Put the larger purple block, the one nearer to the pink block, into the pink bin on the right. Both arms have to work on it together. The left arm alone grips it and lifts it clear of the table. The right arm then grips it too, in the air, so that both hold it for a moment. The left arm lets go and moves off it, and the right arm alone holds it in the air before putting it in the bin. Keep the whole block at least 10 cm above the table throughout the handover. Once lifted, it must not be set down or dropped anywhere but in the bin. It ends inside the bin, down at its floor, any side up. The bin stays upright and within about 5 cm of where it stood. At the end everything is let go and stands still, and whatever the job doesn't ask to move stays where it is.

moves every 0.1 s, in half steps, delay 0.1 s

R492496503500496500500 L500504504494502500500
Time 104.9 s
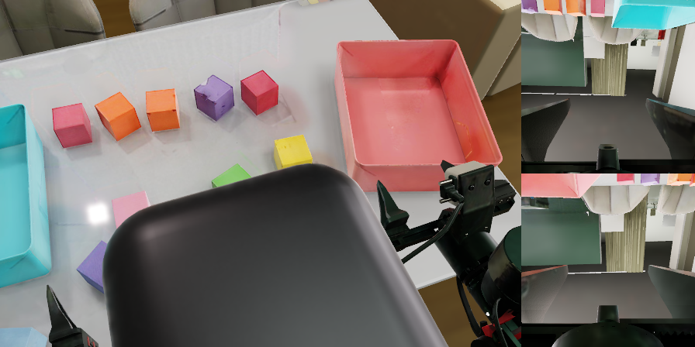C556 R545626332467509594406499467097 L425623287467506594406504467098

R487492506500492500500 L503508510489506502500
R468482511504482500500 L506510522474514505500
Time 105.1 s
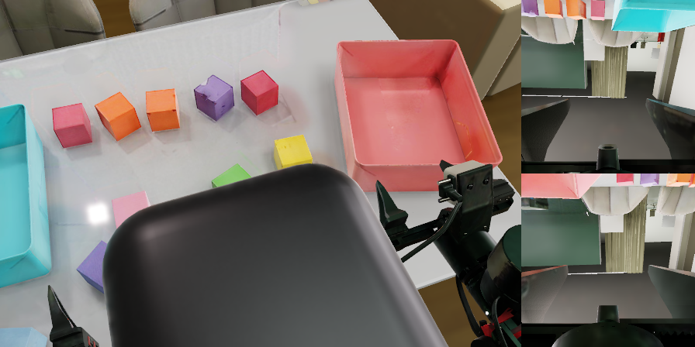C556 R544627333466510593406499466097 L425624287467509594406504467098

R455472517507474498500 L510510530466520506500
R433462519511466500500 L512518541458524507500
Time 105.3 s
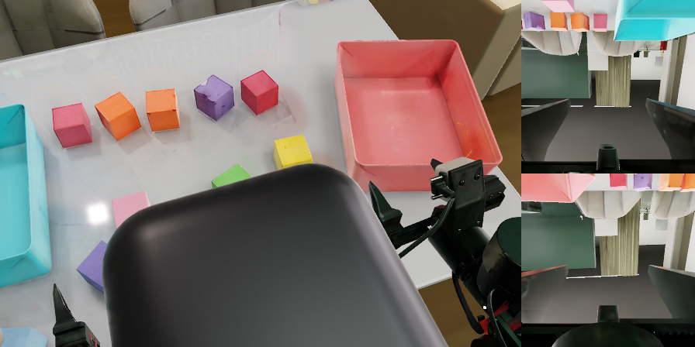C556 R542628333463512592407499462097 L426626288470516594405501469098

R417458519512464503500 L513530548454526508500
R406466515512464503500 L515540555451528509500
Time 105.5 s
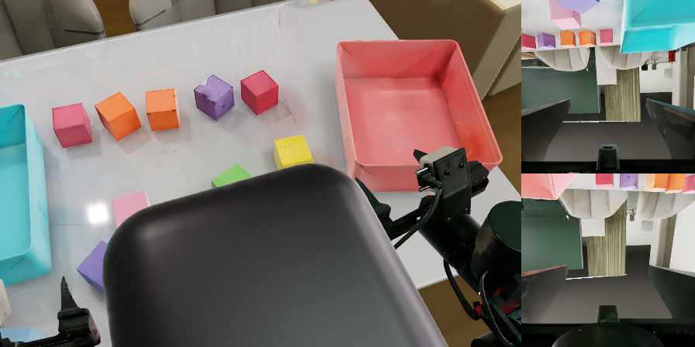C556 R537627335454513588411500454097 L426627292476528593403496476098

R401474511514464503500 L517544560451528509500
R401484506514466503500 L517548560451528509500
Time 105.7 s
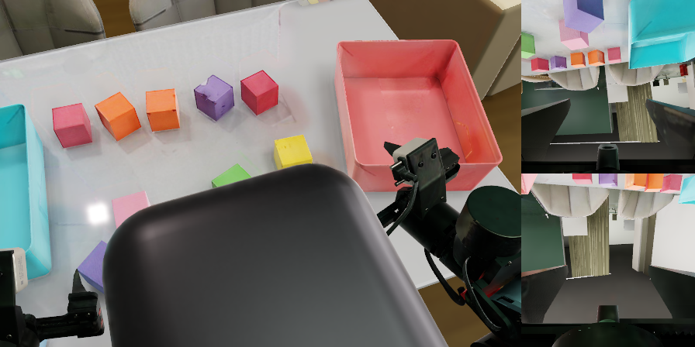C556 R525626337441512580420501440097 L428632299485547587401490488098

R400488502514466503500 L514552557451526509500
R403494501512466503500 L512558552451526509500
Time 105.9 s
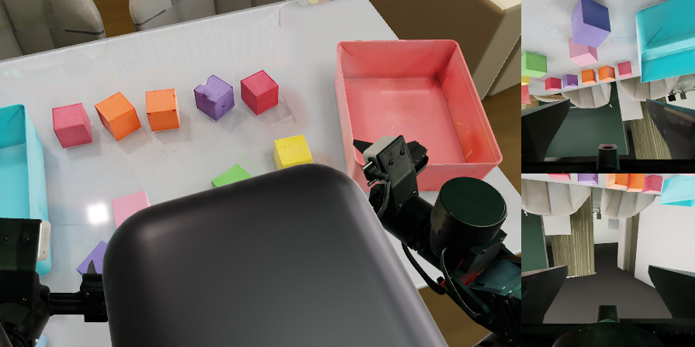C556 R516627337432511573427502432097 L429637305491561579401487499098

R404502499512466503500 L513562550450526508500
R403508494510466502500 L512564541448526507500
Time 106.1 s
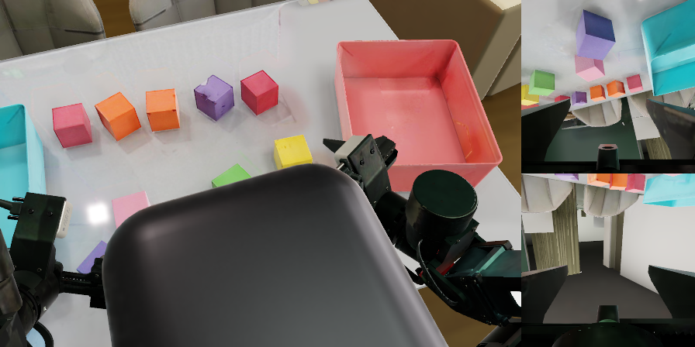C556 R506628337425510565435504424097 L430643310496573569402485510098

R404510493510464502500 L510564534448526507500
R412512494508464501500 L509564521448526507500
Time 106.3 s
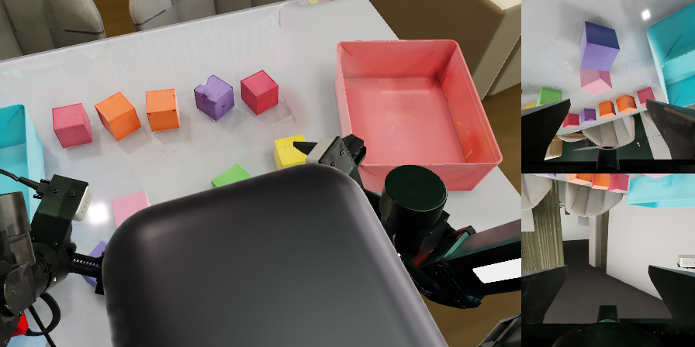C556 R497630336418509556444506417097 L431648315499583556403485520098

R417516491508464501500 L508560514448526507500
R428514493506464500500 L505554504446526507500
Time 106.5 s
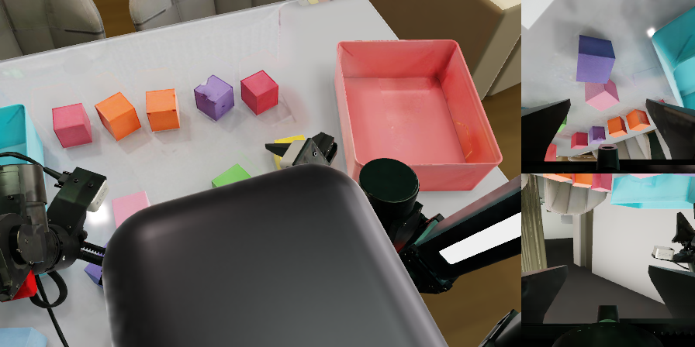C556 R489632336412508547454507412097 L431654318501591542406487530098

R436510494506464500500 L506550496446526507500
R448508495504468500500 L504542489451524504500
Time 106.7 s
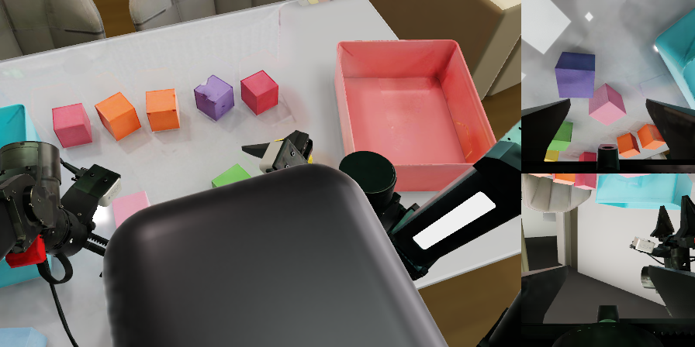C556 R483633336408508539461509408097 L432657320501595530408489537098

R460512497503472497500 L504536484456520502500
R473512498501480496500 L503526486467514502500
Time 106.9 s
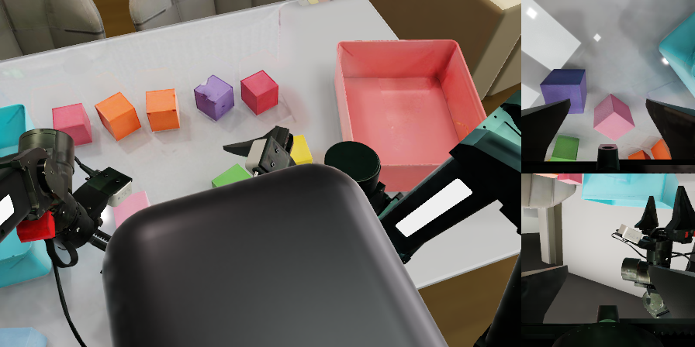C556 R477633335404507528473511404097 L432662320501599512412495547098

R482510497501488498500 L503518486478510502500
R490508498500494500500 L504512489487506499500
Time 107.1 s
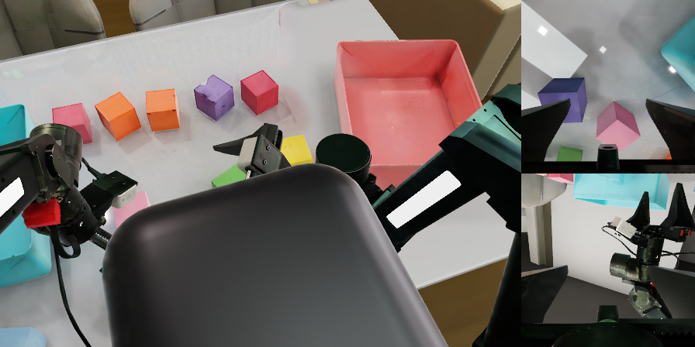C556 R475634335403507522478512403097 L432664320500600504413498550098

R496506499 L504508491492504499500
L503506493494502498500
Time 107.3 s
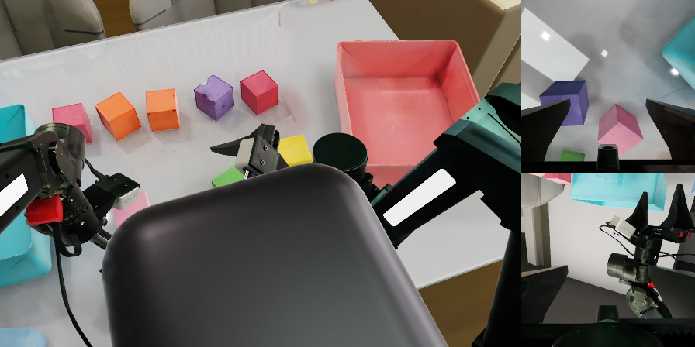C556 R474634335403507521479512403097 L432664319500600502414499551098

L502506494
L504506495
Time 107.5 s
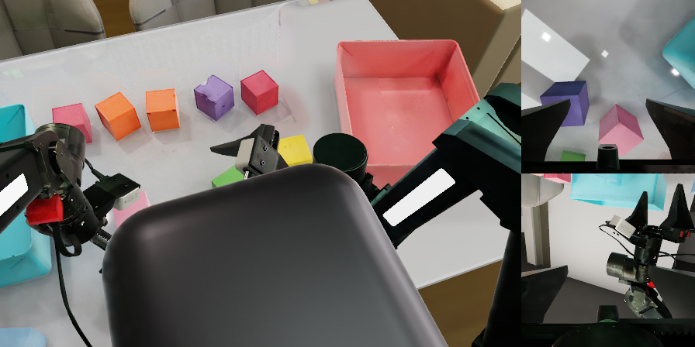C556 R474634335403507521480512403097 L432664319500600501414499552098

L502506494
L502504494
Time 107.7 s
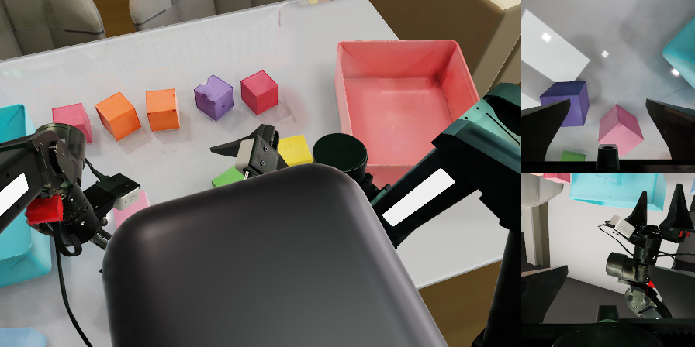C556 R474635335402507521480512403097 L432664319500600501414500552098

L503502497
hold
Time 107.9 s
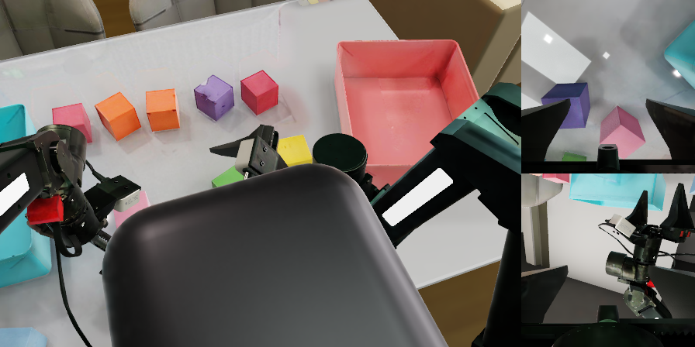C556 R474635335402507521480512403097 L432664318500600500415500552098

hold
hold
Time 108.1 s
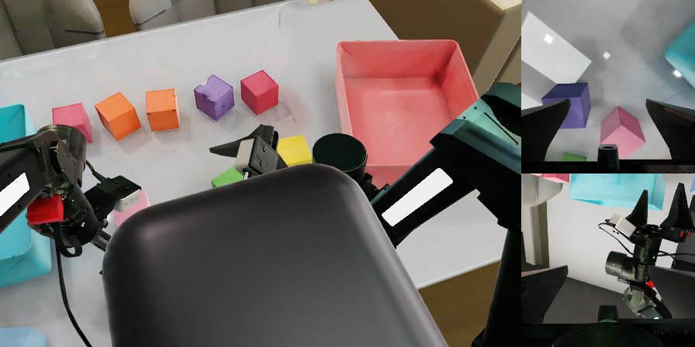C556 R474635335402507520480512403097 L432665318501600500415501552098

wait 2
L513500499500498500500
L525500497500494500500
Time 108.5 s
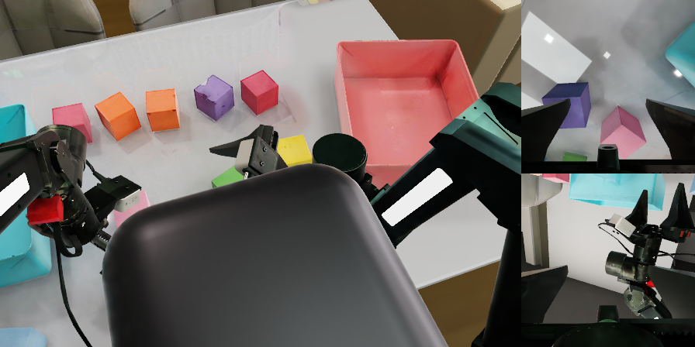C556 R474635335402507520480512403097 L432665318501600500415501552098

L552502494500492500500
L572502492500490500500
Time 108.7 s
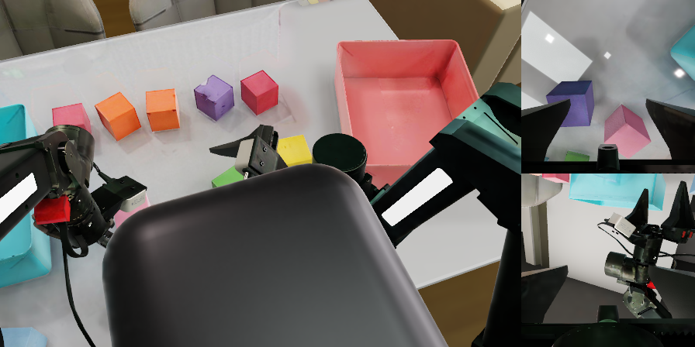C556 R474635335402507520480512403097 L435665318501600499414501551098

L576506493500490500500
L567514494500490500500
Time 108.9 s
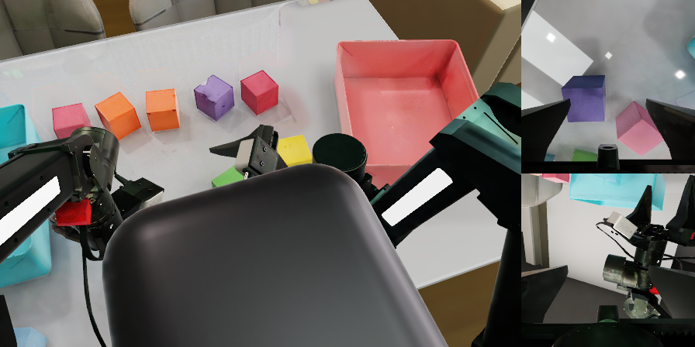C556 R474635335402507520480512403097 L443665317501600499413502550098

L542528497502492501500
L524542499
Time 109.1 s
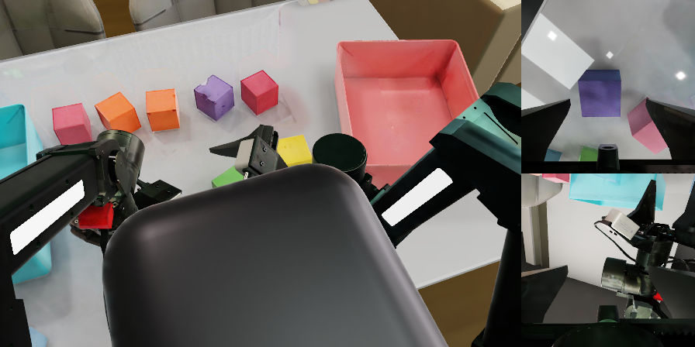C556 R474635335402507520480512403097 L449667317501600499412502548098

L509542499
L502538501
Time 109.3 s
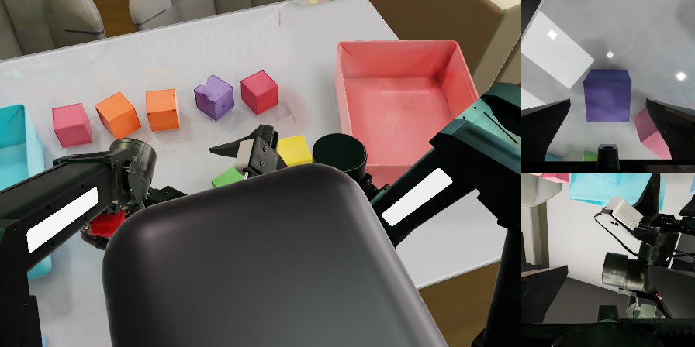C556 R474635335402507520480512403097 L451671316501600499412502547098

L501530503
L499528502
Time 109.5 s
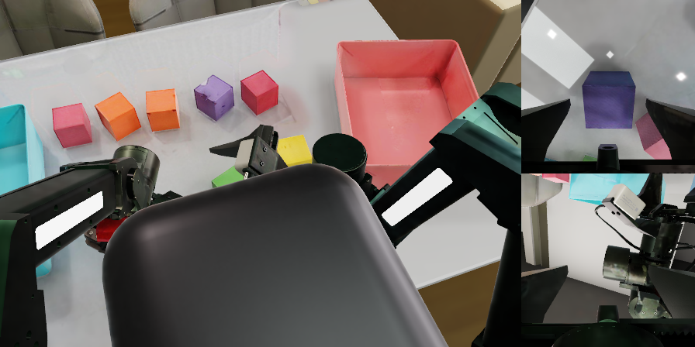C556 R474635335402507520480512403097 L451674316501600499412502547098

L500522500
L498520499
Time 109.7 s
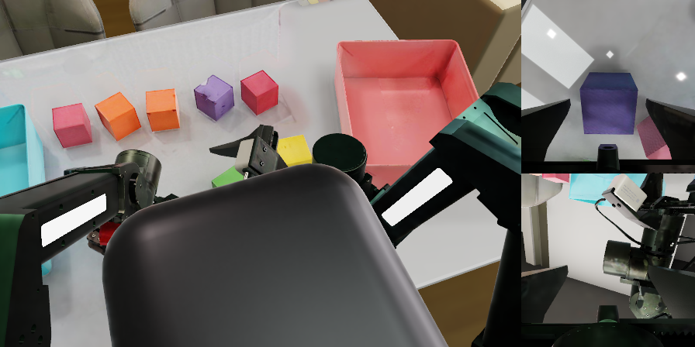C556 R474635335402507520480512403097 L451676317501600499412502547098

L498512499499498502460
L498506499499498502460
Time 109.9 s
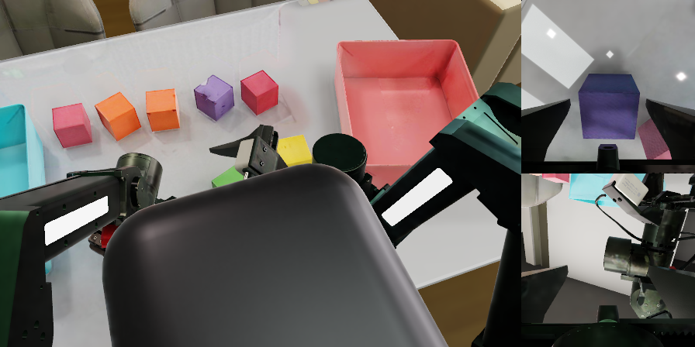C556 R474635335402507520480512403097 L451678317501600499412502547091

L498502499502498501460
L497500501502500501470
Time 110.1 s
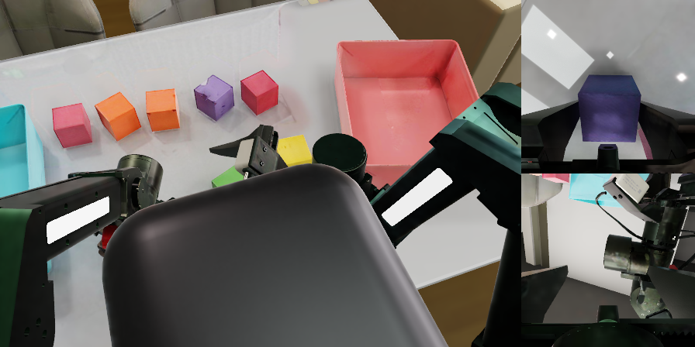C556 R474635335402507520480512403097 L451678316501600499412502547059

L497500501502500501482
L497498501501500503486
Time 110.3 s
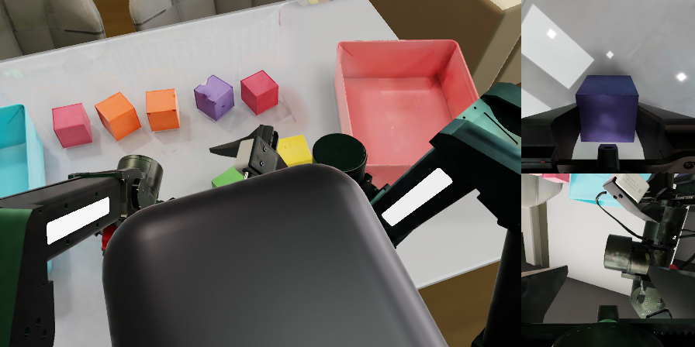C556 R474635335402507520480512403097 L451679316501600499412502547050

L498500499499500502486
L498500499499500502486
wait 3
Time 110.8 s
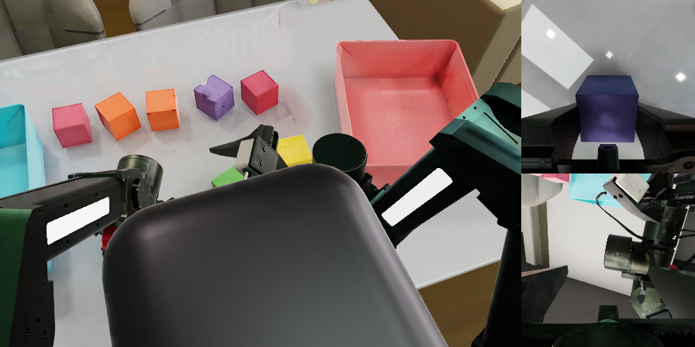C556 R474635335402507520480512403097 L451679316501600499412501547050

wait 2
L502484501
L501468503
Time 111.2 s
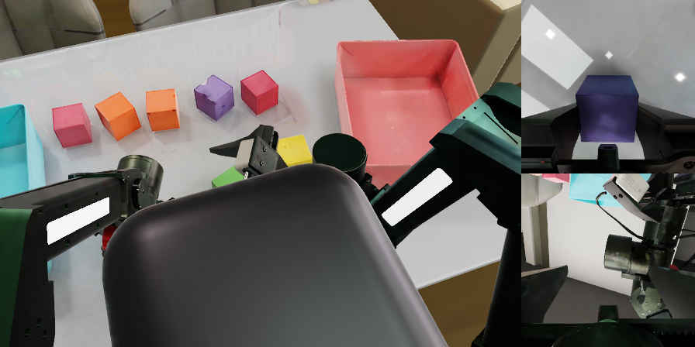C556 R474635335402507520480512403097 L451678316501600499412501547050

L506432513500496489490
L509406521498492478490
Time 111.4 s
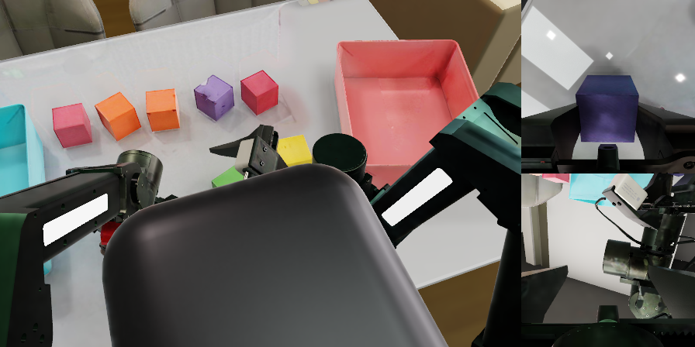C556 R474635335402507520480512403097 L451674317501600498412502547050

L518386535492486460490
L526382544488484448490
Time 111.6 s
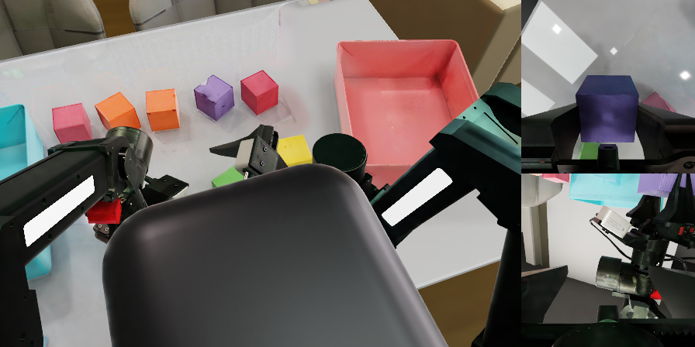C556 R474635335402507520480512403097 L452664321509600499411508544050

L532394549484484442490
L536406546482484441490
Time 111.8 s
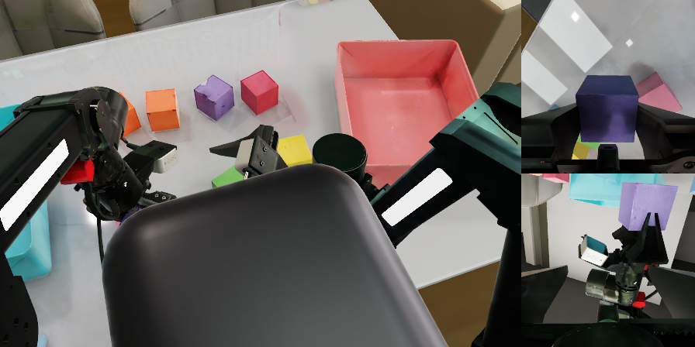C556 R474635335402507520480512403097 L453655326521598499410519540050

L537426538483484440490
L532438534483482440490
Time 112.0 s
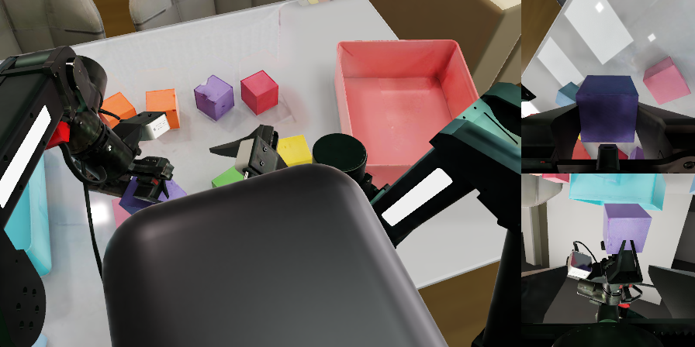C556 R474635335402507520480512403097 L456644333542591497415540533050

L525460523486486449490
L518472514488490459490
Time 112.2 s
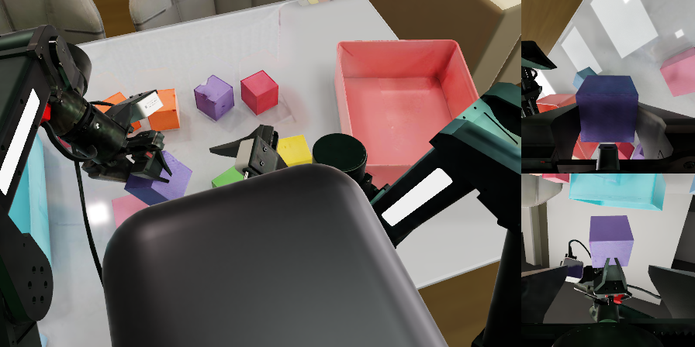C556 R474635335402507520480512403097 L458639337557582496421556526050

L513484505494494476490
L509492499498498489490
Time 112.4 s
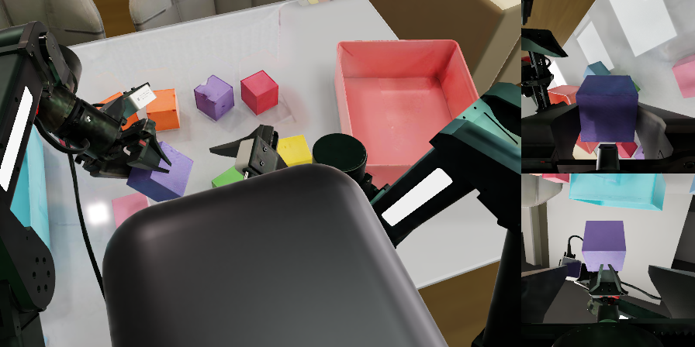C556 R474635335402507520480512403097 L459637338565576495427565521050

L506496500
L504496501
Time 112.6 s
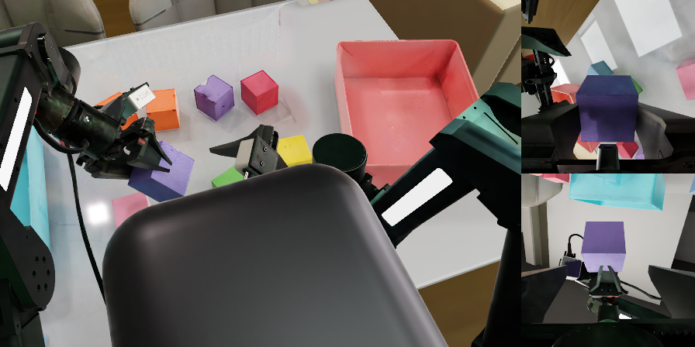C556 R474635335402507520480512403097 L460637338567575495428566520050

L504496501
L504496501
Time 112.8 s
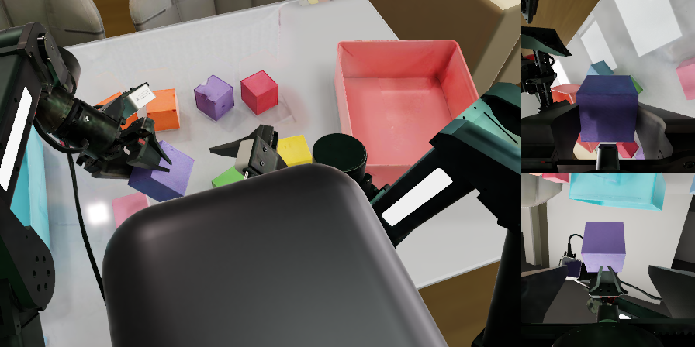C556 R474635335402507520480512403097 L460637338567574495428566520050

L504498501
hold
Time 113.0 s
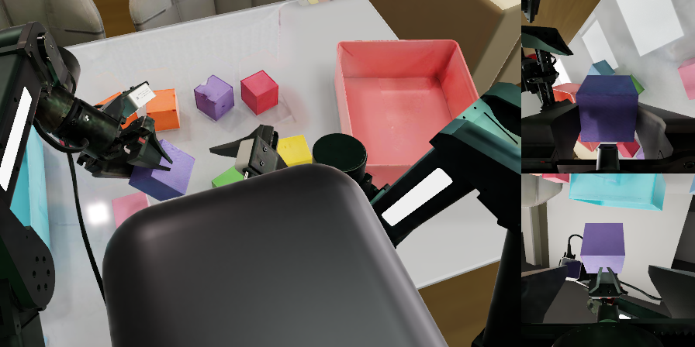C556 R474635335402507520480512403097 L460636338567574496428567520050

hold
hold
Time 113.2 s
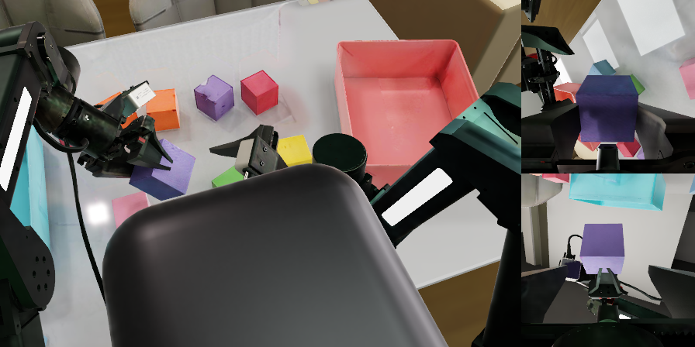C556 R474635335402507520480512403097 L460636338568573496429567520050

R487500506
R476502512
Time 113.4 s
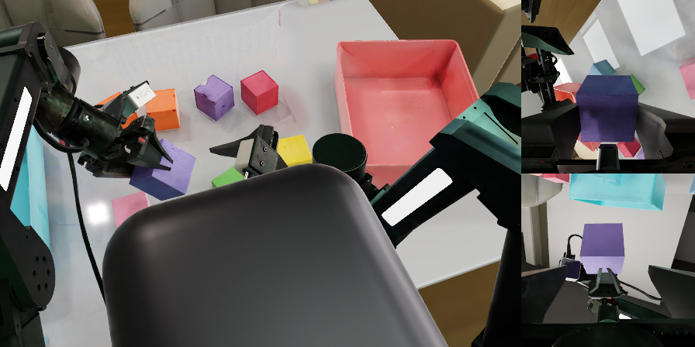C556 R474635335402507521480512403097 L460636338568573496429567520050

R463506518498498499500
R455508517
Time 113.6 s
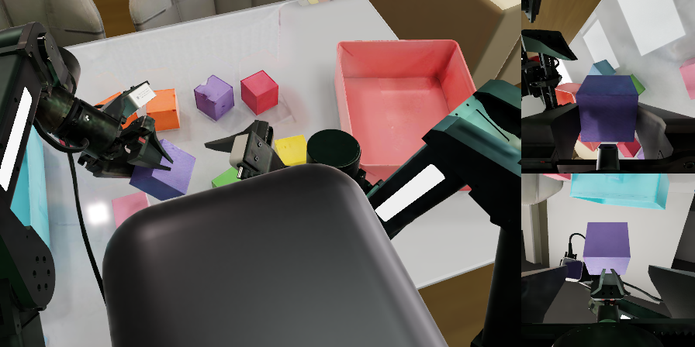C556 R471634337402506520480512403097 L460636338568573496429567521050

R456508513
R461508511
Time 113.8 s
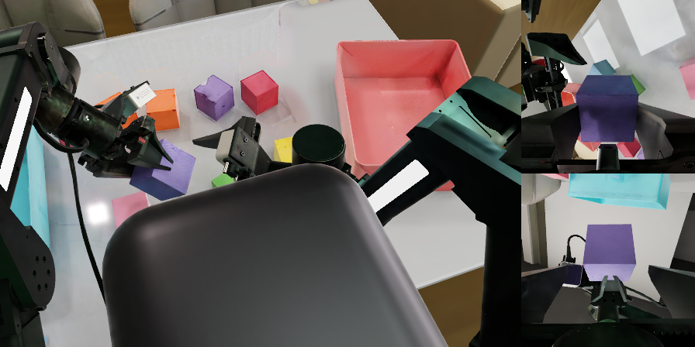C556 R467634339402506519482512402097 L460636338568573496429567521050

R468510509
R474508507
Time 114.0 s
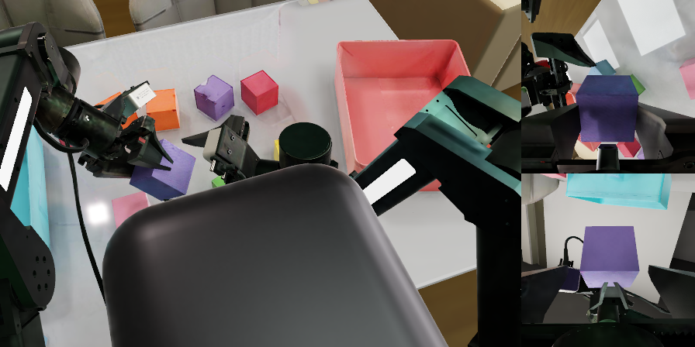C556 R463635339402506519482512402097 L460636338568573496429567521050

R479508505
R481508505
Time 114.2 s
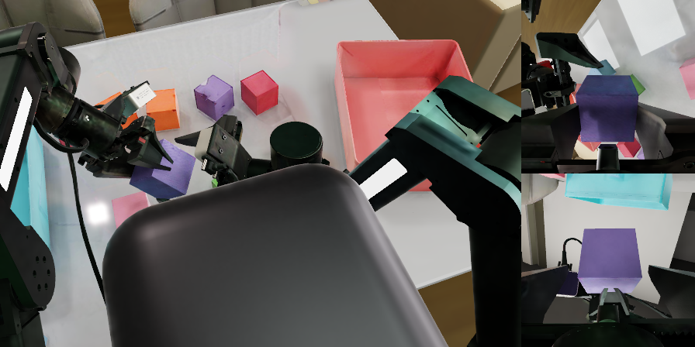C556 R461635340402506519482512402097 L460637338568573496429567521050

R490508505499502497460
R497506501499502497460
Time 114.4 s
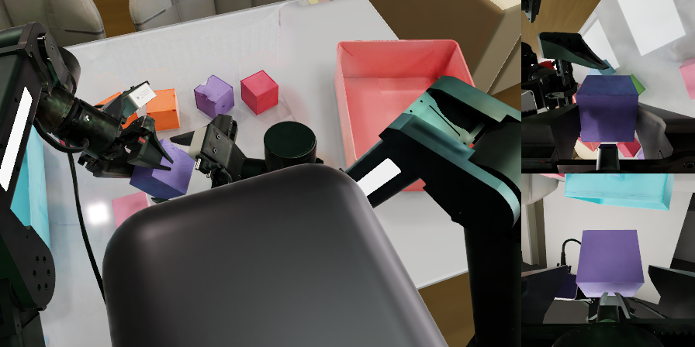C556 R459635340402506519482512402090 L460637338568573496429567521050

R499504502499502497460
R500504500499502497471
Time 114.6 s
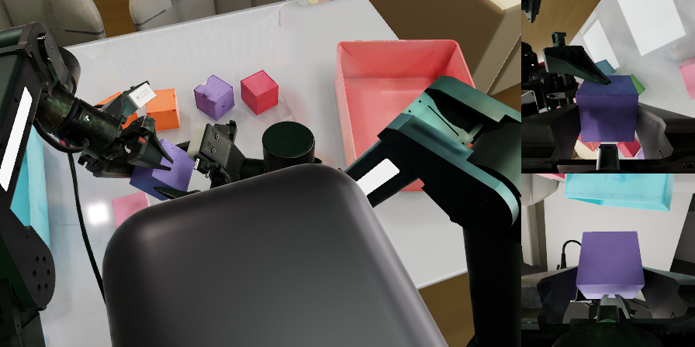C556 R459636340402507519482512402058 L460637338568573496429567521050

R500504500499502497483
R499502502500502500485
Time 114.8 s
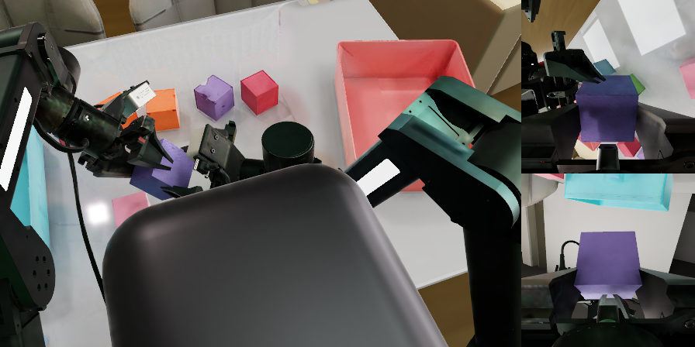C556 R459636340402507519482512402051 L460637339568573496429567521050

R499502502500502500485
R501502503500502500485
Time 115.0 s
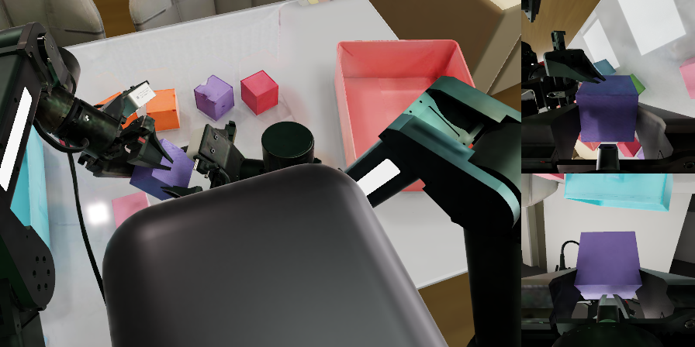C556 R459636340402507519482512402051 L460637339568573496429567521050

hold
hold
hold
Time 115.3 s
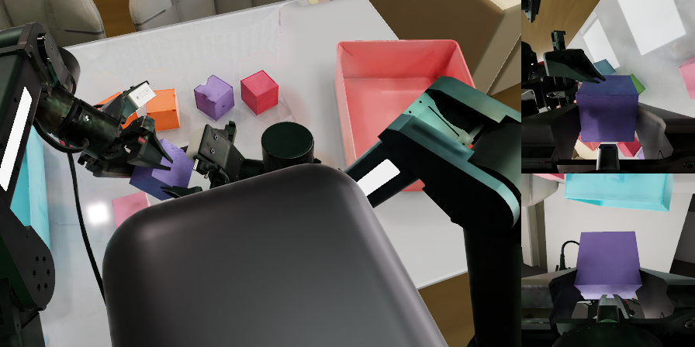C556 R459636340402507519482512402051 L460637339568573496429567521050

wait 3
L501498498498500499526
L501498498498500499526
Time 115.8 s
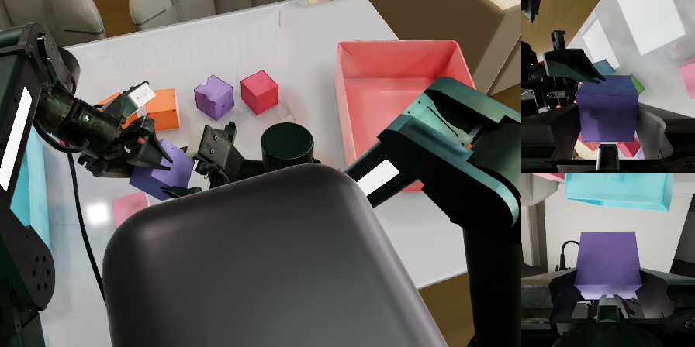C556 R459636340402507520481512402051 L460637338568573496429567521054

L500498500500500500517
R498498495 L499498504
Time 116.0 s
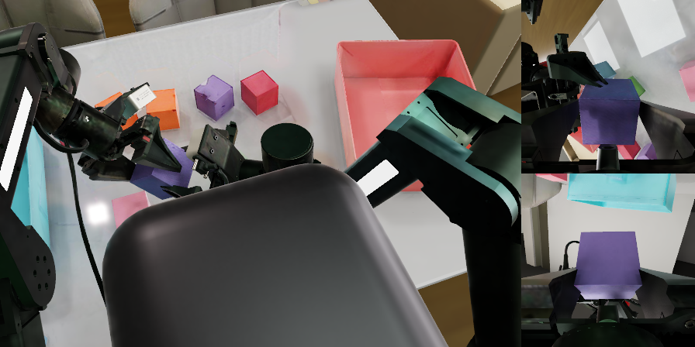C556 R459636341403507521480512403051 L460637338568573494429568520073

R498498495 L500498504
hold
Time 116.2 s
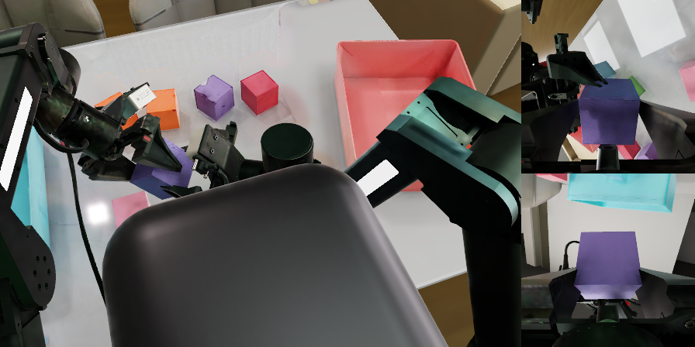C556 R459636341403507521480512403051 L460637338568573495429568520074

hold
L490488503507494498524
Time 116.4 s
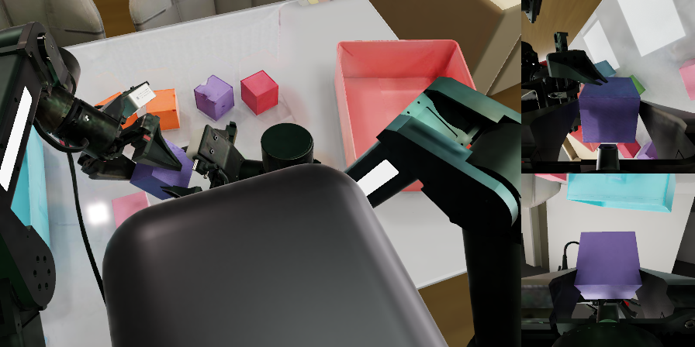C556 R459636340402507521480512403051 L460636338568573495429567520074

L480476503512488496524
L458446507520482493513
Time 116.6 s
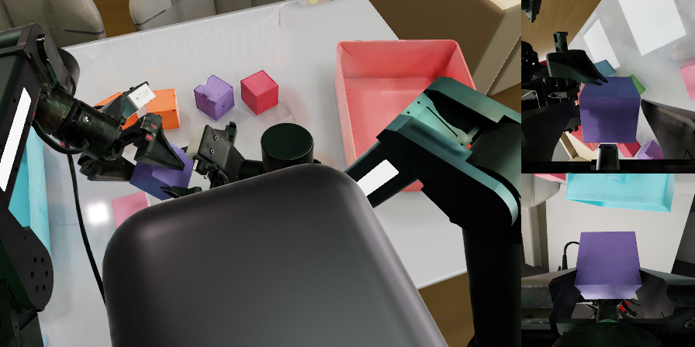C556 R459636340402507520481512403051 L460636338568573497429567520091

L440424511524480492500
R515500510499500497490 L443422508524478492500
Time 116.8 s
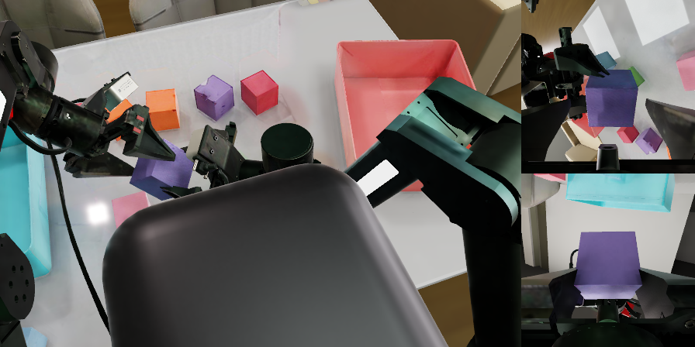C556 R459636340402507520481512403051 L455630339570571507429568520097

R529500518498500495490 L457428507522480494500
R562500539494504487490 L476448506519484495500
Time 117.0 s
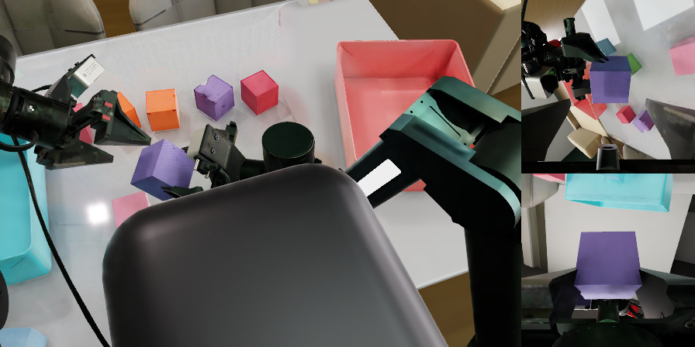C556 R460636341402508519481511402051 L450623339571569517429568520097

R585502551492504482490 L483466504516486493500
R606504563492506477490 L490484505510490497500
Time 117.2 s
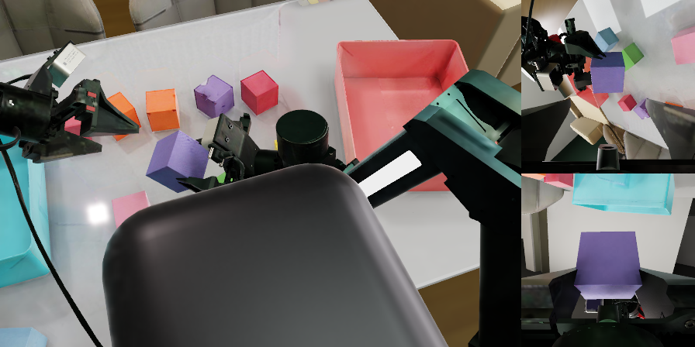C556 R466635345403512521480510402051 L448618339571566524429568521097

R614508564489504474490 L494492504504496500500
R619510564489504474490
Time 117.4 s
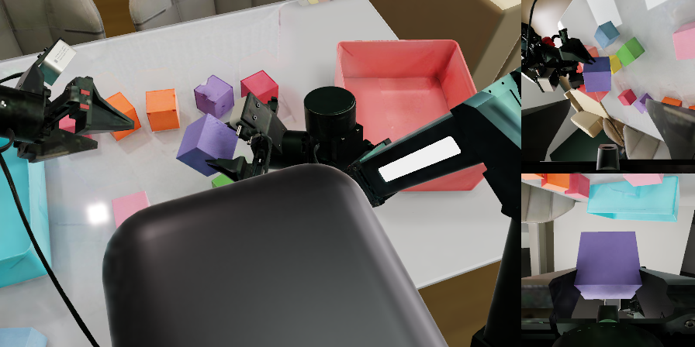C556 R477635352405520523478509403051 L447617340571565528430568520097

R617508563489502474490
R616510560487502473490
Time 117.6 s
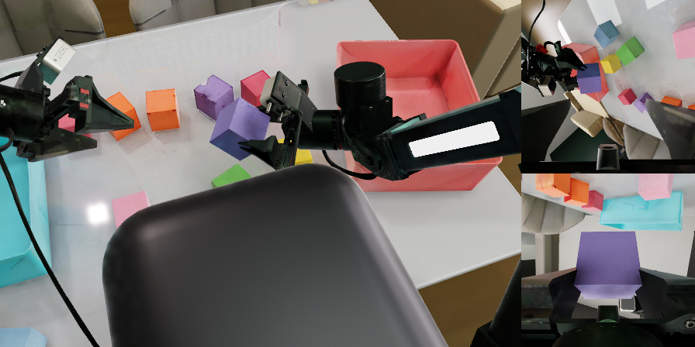C556 R486634358407526525476508403051 L447617340571565528429568520097

R617508559487502473490
R619510557489502474490
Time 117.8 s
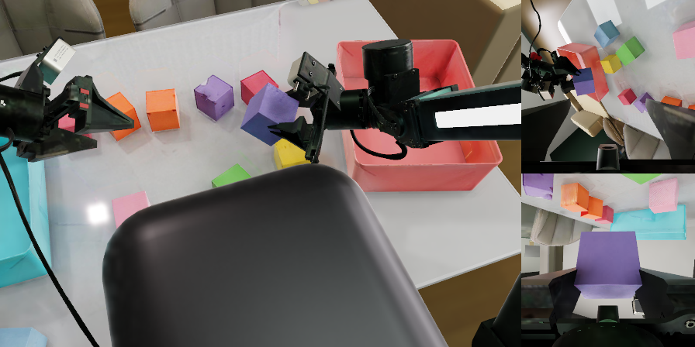C556 R498635365410534526475506403051 L447617340571565528429568520097

R618512555486502475490
R618512555486502475490
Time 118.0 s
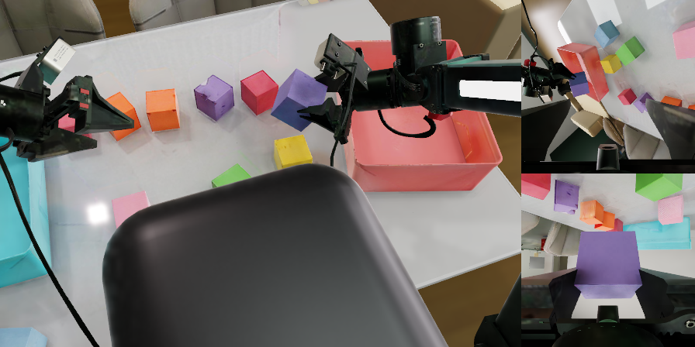C556 R512635374414544527472505404051 L447617340571565528429568520097

R616512554486500475490
R618516555486502475490
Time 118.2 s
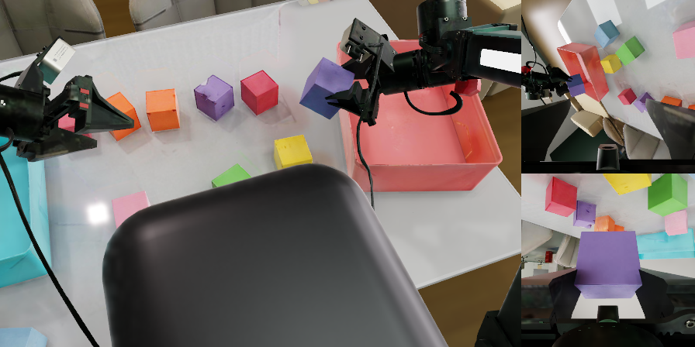C556 R524635381419551527471504404051 L447617340571565528429568520097

R619522553486504475490
R617534552484504474490
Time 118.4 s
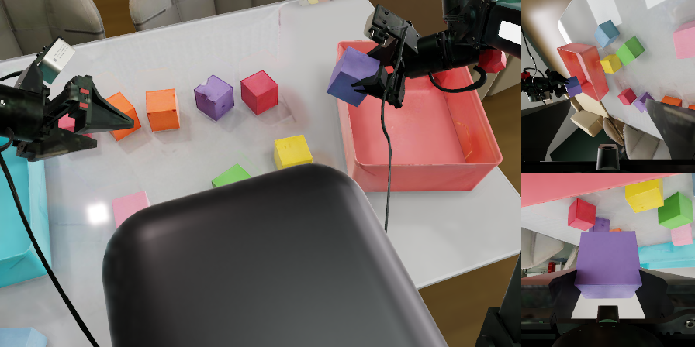C556 R533635387422557527470504405051 L447617340571565528429568520097

R613544553484502474490
R589580537483502476490
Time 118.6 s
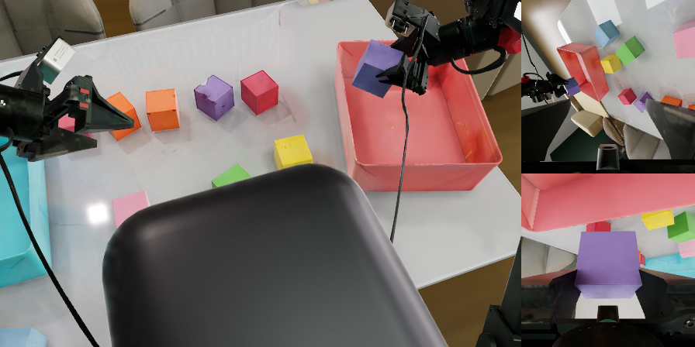C556 R547639395429565526468503405051 L447617340571565528429568521097

R565608521485504479490
R534614507488504482490
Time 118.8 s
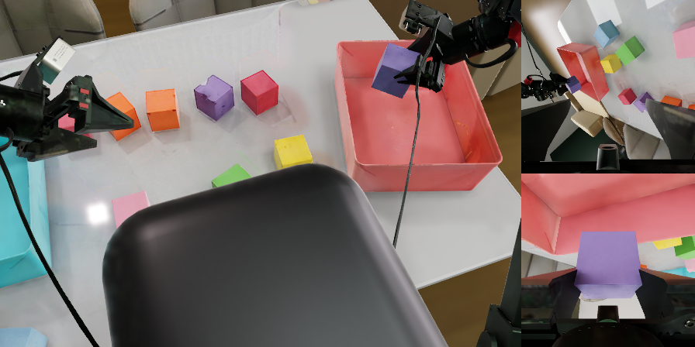C556 R556647399435572524466501406051 L447617340571565528429568521097

R514602503493502484490
R503582503497500490490
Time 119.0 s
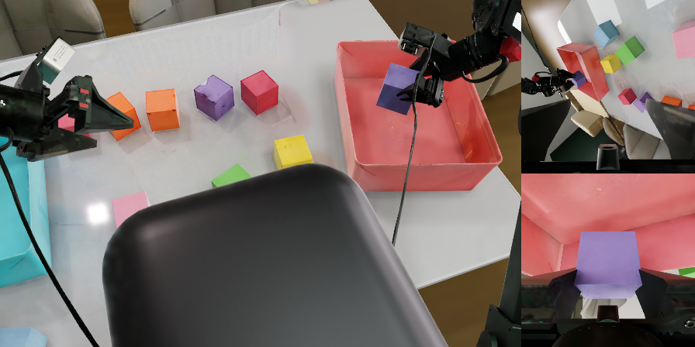C556 R559655399438576523465499406051 L447617340571565528429568521097

R501572503498500495490
R500560500
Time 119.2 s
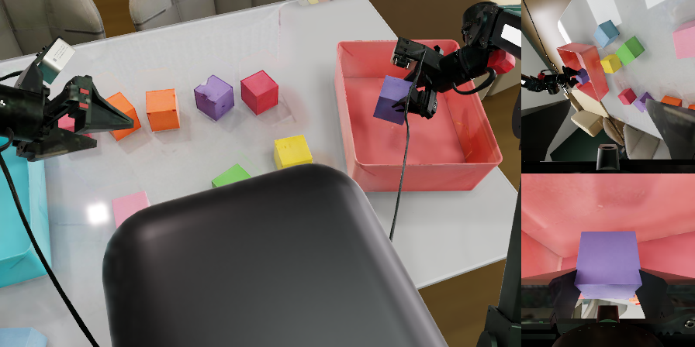C556 R559665399442578522466500406051 L447617340571565528429568521097

R502550501
R502542501
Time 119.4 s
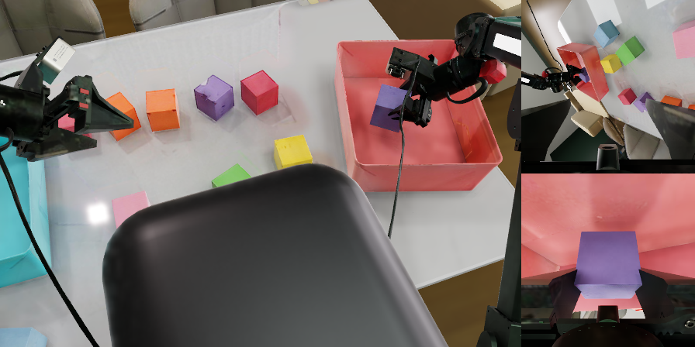C556 R559670400442579521466500406051 L447617340571565528429568521097

R501536498
R501530496
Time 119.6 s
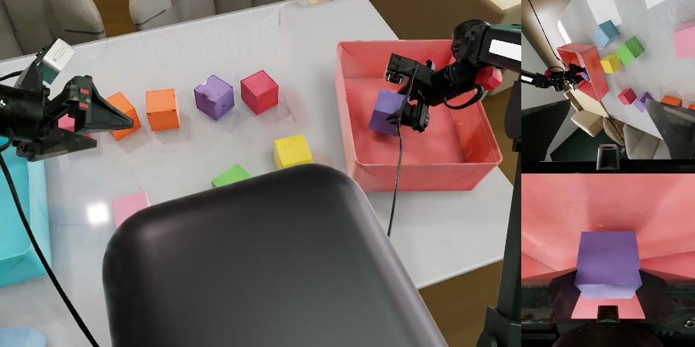C556 R559674400442579522466501406051 L447617340571565528429568521097

R501526496
R501518496
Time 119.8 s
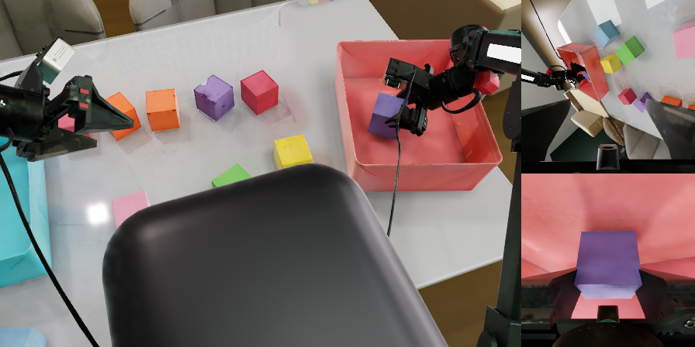C556 R559676400442578522466501406051 L447617340571565528429568521097

R501512496
R501508496
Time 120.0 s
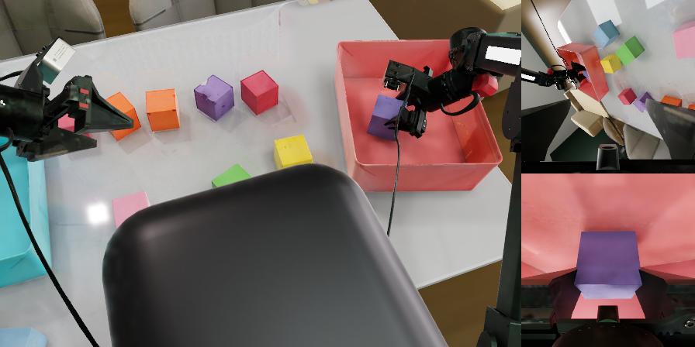C556 R559677400442578522466501406051 L447617340571565528429568521097

R501506496
R501506496
R501506496
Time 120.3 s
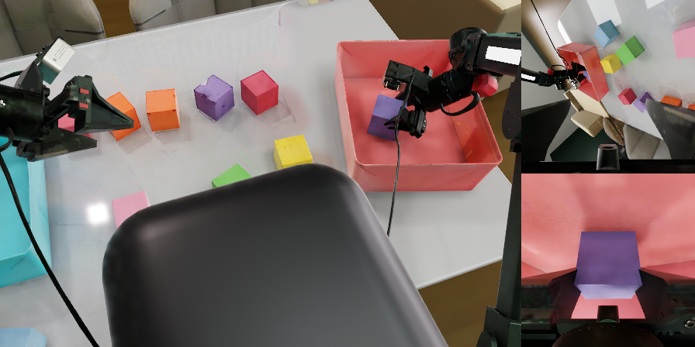C556 R559677400442578522466501406051 L447617340571565528429568521097

R500504496
hold
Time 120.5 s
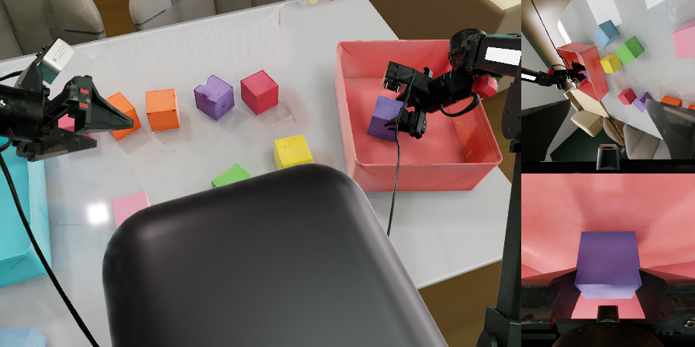C556 R559677400442579522466500406051 L447617340571565528429568521097

hold
R499502497498502499525
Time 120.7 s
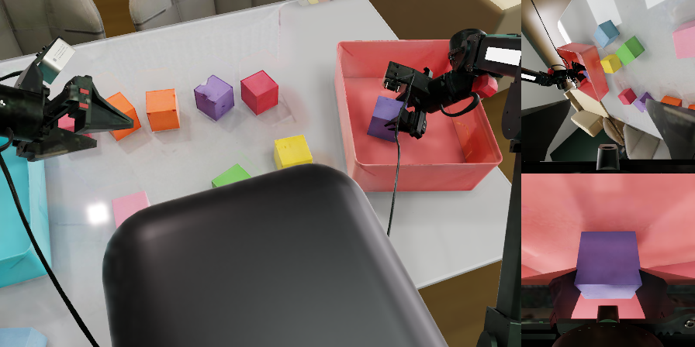C556 R559677400442579521466500406051 L447617340571565528429568521097

R499502497498502499525
R500500500500500500517
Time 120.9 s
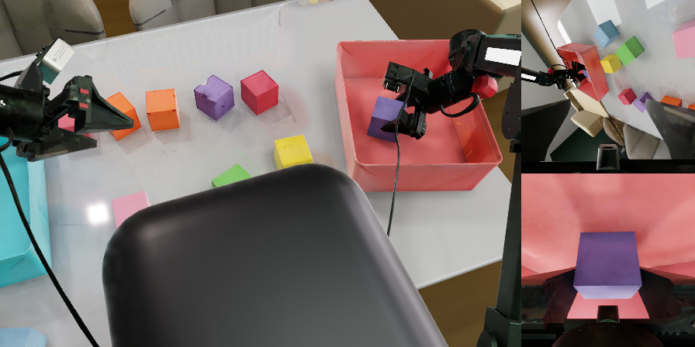C556 R559678399442579521465499406065 L447617340571565528429568521097

hold
hold
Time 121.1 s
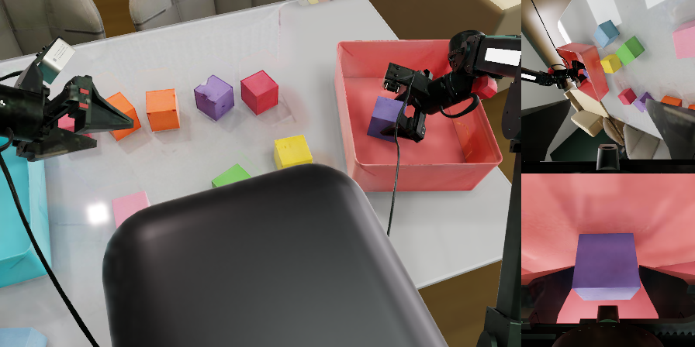C556 R559678399442579521465499406074 L447617340571565528429568521097

hold
hold
R503484499500500500524
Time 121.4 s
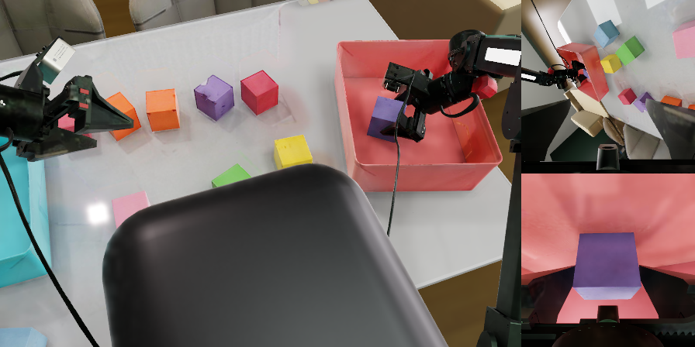C556 R559678399442579521465499406074 L447617340571565528429568521097

R507470498500500500524
R512432496500500500512
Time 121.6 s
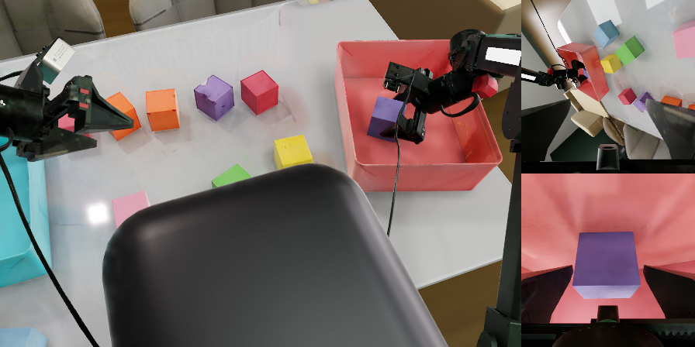C556 R559677399442579521465499406091 L447617340571565528429568521097

R517404496
R517386494
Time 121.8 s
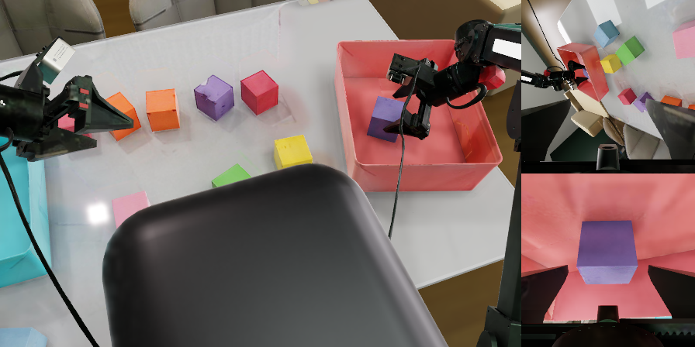C556 R560670399442579521465499406097 L447617340571565528429568521097

R514384491
R509404488
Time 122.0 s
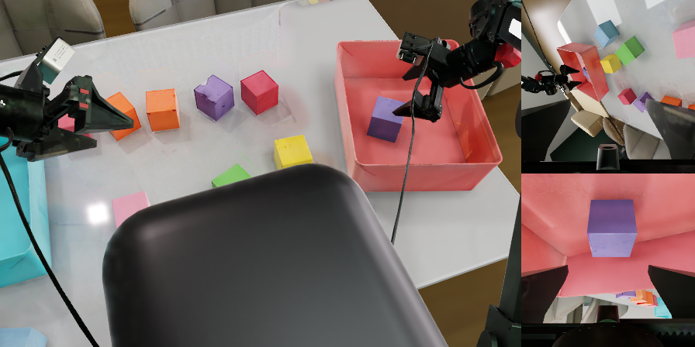C556 R562658400443579522465501406097 L447617340571565528429568521097

R504422489
R500452489
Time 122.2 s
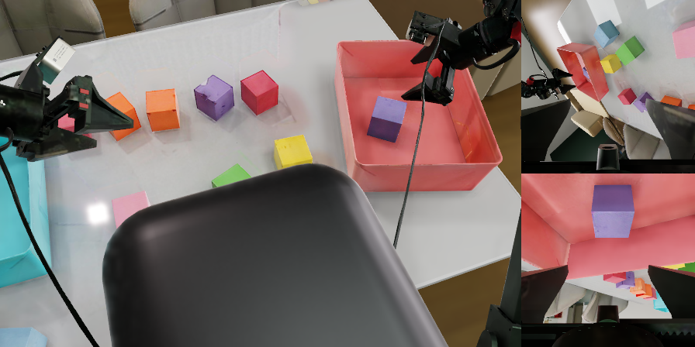C556 R563649400443579522465501406097 L447617340571565528429568521097

R501468492
R500486494
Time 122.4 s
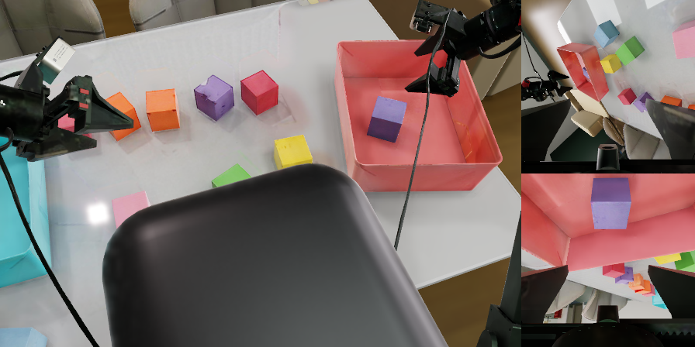C556 R563644399443579522465500406097 L447617340571565528429568521097

R500496496
R500500496
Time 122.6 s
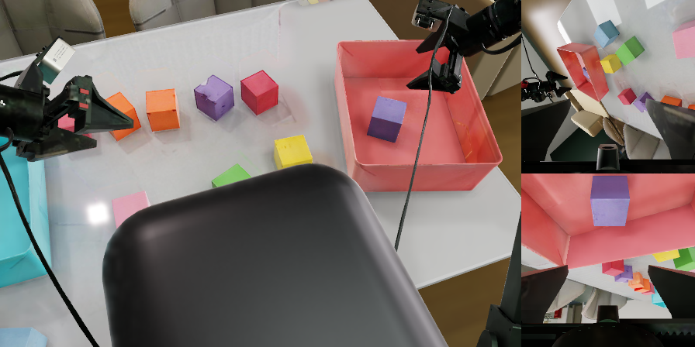C556 R563643399443579522465500406097 L447617340571565528429568521097

hold
hold
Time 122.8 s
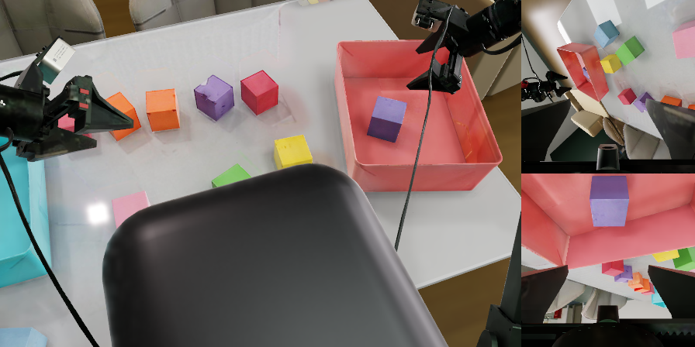C556 R563643399443579521465500406097 L447617340571565528429568521097

hold
hold
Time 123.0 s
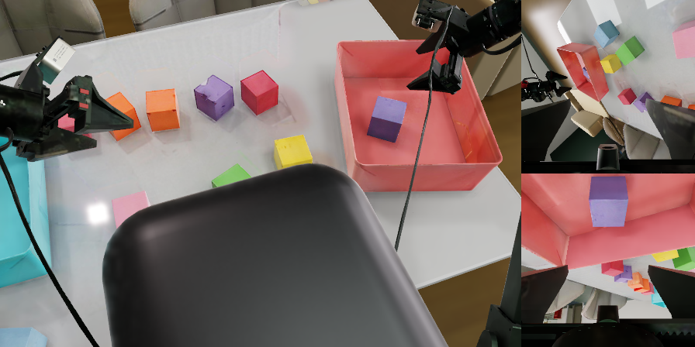C556 R563643398443579521465499406097 L447617340571565528429568521097

hold
hold
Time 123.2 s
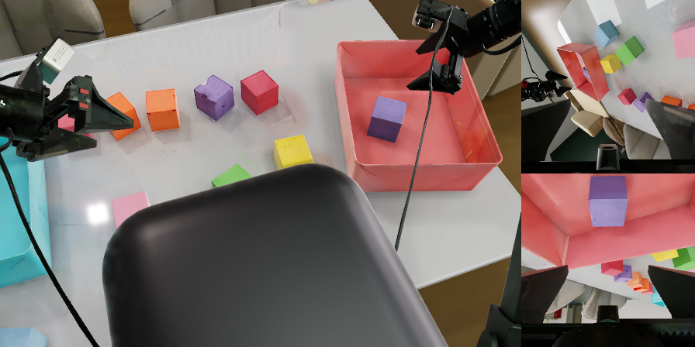C556 R563643398442579521465499406097 L447617340571565528429568521097

hold
hold
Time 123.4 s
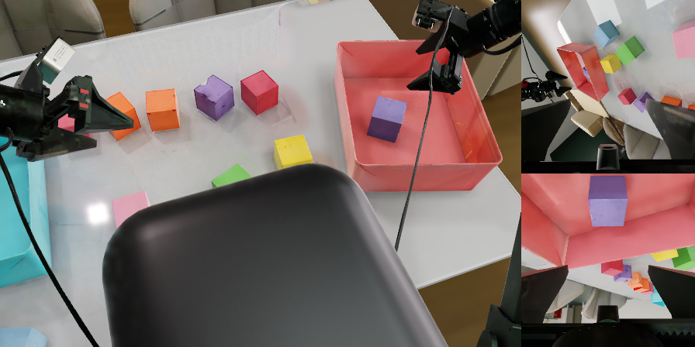C556 R563643398442579521465499406097 L447617340571565528429568521097

hold
hold
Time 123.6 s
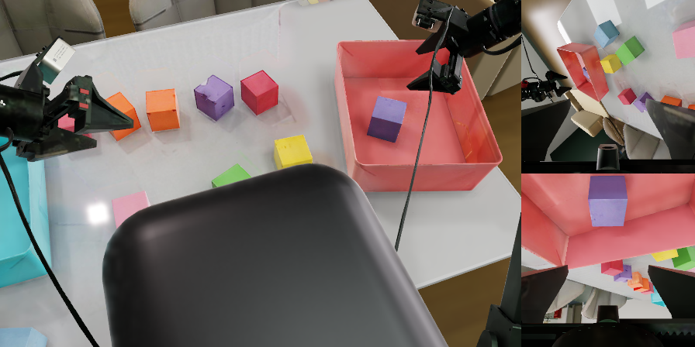C556 R563643398442579521465499406097 L447617340571565528429568521097

hold
hold
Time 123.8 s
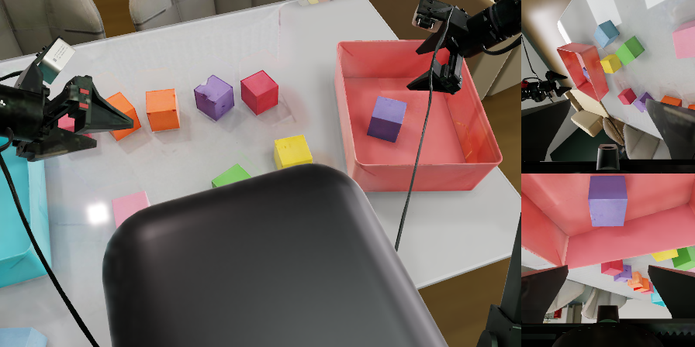C556 R563643398442579521465499406097 L447617340571565528429568521097

hold
hold
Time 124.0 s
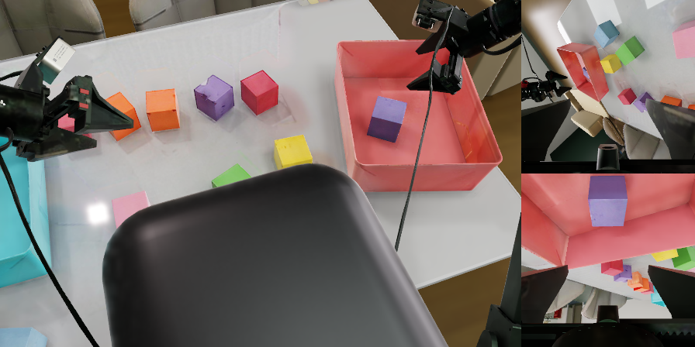C556 R563643398442579521465499406097 L447617340571565528429568521097

hold
hold
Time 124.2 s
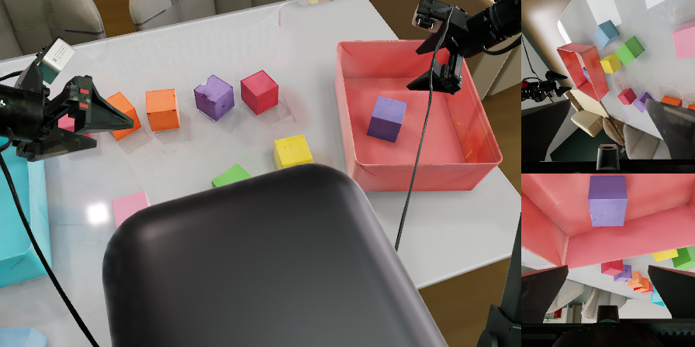C556 R563643398442579521465499406097 L447617340571565528429568521097

done
